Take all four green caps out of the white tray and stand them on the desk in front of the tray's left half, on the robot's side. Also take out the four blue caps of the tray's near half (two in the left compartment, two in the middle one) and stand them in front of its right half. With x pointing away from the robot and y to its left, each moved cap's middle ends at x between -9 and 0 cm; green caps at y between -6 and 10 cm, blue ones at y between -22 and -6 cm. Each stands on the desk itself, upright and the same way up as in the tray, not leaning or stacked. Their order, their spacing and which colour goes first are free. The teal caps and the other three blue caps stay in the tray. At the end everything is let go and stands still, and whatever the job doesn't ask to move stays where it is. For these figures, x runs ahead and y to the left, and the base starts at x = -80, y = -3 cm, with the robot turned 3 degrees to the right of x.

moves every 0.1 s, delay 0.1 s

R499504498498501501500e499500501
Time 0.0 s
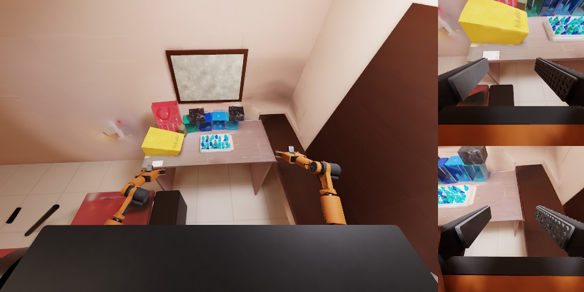C550 R600687397498566575600502501072e605647258 L406705376500568573600498501074e401650238 E500550

R501514492494504503500e497499504
R498525483489507506500e494499506
R496535474483510508500e490498510
R493540465479512509500e488498513
R491539457477514509500e486497513
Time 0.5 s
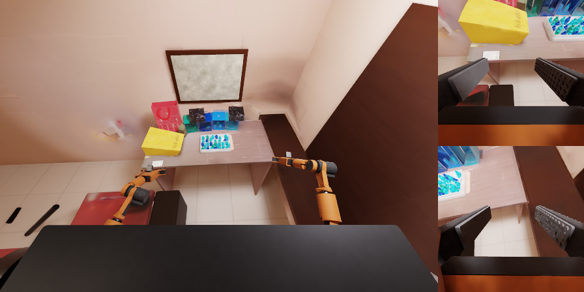C550 R596702385498583556598513485072e601647261 L406705376500568573600498501074e401650238 E500550

R490535449475516508500e485497514
R489529446474518506500e484496515
R489521447476518504500e486496514
R490513450478516503500e487496511
R492507457482514502500e489496510
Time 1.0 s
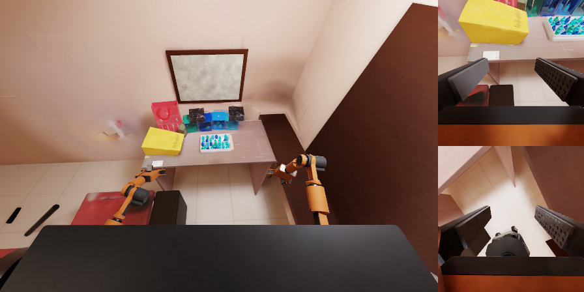C550 R589716355498599513586508450072e594645267 L406705376500568573600498501074e401650238 E500550

R495503468487511500500e493497507
R498501481492506499500e496498505
R502500494497503499500e499499503
R504501500
R504501501
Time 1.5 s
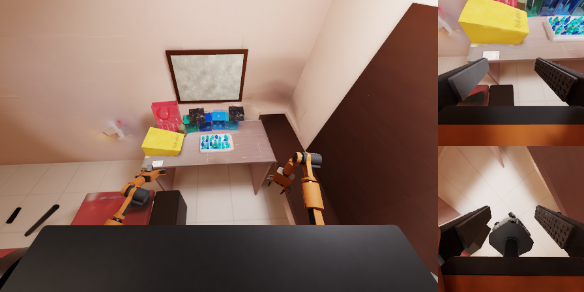C550 R586716346498600500580501441072e590644270 L406705376500568573600498501074e401650238 E500550

R504501501
R505501501
R505501501
R502500501
R501500500
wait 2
B504498506
B509497511
B514496516
B517495519
B518494520
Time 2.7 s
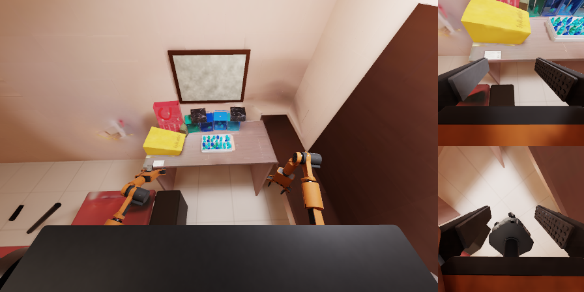C550 R583716346499600500581501441072e588644269 L402705374500568573600498502074e399650236 E500550

B519494520
B518493520
B519493520
B519494520
B519494520
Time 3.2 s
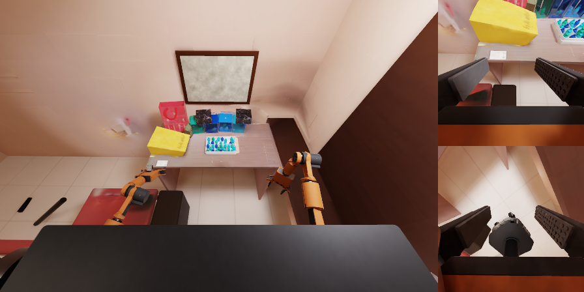C550 R584719344499600500581501441072e589647268 L403708372499568573600498503074e400653233 E500550

B519494520
B518494521
B518494521
B518493521
B518493521
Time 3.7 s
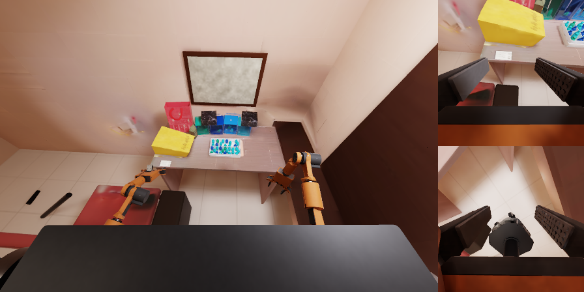C550 R581713346499600500581501441072e586641270 L401702375500568573600498502074e397647236 E500550

B518493520
B519494520
B519494520
B519494520
B519494521
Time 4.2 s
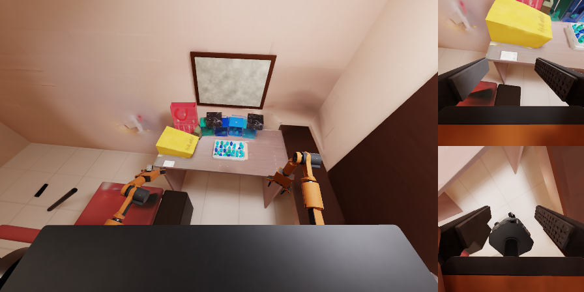C550 R583714347499600500580501440072e587642271 L403703377500568573600498502074e398648238 E500550

B518493521
B518493521
B518493520
B518494520
B518494520
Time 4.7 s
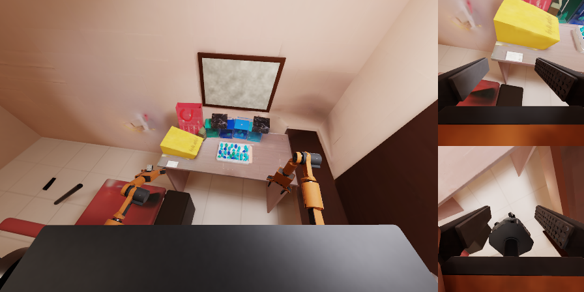C551 R586718346499600500580501440072e589646269 L405707376501568573600498501074e400652238 E500550

B518494520
B519494521
B519493521
B519493521
B518493520
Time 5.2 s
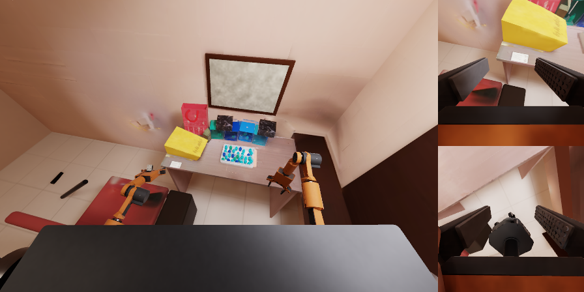C550 R581716349499600500581501441072e586644272 L400704376499568573600498503074e397650238 E500550

B518493520
B518494520
B518494520
B518494521
B518494521
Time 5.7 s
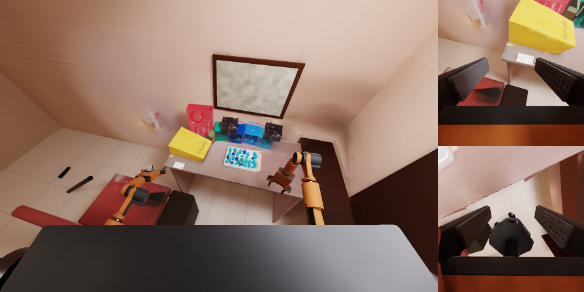C551 R583718343499600500580501440072e587646267 L403706373500568573600498501074e398652235 E500550

B519494521
B519494520
B519494520
B519494520
B518494520
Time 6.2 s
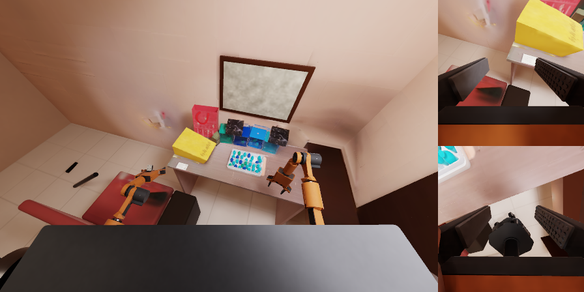C550 R580718346499600500580501441072e584646270 L399706375500568573600498502074e395652237 E500550

B518495520
B518495521
B519495521
B519495521
B519495521
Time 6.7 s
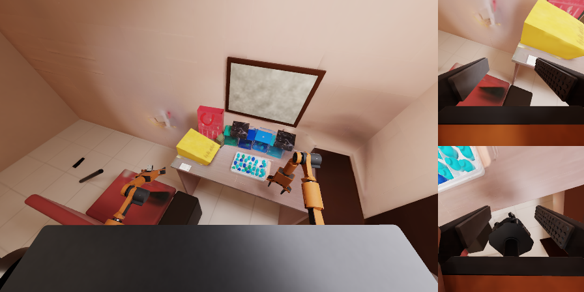C550 R587720344499600500580501440072e591647268 L407708374500568573600498502074e402654236 E500550

B519495520
B519495520
B519495520
B519495520
B519495520
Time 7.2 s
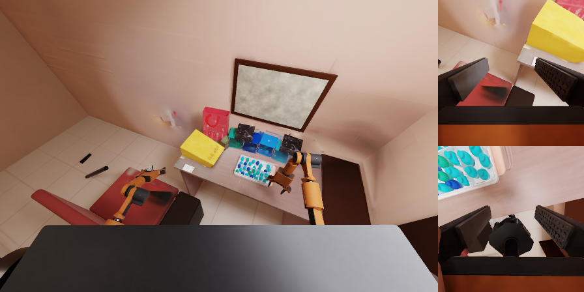C551 R582717340499600500580501440072e586645263 L401706369500568573600498502074e396651231 E500550

B519495520
B519495521
B519495521
B519495521
B519495520
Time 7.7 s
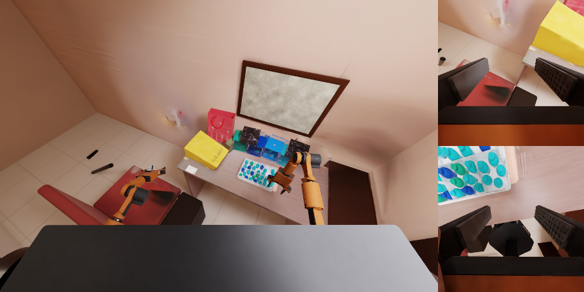C550 R583716346499600500580501440072e587644270 L403705376500568573600498502074e398650238 E500550

B519495520
B519495520
B519495520
B519495521
B519495520
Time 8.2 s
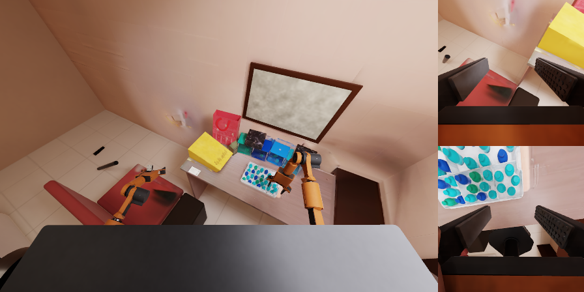C550 R579717345499600500581501441072e583645269 L398706374500568573600498502074e394651235 E500550

B519495520
B519495520
B519495521
B519495521
B519495521
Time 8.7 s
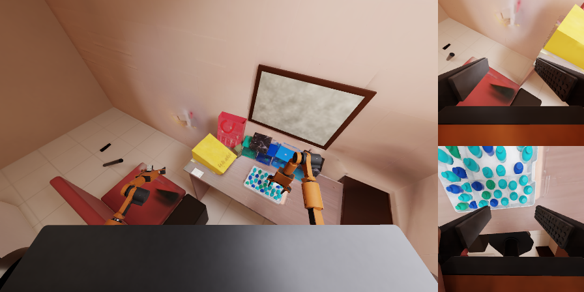C551 R584723347499600500580501440072e588650270 L404711376500568573600498502074e399656238 E500550

B519495520
B519495520
B519495520
B519495521
B519495521
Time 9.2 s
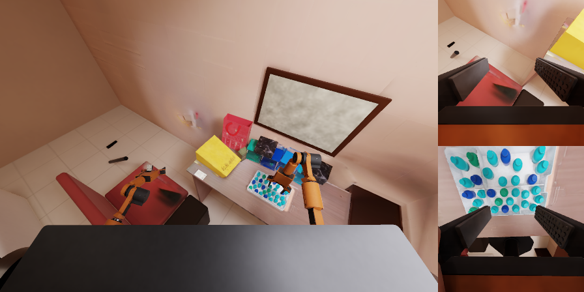C550 R584719348499600500580501440072e588647271 L403708377500568573600498502074e399653239 E500550

B514496515
B509497509
B505498504
hold
hold
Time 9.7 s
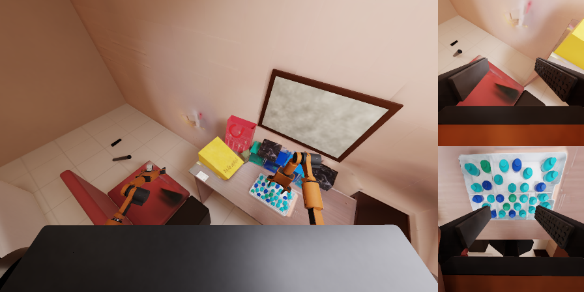C550 R584717345499600500580501440072e588645267 L404705376501568573600498501074e398651237 E500550

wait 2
R495514492e499503491
R484540476e496509474
R481544470e495509470
R489523482e497505484
R498505496
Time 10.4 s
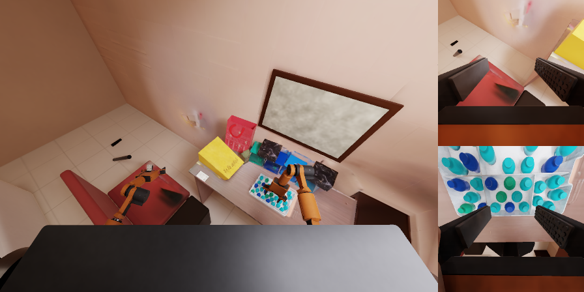C550 R580731336500600499580500440072e587647260 L404705376501568573600498501074e398651237 E500550

hold
hold
hold
R498504501500500500460
R497507501500500500460
R497507501500500500460
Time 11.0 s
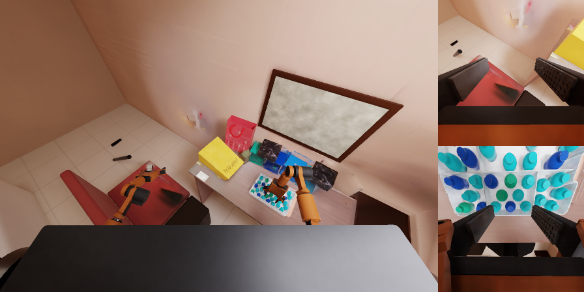C550 R579732337499600500580500440044e587647260 L404705376501568573600498501074e398651237 E500550

R498505501500500500477
R498505500500500500495
R498503501
R499503500
R500505500
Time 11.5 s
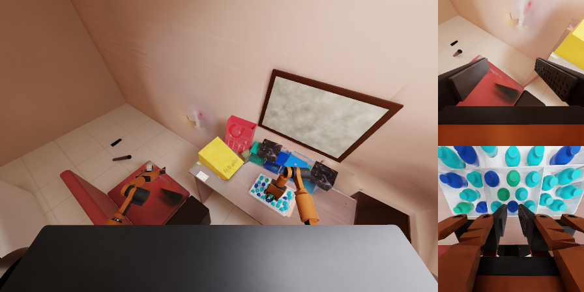C550 R578734337499600500580501440020e586647260 L404705376501568573600498501074e398651237 E500550

R500505500
R500502500
hold
hold
hold
R500500500500500500487
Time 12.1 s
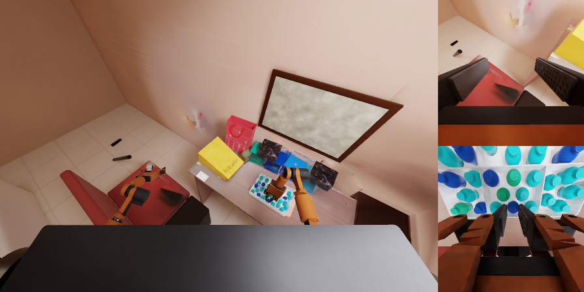C550 R578735337499600500580501440020e586647260 L404705376501568573600498501074e398651237 E500550

R500500500500500500487
R500500500500500500492
hold
R500493500
R500486500
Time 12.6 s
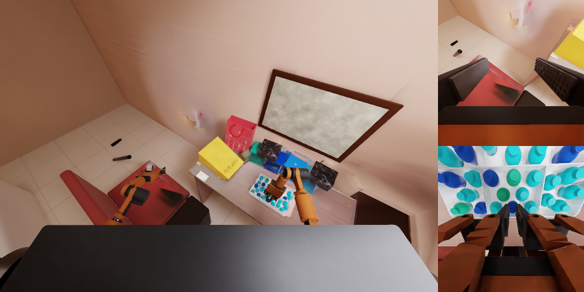C550 R578734337499600500580501440011e586647260 L404705376501568573600498501074e398651237 E500550

R500473500500500500504
R500462500
R506458485
R513459470
R509477479
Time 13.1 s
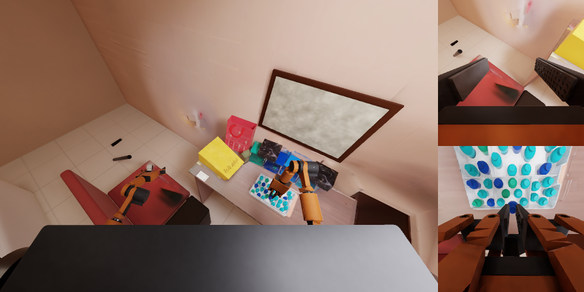C550 R580715332499600500580501440011e586648258 L404705376501568573600498501074e398651237 E500550

R503495495
hold
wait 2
R503507492e503502492
R512522473e509505470
R522536450500500501500e516507445
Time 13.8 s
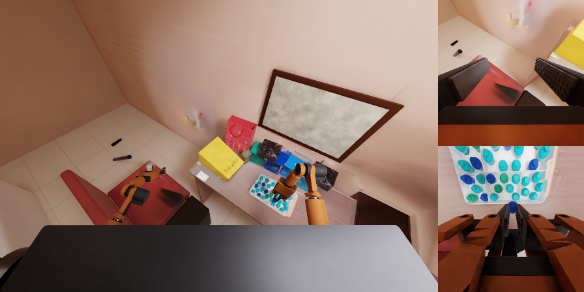C550 R583717327499600501580501440011e590649248 L404705376500568573600498501074e398651237 E500550

R528541433e521503429
R530537428e522497427
R527528436e519493436
R517516456e512493459
R507506481e505497484
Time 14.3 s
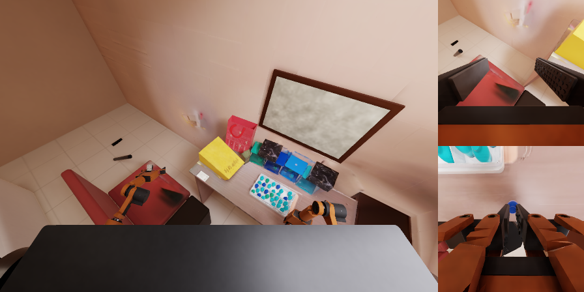C550 R596734294498600499579501439011e598649219 L404705376501568573600498501074e398651238 E500550

R502501496
hold
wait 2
R500503501
R500505501
R500505500
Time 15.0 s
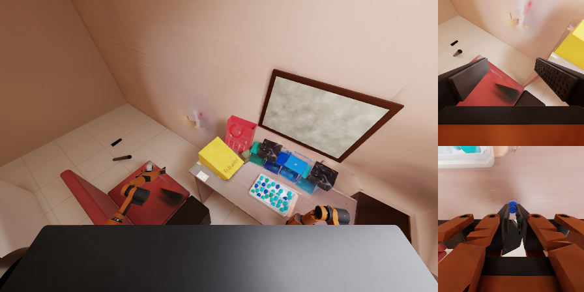C550 R596735294498600500580501439011e599648216 L404705376501568573600498501074e398651238 E500550

R500503500
hold
hold
hold
hold
R500500500500500499514
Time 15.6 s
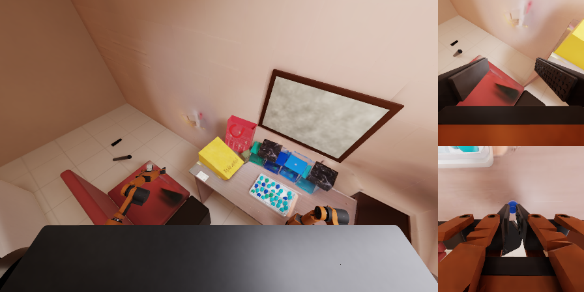C550 R596736294498600500580501439011e599648216 L404705376501568573600498501074e398651238 E500550

R500500500500500499510
R500491500500500500507
R500482500
R497466509
R495452518
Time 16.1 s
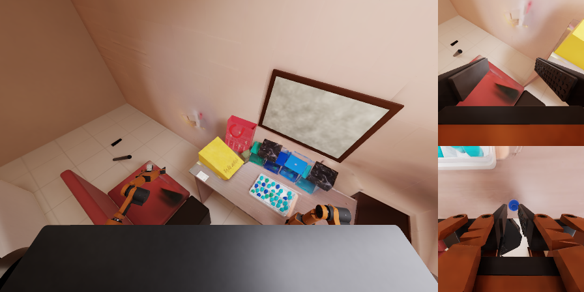C550 R596728294498600499580501440019e599649218 L404705376501568573600498501074e398651238 E500550

R497471511
R500494503
hold
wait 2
R500501504500502500500e498501504
R500506515500507500500e495502514
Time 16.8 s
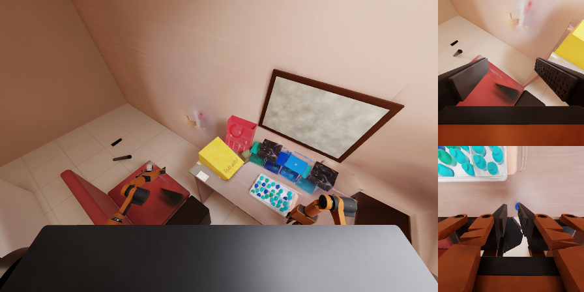C550 R595720299499600500579501439019e598650226 L404705376501568573600498501074e398651238 E500550

R499513530500514500500e491503528
R497517543500519500500e488503540
R494518553501522500500e485501550
R489517557500524500500e482498554
R484514561500524500500e481494560
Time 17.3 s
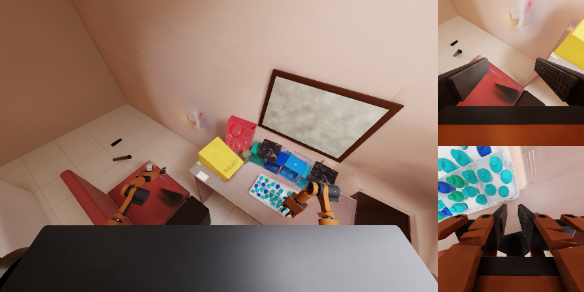C550 R593730321499600499551500414019e592649244 L404705376501568573600498501074e398651238 E500550

R480510562501522500500e481489559
R477507555500520500500e482486555
R475502550500517500500e483483551
R478500540500513500500e486484541
R483496532501509500500e489486531
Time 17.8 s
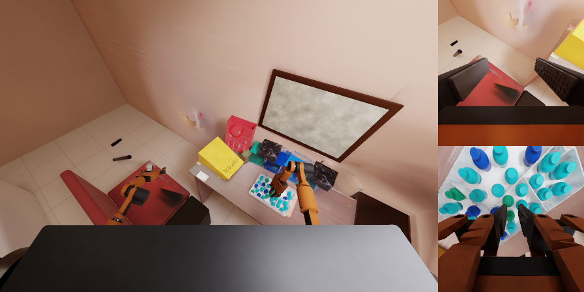C550 R582733348499600500517500401019e584644269 L404705376501568573600498501074e398651238 E500550

R488497519500505500500e493491518
R495499507e498496507
hold
hold
hold
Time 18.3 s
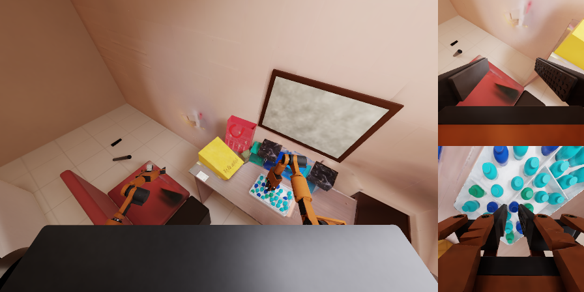C550 R579732354499600500512501401019e582641277 L404705376501568573600498501074e398651238 E500550

hold
R499502499
R498504497
R499504497
R499504498
R499504499
R500505499
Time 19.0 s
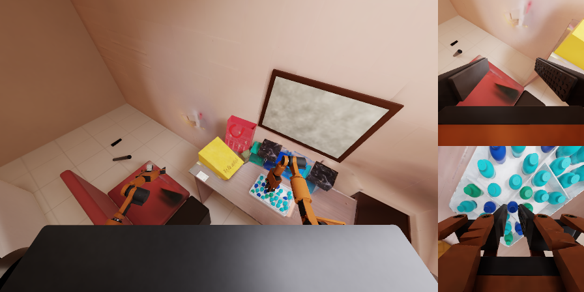C550 R579734353499600500512501401019e582641276 L404705376501568573600498501074e398651238 E500550

R500504500
R500502500
hold
hold
hold
R500500500500500500488
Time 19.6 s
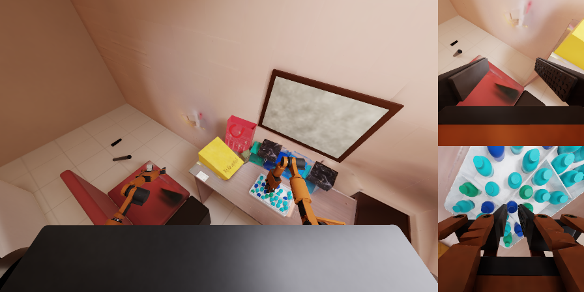C550 R578735352499600500512500401019e582641276 L404705376501568573600498501074e398651238 E500550

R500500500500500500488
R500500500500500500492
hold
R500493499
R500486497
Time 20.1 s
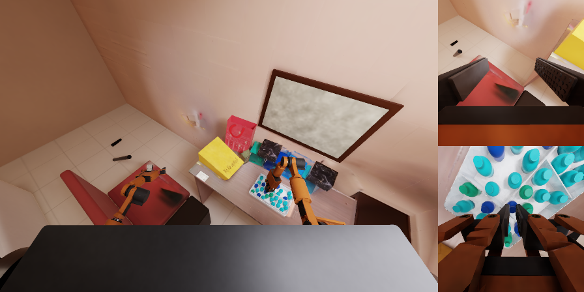C550 R579734352499600500512500401011e581641275 L404705376501568573600498501074e398651237 E500550

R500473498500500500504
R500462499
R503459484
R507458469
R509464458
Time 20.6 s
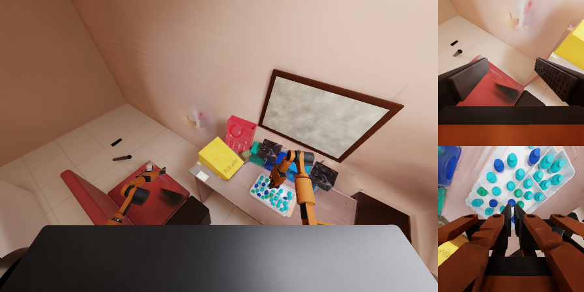C550 R580715345499600500512500401004e581643271 L404705376501568573600498501074e398651237 E500550

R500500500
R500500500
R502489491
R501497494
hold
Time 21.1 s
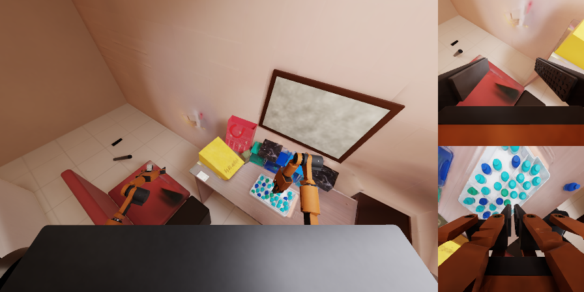C550 R581712339499600499512499401004e581645265 L404705376501568573600498501074e398651238 E500550

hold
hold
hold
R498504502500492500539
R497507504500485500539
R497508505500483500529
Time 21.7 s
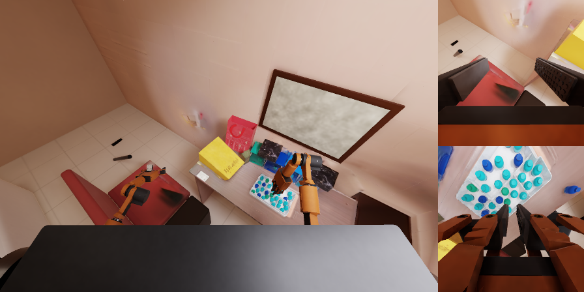C550 R580713340499600499523500403032e582645265 L404705376501568573600498501074e398651238 E500550

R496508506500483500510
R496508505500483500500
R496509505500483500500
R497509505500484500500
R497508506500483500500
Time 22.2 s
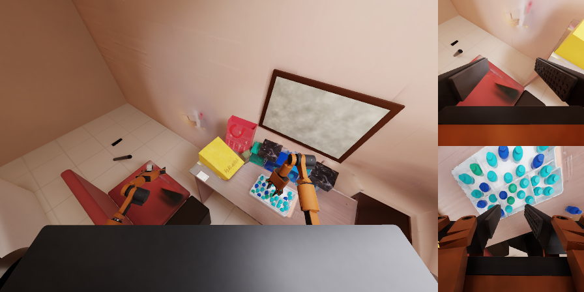C550 R578718343499600499554500416041e585645267 L404705376501568573600498501074e398651238 E500550

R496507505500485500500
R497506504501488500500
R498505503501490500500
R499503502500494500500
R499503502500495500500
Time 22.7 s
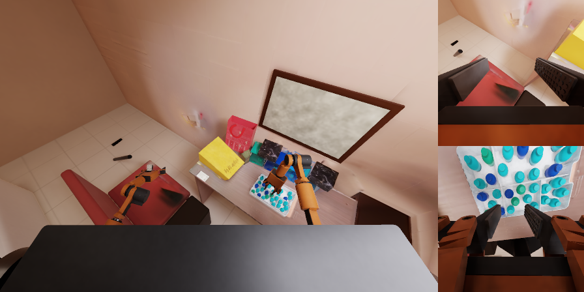C550 R576721345499600500571501430041e588645269 L404705376501568573600498501074e398651238 E500550

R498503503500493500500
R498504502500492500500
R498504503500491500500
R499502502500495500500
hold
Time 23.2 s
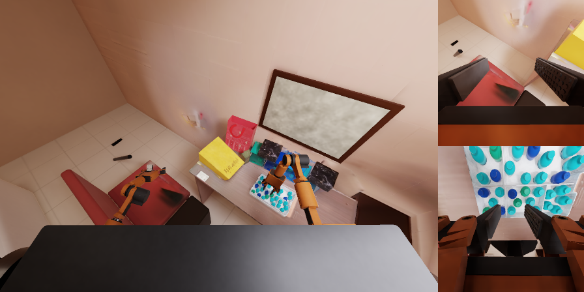C550 R575723346499600499580501440041e589644271 L404705376501568573600498501074e398651238 E500550

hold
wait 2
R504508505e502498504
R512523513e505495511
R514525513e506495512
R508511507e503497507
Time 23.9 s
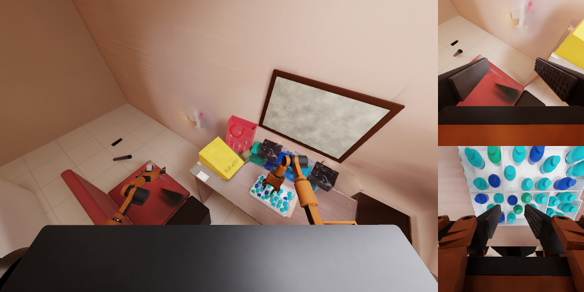C550 R579730350499600499580500440041e590643273 L404705376501568573600498501074e398651238 E500550

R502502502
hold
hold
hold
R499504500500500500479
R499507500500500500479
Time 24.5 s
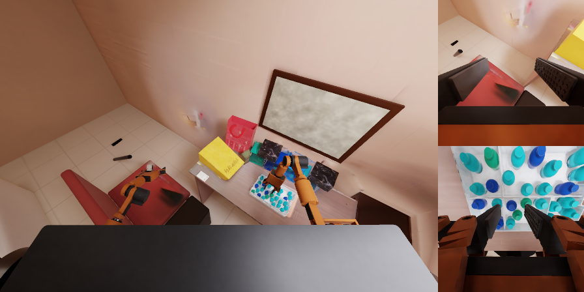C550 R579731350499600500580501440036e590643274 L404705376501568573600498501074e398651238 E500550

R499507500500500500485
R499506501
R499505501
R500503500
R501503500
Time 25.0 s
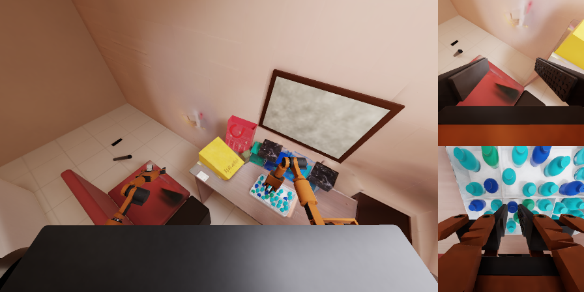C550 R579734351499600500580501439018e590643275 L404705376501568573600498501074e398651238 E500550

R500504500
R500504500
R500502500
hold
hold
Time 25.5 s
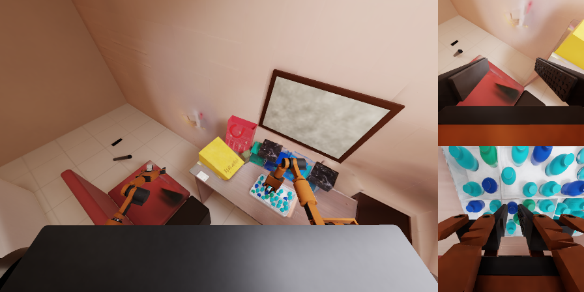C550 R579736351499600500580501439018e590643275 L404705376501568573600498501074e398651238 E500550

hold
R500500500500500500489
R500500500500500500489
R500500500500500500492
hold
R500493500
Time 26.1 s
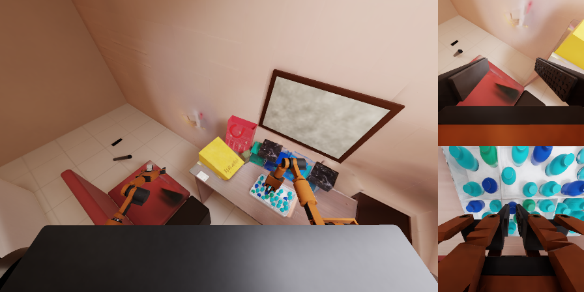C550 R579736351499600500580501439011e590643275 L404705376501568573600498501074e398651238 E500550

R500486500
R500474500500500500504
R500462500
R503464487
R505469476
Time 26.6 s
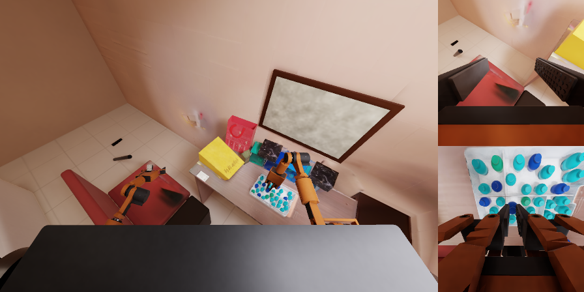C550 R579720351499600501580502440011e591643273 L404705376501568573600498501074e398651238 E500550

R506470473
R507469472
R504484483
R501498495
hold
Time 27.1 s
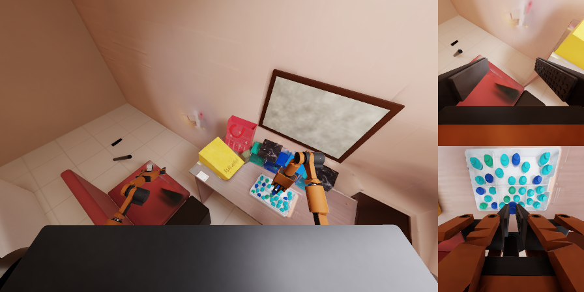C550 R581709340499600500580501440011e593647263 L404705376501568573600498501074e398651237 E500550

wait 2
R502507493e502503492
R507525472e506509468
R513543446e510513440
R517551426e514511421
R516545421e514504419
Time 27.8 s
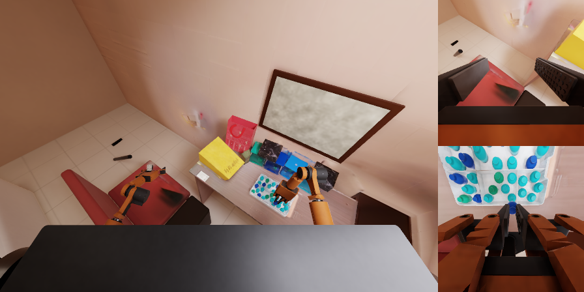C550 R586725320499600501580501440011e596649246 L404705376501568573600498501074e398651238 E500550

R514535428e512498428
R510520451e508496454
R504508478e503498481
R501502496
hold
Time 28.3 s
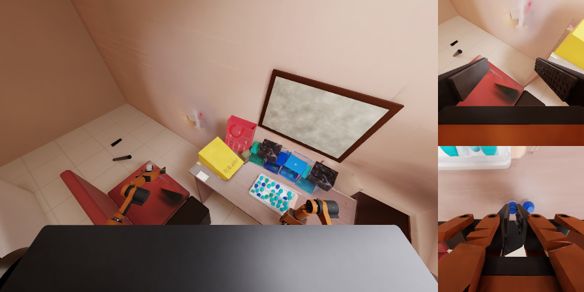C550 R590734299499600499580500440011e600650223 L404705376501568573600498501074e398651238 E500550

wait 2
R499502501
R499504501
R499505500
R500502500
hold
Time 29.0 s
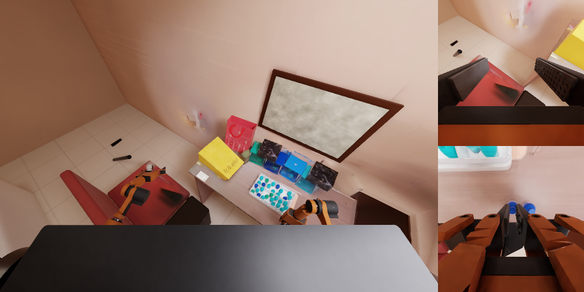C550 R590736300499600500579501439011e600650223 L404705376501568573600498501074e398651238 E500550

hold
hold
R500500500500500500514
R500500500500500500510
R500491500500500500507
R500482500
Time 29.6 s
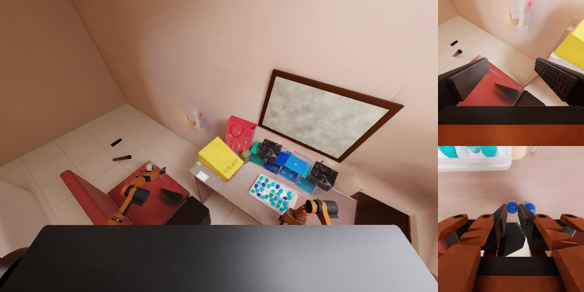C550 R590734300499600500580501440019e600650224 L404705376501568573600498501074e398651238 E500550

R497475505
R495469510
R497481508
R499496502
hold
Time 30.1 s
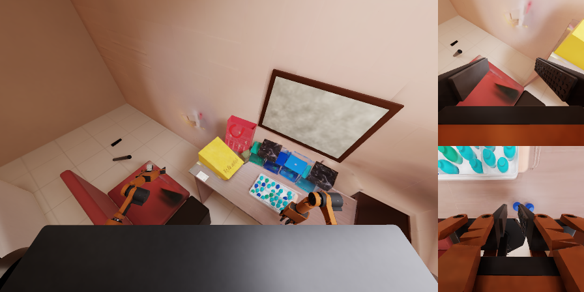C550 R589724303499600501580501440019e600650228 L404705376501568573600498501074e398651238 E500550

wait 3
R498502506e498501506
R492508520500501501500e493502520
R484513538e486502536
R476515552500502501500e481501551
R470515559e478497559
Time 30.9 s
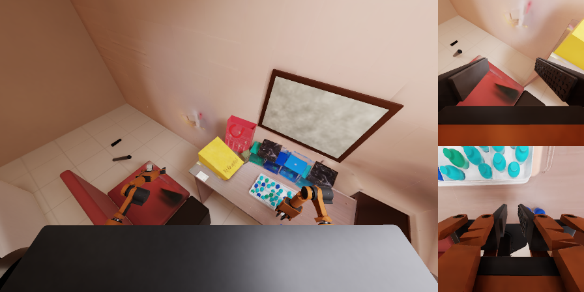C550 R583730316498600499578501438019e595650240 L404705376501568573600498501074e398651238 E500550

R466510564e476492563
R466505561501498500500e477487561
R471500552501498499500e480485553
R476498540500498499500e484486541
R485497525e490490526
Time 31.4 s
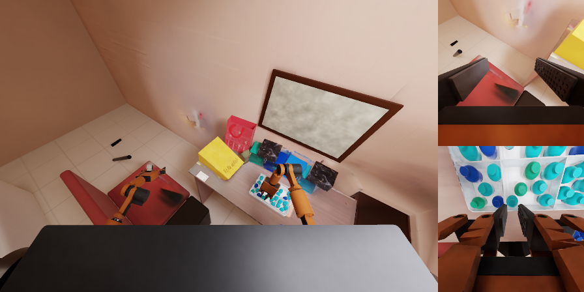C550 R567733344498600499579501439019e585646266 L404705376501568573600498501074e398651237 E500550

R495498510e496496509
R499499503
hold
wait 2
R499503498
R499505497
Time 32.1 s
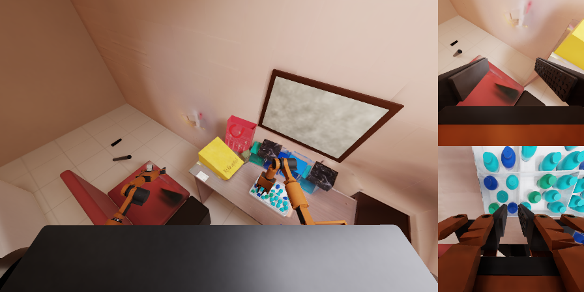C550 R566732347498600500580501440019e583643272 L404705376501568573600498501074e398651238 E500550

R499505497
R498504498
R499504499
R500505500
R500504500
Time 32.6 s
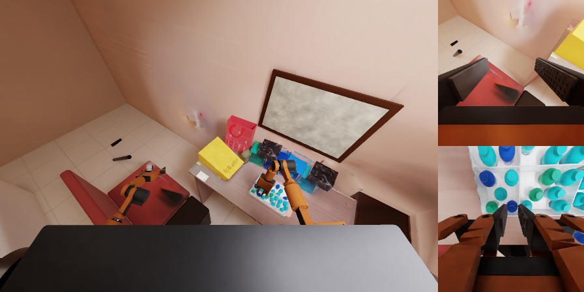C550 R565735346498600500580501440019e582644271 L404705376501568573600498501074e398651238 E500550

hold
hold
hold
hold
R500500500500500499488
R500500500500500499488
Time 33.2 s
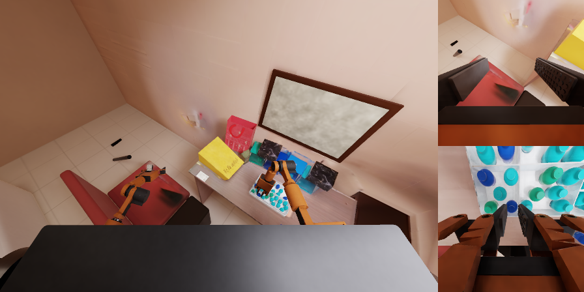C550 R565736346499600499580501439016e582644271 L404705376501568573600498501074e398651238 E500550

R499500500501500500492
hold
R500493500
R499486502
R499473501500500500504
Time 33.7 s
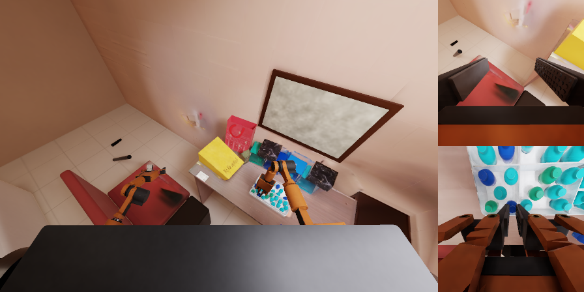C550 R565733346499600500580501440011e582644269 L404705376501568573600498501074e398651237 E500550

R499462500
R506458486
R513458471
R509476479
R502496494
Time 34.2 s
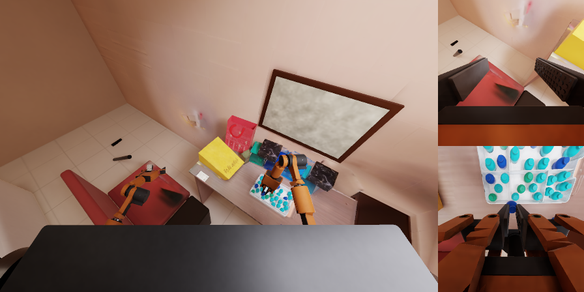C550 R568714338499600500580501440011e584646265 L404705376501568573600498501074e398651238 E500550

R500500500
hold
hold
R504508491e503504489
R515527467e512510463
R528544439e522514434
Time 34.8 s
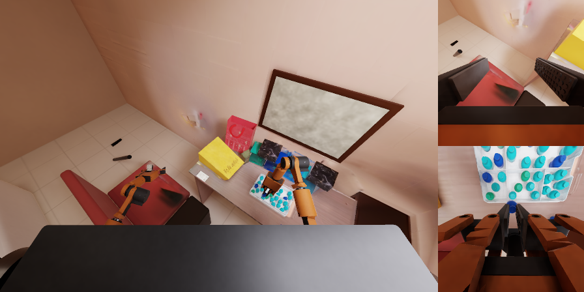C550 R570719334499600501580502440011e586647256 L404705376501568573600498501074e398651238 E500550

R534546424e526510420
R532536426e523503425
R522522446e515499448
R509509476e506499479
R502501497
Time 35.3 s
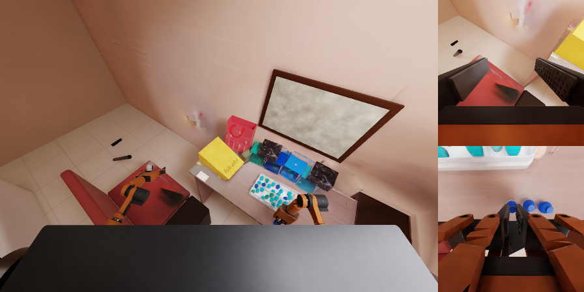C550 R584735303499600499580500439011e595650228 L404705376501568573600498501074e398651238 E500550

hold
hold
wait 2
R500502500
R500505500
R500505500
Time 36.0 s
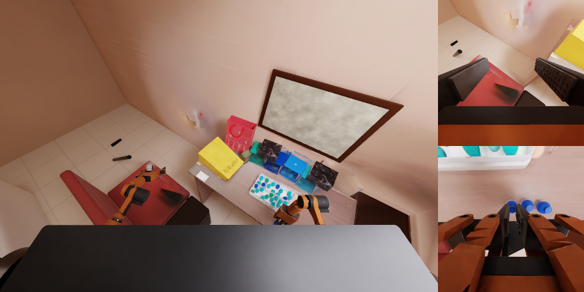C550 R584736304499600500580500439011e596650228 L404705376501568573600498501074e398651238 E500550

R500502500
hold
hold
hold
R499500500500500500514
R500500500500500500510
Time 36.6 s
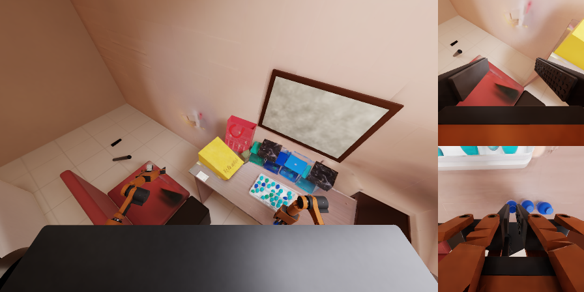C550 R584736304499600500580500439013e596650228 L404705376501568573600498501074e398651238 E500550

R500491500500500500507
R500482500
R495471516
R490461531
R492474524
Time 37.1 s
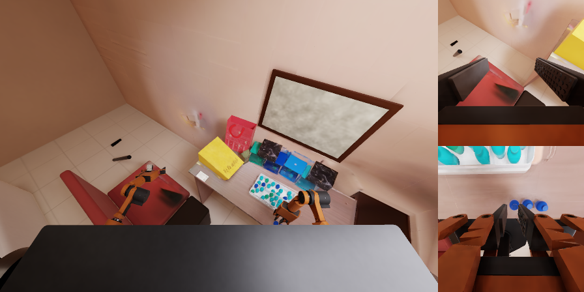C550 R581724310499600499580500440019e595651232 L404705376501568573600498501074e398651237 E500550

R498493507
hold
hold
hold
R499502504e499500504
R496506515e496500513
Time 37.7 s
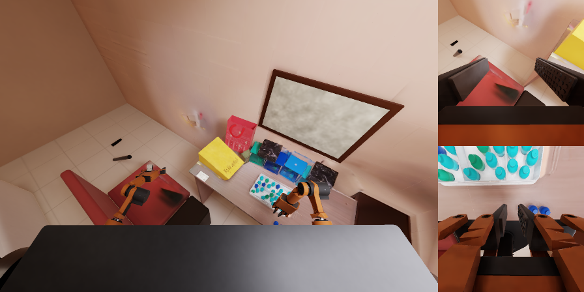C550 R581723312499600500580501440019e593651240 L404705376501568573600498501074e398651238 E500550

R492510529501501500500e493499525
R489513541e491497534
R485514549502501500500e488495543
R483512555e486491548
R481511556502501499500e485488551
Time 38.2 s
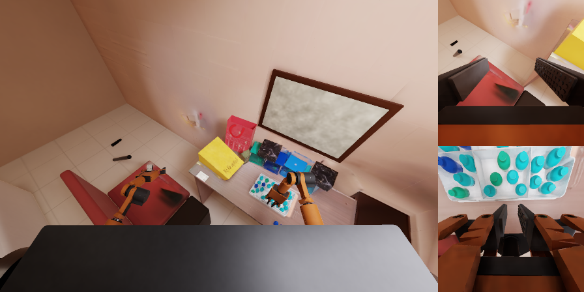C550 R575730333499600501579501438019e588648256 L404705376501568573600498501074e398651238 E500550

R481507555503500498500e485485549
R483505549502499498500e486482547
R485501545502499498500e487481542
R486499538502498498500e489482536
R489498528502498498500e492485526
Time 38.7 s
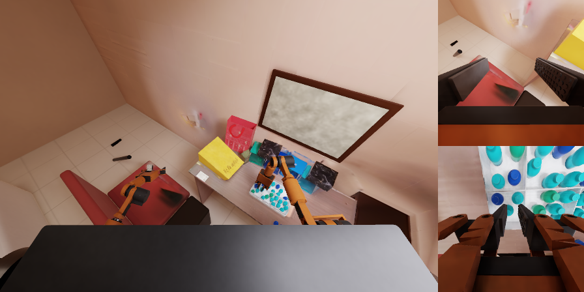C550 R566733358503600505579501439019e582641277 L404705376501568573600498501074e398651238 E500550

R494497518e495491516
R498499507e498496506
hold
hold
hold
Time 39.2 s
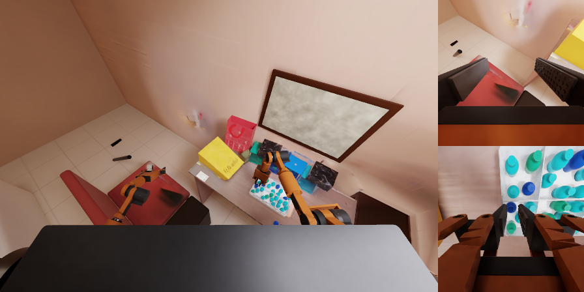C550 R565733362504600506580501440019e580638283 L404705376501568573600498501074e398651238 E500550

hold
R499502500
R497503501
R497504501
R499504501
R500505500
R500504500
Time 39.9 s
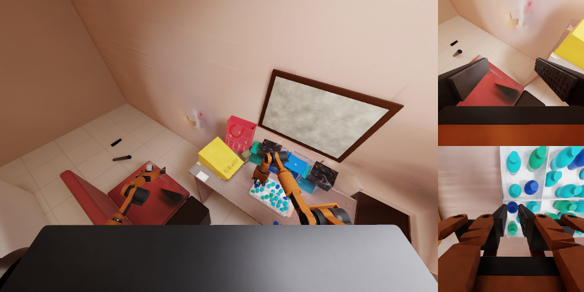C550 R564735363504600506580501440019e580637284 L404705376501568573600498501074e398651238 E500550

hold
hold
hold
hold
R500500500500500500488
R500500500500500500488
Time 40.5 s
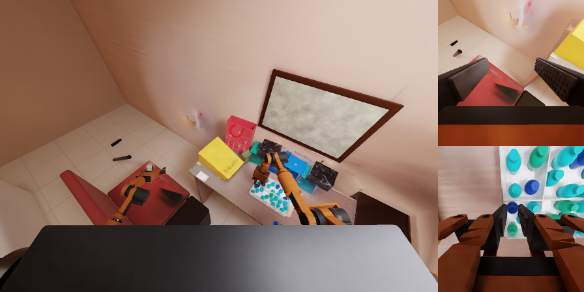C550 R564735363504600506580501440016e580637284 L404705376501568573600498501074e398651238 E500550

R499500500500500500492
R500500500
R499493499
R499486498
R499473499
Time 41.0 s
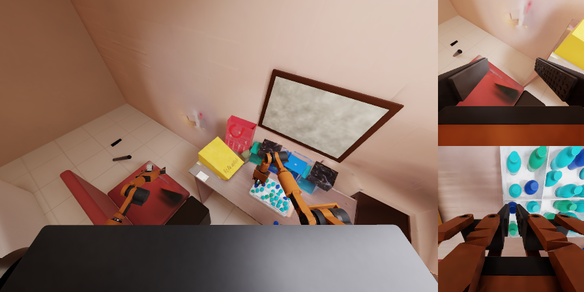C550 R563732363504600507580501440011e580638282 L404705376501568573600498501074e398651237 E500550

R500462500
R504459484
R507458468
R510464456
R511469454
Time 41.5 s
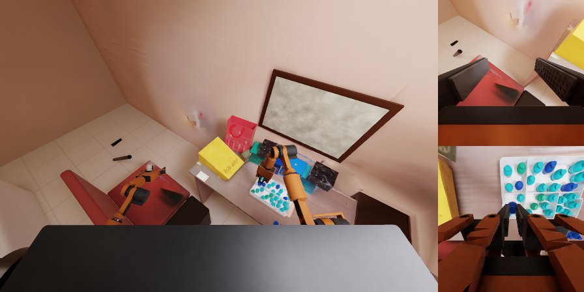C550 R566710352504600507580501440011e581642275 L404705376501568573600498501074e398651238 E500550

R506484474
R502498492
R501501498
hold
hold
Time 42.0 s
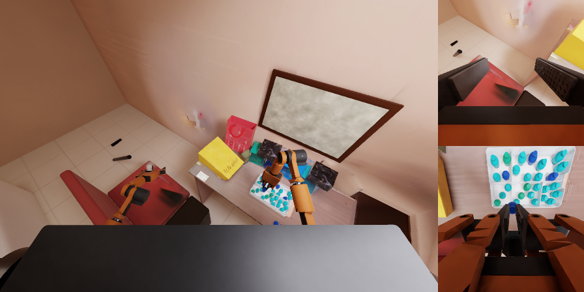C550 R567707344504600506580500440011e583646263 L404705376501568573600498501074e398651237 E500550

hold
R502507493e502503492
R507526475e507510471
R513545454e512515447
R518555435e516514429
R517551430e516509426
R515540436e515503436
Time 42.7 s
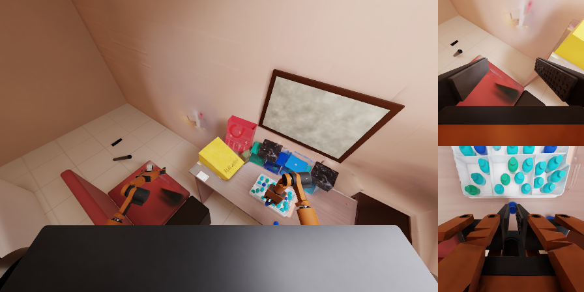C550 R574728321504600507580501440011e588650244 L404705376501568573600498501074e398651238 E500550

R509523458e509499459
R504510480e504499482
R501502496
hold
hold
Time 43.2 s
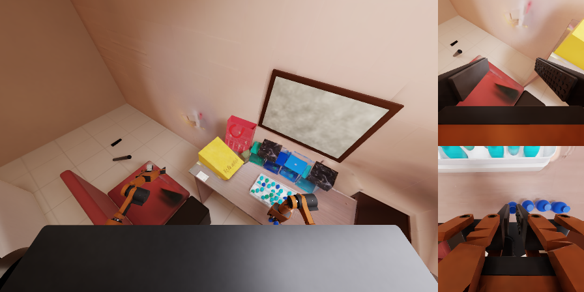C550 R577734309504600506580500440011e591651229 L404705376501568573600498501074e398651238 E500550

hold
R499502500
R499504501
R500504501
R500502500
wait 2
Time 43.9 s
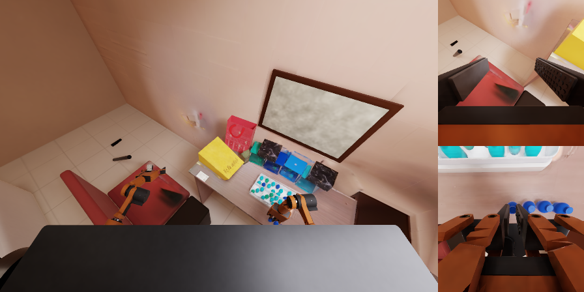C550 R577736309504600506580501440011e591651229 L404705376501568573600498501074e398651238 E500550

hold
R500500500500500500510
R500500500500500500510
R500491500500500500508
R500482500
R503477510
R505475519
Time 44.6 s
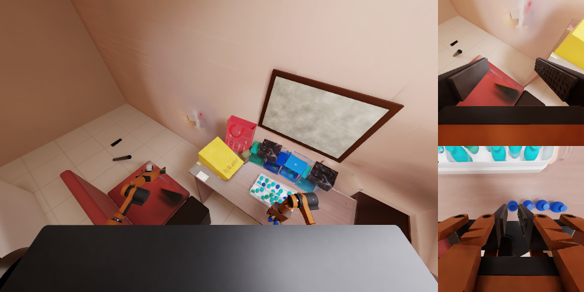C550 R577730310504600505580500440018e592651230 L404705376501568573600498501074e398651238 E500550

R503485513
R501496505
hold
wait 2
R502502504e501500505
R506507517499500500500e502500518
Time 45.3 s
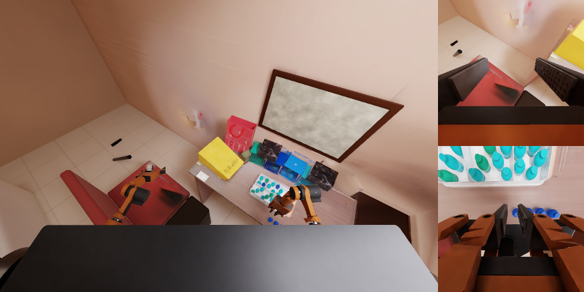C550 R578726314504600506580501440018e592651238 L404705376501568573600498501074e398651238 E500550

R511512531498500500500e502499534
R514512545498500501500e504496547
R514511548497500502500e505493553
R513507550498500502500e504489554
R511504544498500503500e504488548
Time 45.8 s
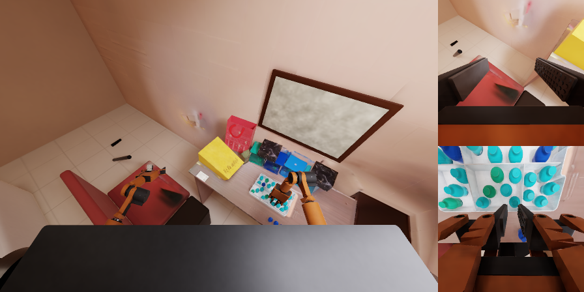C550 R584733336502600501580499440018e594648256 L404705376501568573600498501074e398651238 E500550

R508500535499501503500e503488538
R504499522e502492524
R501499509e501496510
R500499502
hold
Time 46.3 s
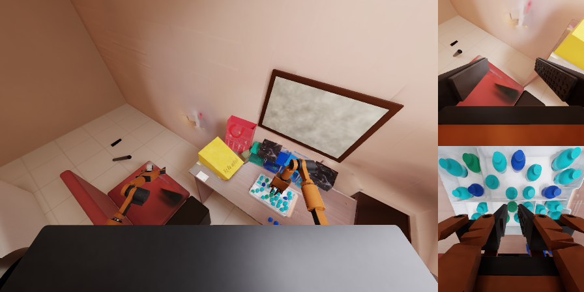C550 R586732347499600501580501439018e595645269 L404705376501568573600498501074e398651238 E500550

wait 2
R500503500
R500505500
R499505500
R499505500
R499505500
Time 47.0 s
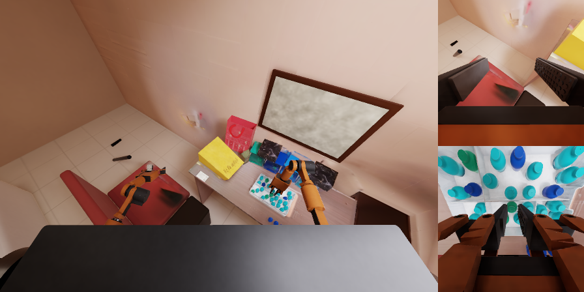C550 R587734347499600500579501439018e595645269 L404705376501568573600498501074e398651238 E500550

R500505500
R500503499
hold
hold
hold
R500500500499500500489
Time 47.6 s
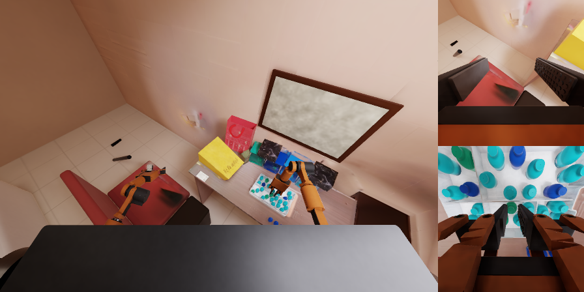C550 R587736347499600500579501439018e595645269 L404705376501568573600498501074e398651238 E500550

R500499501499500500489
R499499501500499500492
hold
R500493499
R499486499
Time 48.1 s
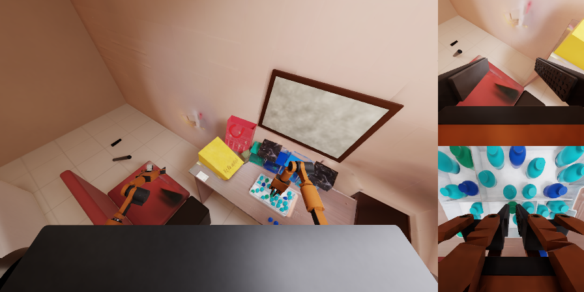C550 R587735346499600500580500440011e595645269 L404705376501568573600498501074e398651238 E500550

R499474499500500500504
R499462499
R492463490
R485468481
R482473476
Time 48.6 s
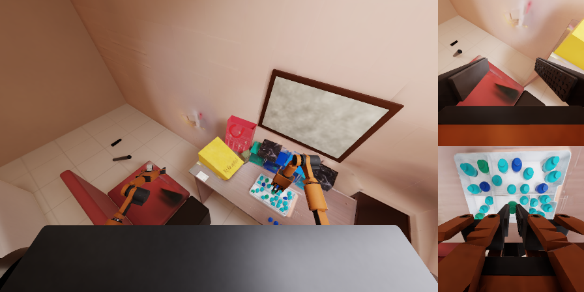C550 R583717343499600500580501440011e594646267 L404705376501568573600498501074e398651238 E500550

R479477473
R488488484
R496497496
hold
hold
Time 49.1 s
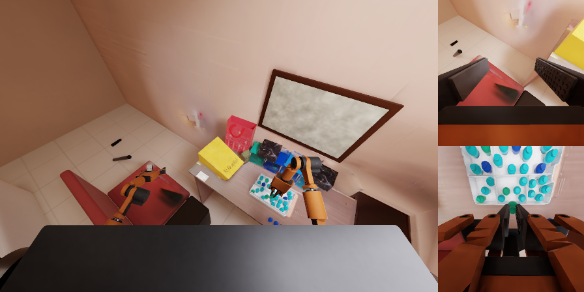C550 R577712335499600500580501440011e590648258 L404705376501568573600498501074e398651238 E500550

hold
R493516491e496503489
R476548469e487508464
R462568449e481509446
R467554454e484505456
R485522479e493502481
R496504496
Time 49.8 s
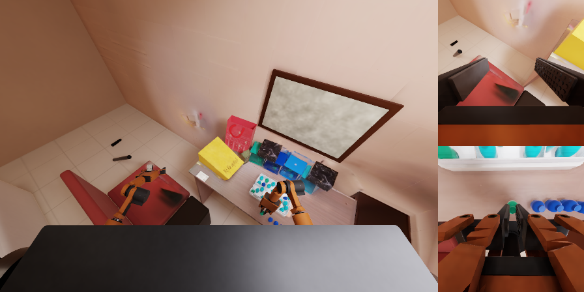C550 R565735317499600499580500440011e585650244 L404705376501568573600498501074e398651238 E500550

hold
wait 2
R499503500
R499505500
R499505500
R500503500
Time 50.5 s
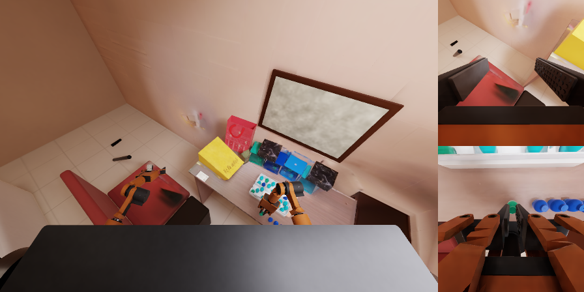C550 R565736318499600499580501440011e585650243 L404705376501568573600498501074e398651238 E500550

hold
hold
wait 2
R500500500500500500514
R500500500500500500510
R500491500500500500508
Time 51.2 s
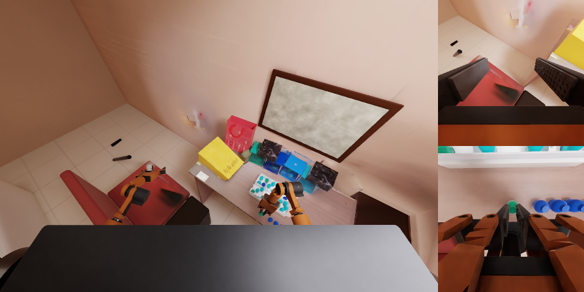C550 R565736318499600499580501440019e585650244 L404705376501568573600498501074e398651238 E500550

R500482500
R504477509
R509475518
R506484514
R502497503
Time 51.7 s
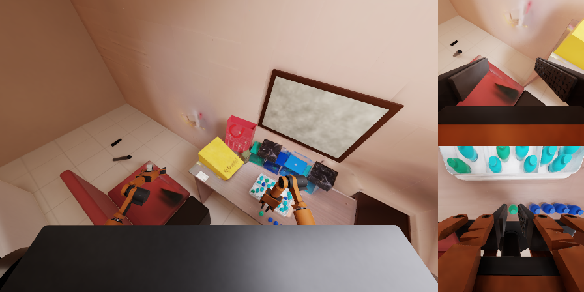C550 R567726324499600501580501440019e585650247 L404705376501568573600498501074e398651238 E500550

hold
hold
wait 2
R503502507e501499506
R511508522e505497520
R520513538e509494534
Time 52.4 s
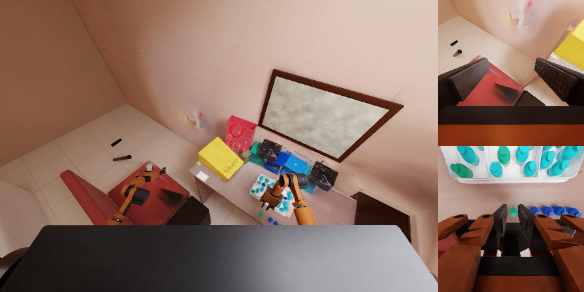C550 R569728326499600499580500440019e586649252 L404705376501568573600498501074e398651238 E500550

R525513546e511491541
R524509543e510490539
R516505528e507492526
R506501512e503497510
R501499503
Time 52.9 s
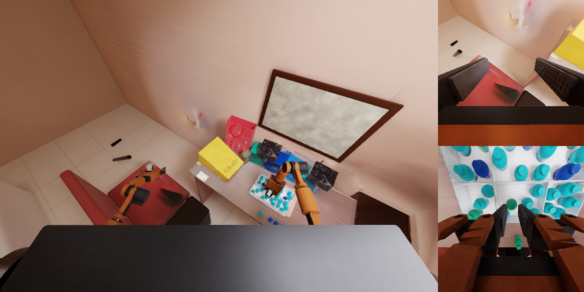C550 R578732344499600500580501440019e590646267 L404705376501568573600498501074e398651238 E500550

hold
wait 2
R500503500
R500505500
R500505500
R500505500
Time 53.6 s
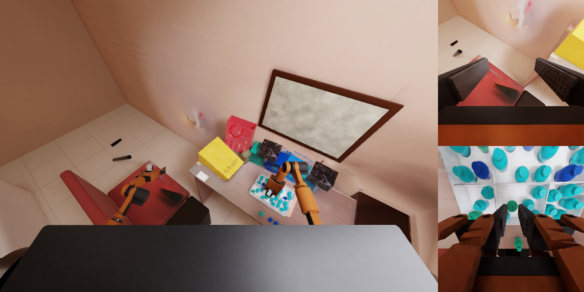C550 R578734344499600500580501440019e590646267 L404705376501568573600498501074e398651238 E500550

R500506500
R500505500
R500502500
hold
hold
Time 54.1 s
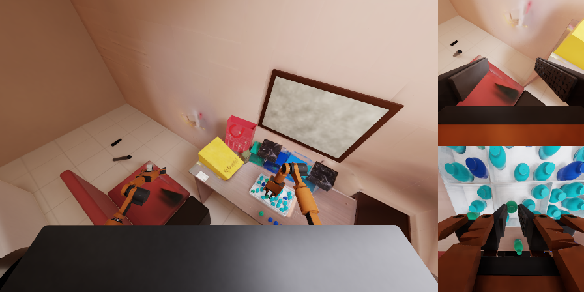C550 R578736343499600500580500440019e590646267 L404705376501568573600498501074e398651238 E500550

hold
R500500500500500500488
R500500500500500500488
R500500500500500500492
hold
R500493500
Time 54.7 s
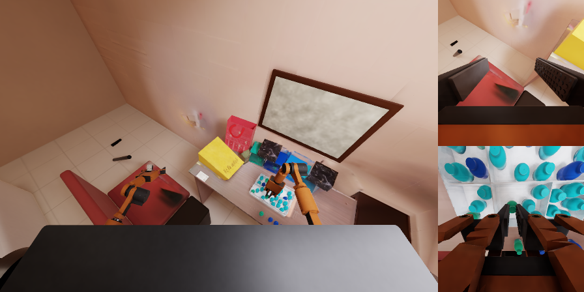C550 R578736343499600500580500440011e590646267 L404705376501568573600498501074e398651238 E500550

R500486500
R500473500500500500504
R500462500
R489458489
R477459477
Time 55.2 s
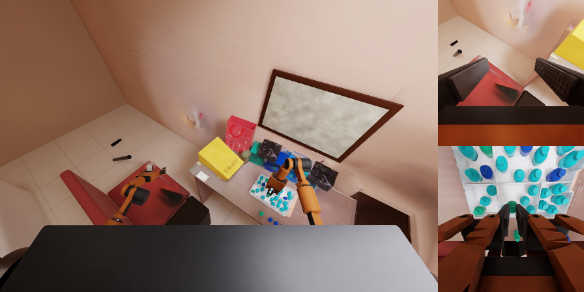C550 R577720343499600501580501440011e590646266 L404705376501568573600498501074e398651238 E500550

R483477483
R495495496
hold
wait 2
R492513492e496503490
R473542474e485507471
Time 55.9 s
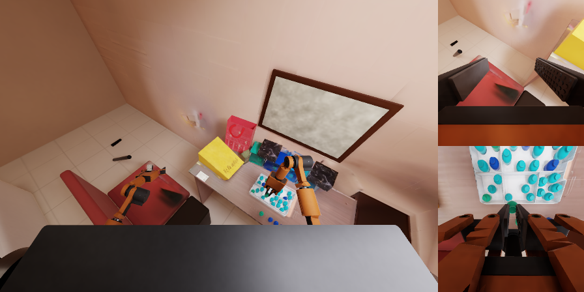C550 R572716338499600501580501440011e586647261 L404705376501568573600498501074e398651238 E500550

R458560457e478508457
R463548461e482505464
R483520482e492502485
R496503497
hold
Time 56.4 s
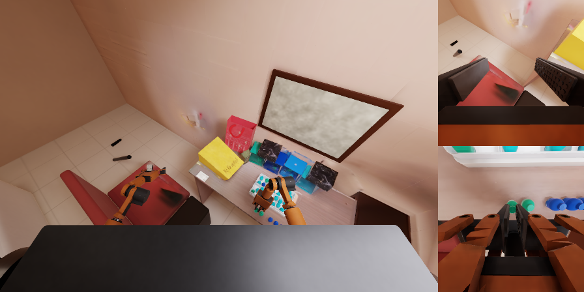C550 R558735322499600499580500440011e580649249 L404705376501568573600498501074e398651238 E500550

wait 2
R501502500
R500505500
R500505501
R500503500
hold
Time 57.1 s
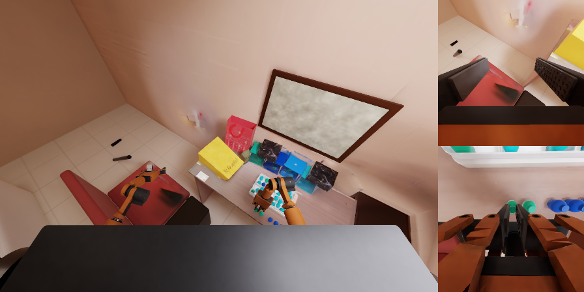C550 R558736323499600499580501440011e580649249 L404705376501568573600498501074e398651238 E500550

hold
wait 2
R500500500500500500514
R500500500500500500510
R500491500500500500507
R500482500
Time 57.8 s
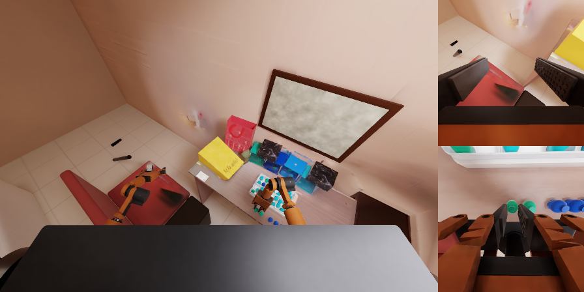C550 R558735323499600499580501440019e580649250 L404705376501568573600498501074e398651238 E500550

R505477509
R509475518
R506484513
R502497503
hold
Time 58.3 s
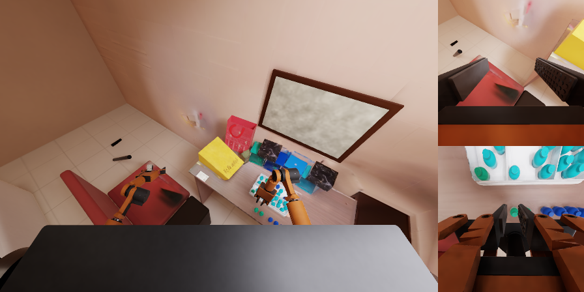C550 R560726329499600500580501440019e581648254 L404705376501568573600498501074e398651238 E500550

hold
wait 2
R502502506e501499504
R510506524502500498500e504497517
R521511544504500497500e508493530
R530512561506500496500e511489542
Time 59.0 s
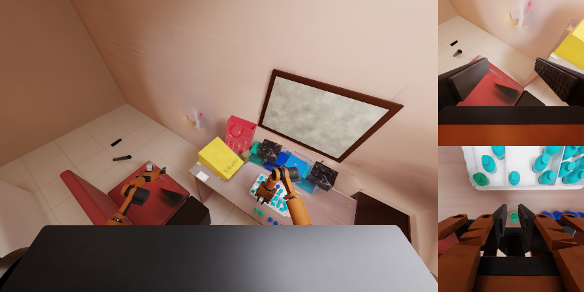C550 R564729337501600502580501440019e583646261 L404705376501568573600498501074e398651238 E500550

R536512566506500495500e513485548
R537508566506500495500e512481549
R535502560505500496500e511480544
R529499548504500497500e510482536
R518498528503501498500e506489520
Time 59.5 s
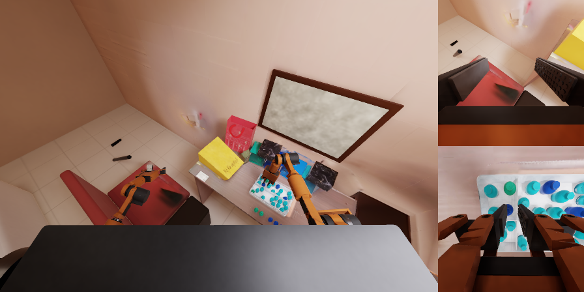C550 R582733370509599512580500440019e588639281 L404705376501568573600498501074e398651238 E500550

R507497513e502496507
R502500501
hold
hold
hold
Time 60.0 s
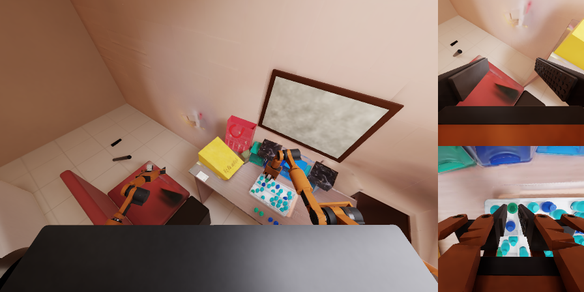C550 R584732373509599514580501440019e589637286 L404705376501568573600498501074e398651238 E500550

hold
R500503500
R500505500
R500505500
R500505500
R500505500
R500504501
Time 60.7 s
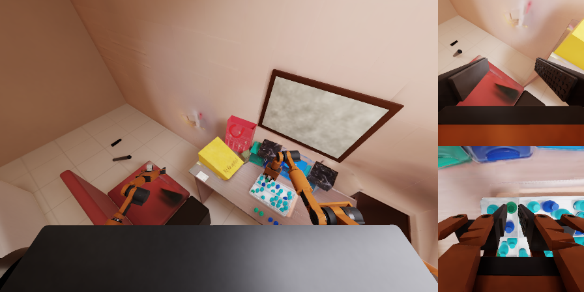C550 R584736372510599513580500440019e589637286 L404705376501568573600498501074e398651238 E500550

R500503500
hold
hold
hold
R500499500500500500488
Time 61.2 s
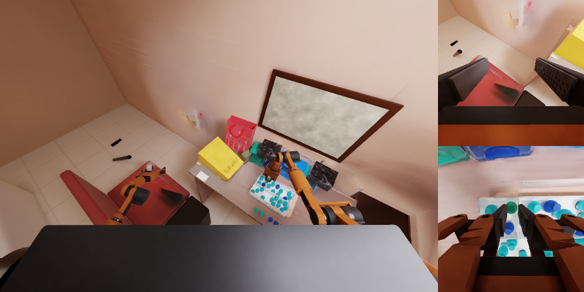C550 R584736372510599513580500440019e589637286 L404705376501568573600498501074e398651238 E500550

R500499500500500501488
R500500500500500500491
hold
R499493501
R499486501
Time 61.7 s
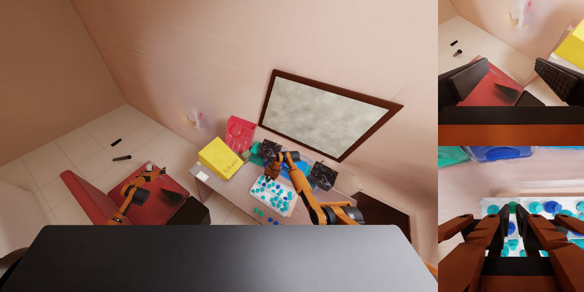C550 R584735372510599513580500440011e589637286 L404705376501568573600498501074e398651238 E500550

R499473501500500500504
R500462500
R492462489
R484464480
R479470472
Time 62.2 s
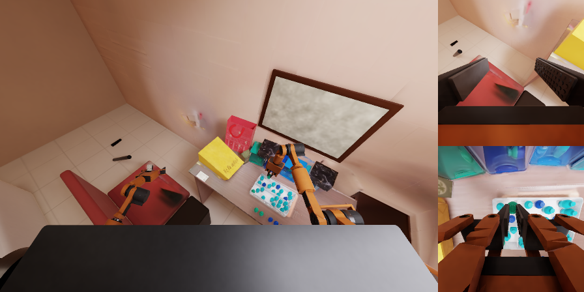C550 R581717369510599514580501439011e588639281 L404705376501568573600498501074e398651238 E500550

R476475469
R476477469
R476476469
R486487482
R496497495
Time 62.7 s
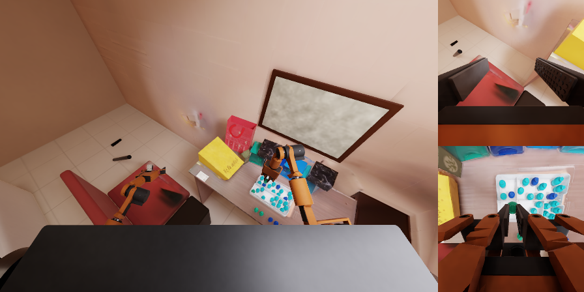C550 R569705354509599514580501440011e583644271 L404705376501568573600498501074e398651238 E500550

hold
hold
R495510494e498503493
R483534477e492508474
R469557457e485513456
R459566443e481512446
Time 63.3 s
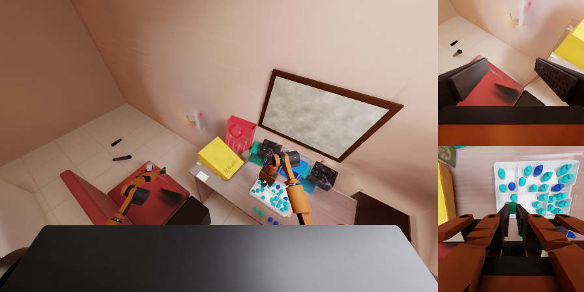C550 R563718346510598514579501439011e581646263 L404705376501568573600498501074e398651238 E500550

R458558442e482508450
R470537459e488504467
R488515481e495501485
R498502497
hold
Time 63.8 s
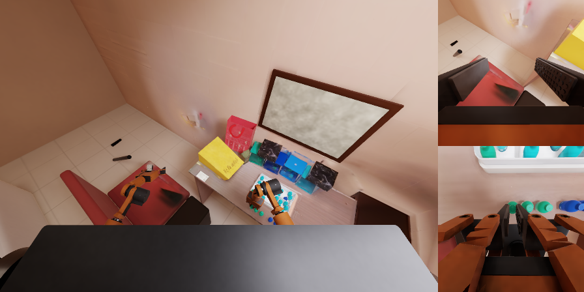C550 R551735327509599513580500440011e575649246 L404705376501568573600498501074e398651238 E500550

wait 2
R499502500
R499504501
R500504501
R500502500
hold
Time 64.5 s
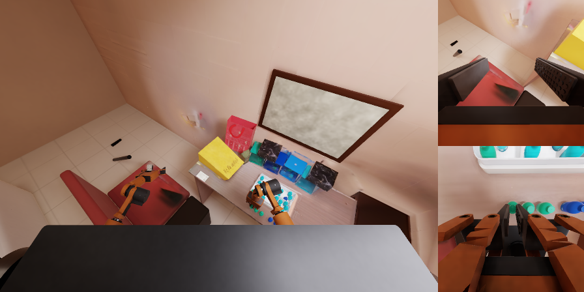C550 R551736328510599513580500440011e575649247 L404705376501568573600498501074e398651238 E500550

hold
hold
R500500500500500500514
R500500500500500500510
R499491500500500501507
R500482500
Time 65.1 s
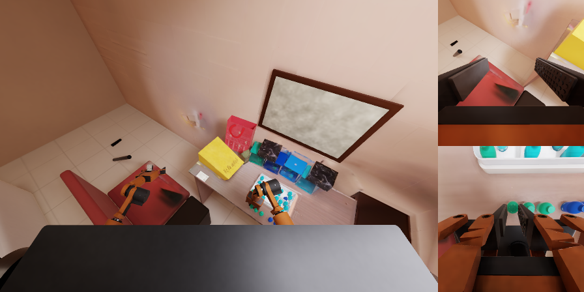C550 R551735328509599513580501440019e575649248 L404705376501568573600498501074e398651238 E500550

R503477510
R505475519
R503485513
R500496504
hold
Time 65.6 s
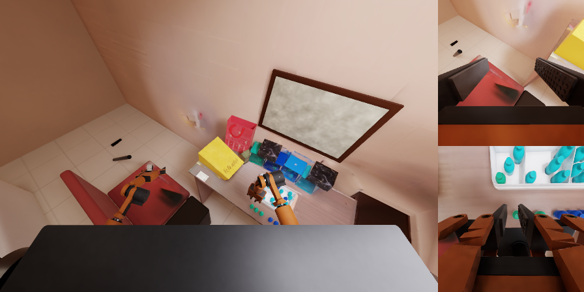C550 R552726334509599514580502440019e575648253 L404705376501568573600498501074e398651238 E500550

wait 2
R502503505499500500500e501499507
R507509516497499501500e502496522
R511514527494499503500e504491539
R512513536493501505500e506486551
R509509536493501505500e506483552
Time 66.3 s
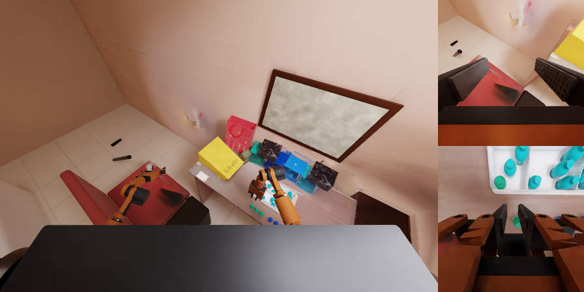C550 R556732342505600505580499440019e576645263 L404705376501568573600498501074e398651238 E500550

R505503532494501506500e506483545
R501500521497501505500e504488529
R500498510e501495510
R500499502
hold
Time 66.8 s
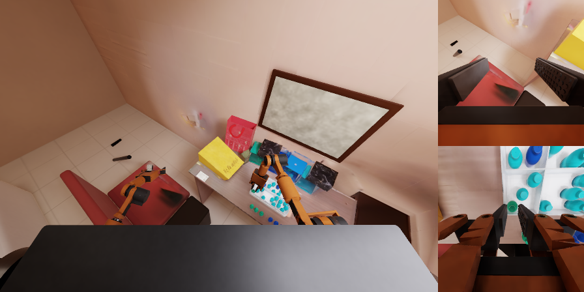C550 R557732353499600501580501439019e578640278 L404705376501568573600498501074e398651238 E500550

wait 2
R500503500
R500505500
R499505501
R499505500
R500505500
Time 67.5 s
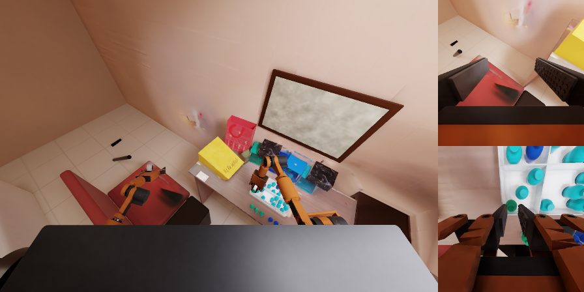C550 R557735352499600500580501439019e578640278 L404705376501568573600498501074e398651238 E500550

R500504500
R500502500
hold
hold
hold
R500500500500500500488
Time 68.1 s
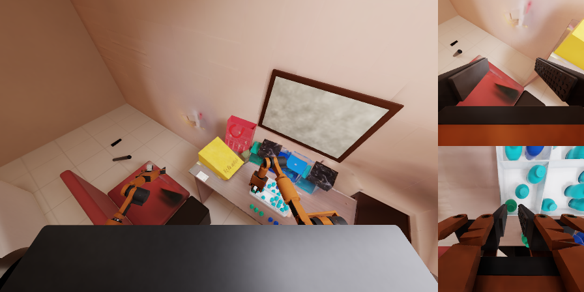C550 R557736351499600500580501439019e578640278 L404705376501568573600498501074e398651238 E500550

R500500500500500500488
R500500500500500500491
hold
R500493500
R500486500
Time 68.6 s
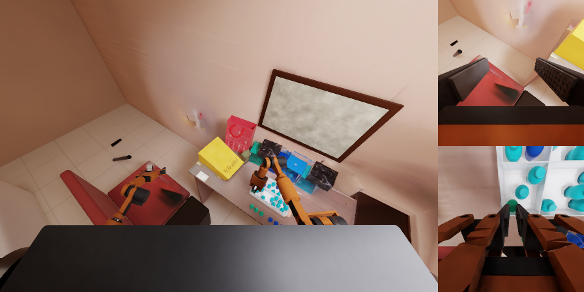C550 R557735351499600500580501440011e578640278 L404705376501568573600498501074e398651238 E500550

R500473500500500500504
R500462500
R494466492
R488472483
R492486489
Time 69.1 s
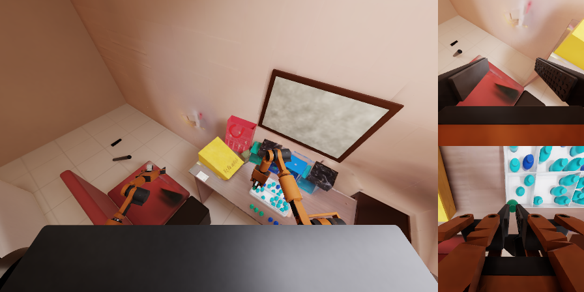C550 R555718349499600500580501439011e577641276 L404705376501568573600498501074e398651238 E500550

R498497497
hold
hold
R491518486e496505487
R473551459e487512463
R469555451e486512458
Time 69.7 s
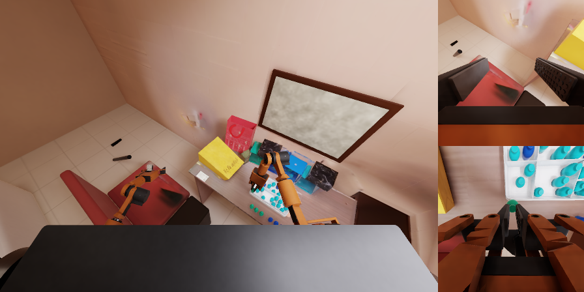C550 R549727342499600501579502439011e575643270 L404705376501568573600498501074e398651238 E500550

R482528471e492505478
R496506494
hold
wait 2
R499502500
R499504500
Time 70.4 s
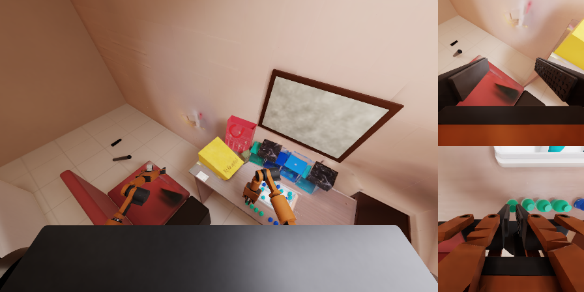C550 R544735333498600500580501440011e572645261 L404705376501568573600498501074e398651238 E500550

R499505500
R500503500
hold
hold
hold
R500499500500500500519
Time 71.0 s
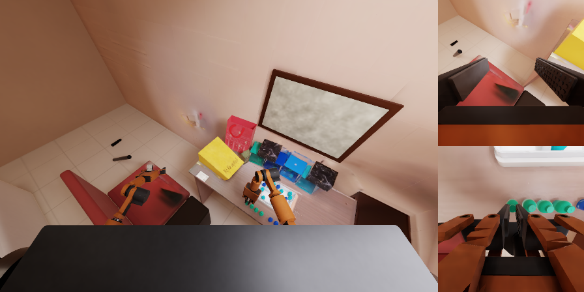C550 R544736333499600500580501440011e572645261 L404705376501568573600498501074e398651238 E500550

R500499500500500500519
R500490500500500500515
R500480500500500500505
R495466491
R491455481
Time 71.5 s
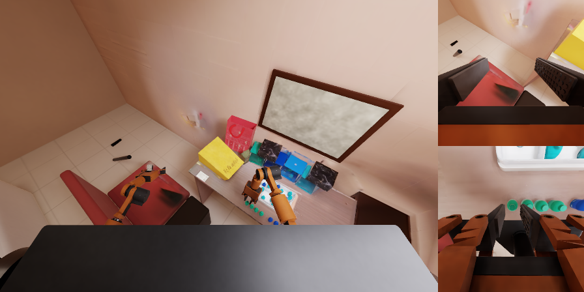C550 R544727333499600501579502439027e571646259 L404705376501568573600498501074e398651238 E500550

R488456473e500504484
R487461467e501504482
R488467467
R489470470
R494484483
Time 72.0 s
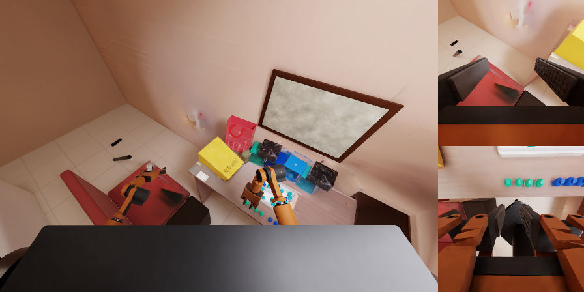C550 R538707317499600500580501439027e570647251 L404705376501568573600498501074e398651238 E500550

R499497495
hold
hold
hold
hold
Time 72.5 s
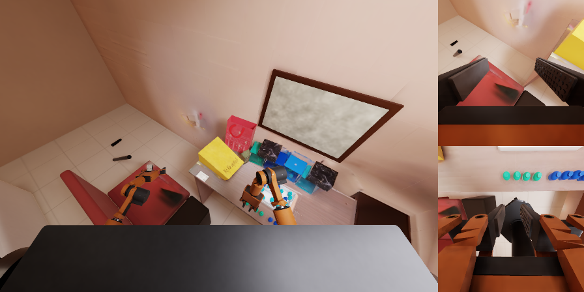C550 R537706315498600500580501440027e569647249 L404705376501568573600498501074e398651238 E500550

hold
hold
hold
hold
hold
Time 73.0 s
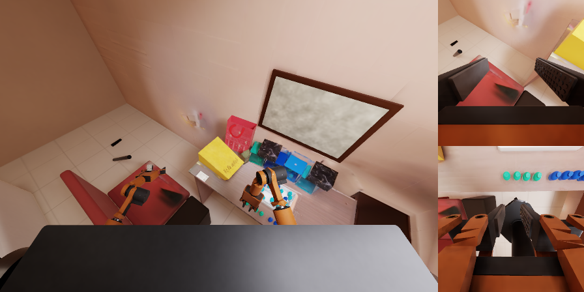C550 R537706315498600500580501440027e569647249 L404705376501568573600498501074e398651238 E500550

hold
hold
hold
hold
hold
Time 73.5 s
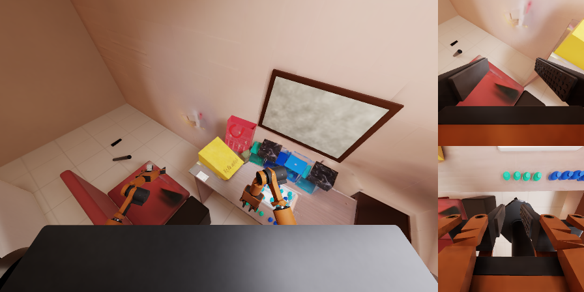C550 R537706315498600500580501440027e569647249 L404705376501568573600498501074e398651238 E500550

done
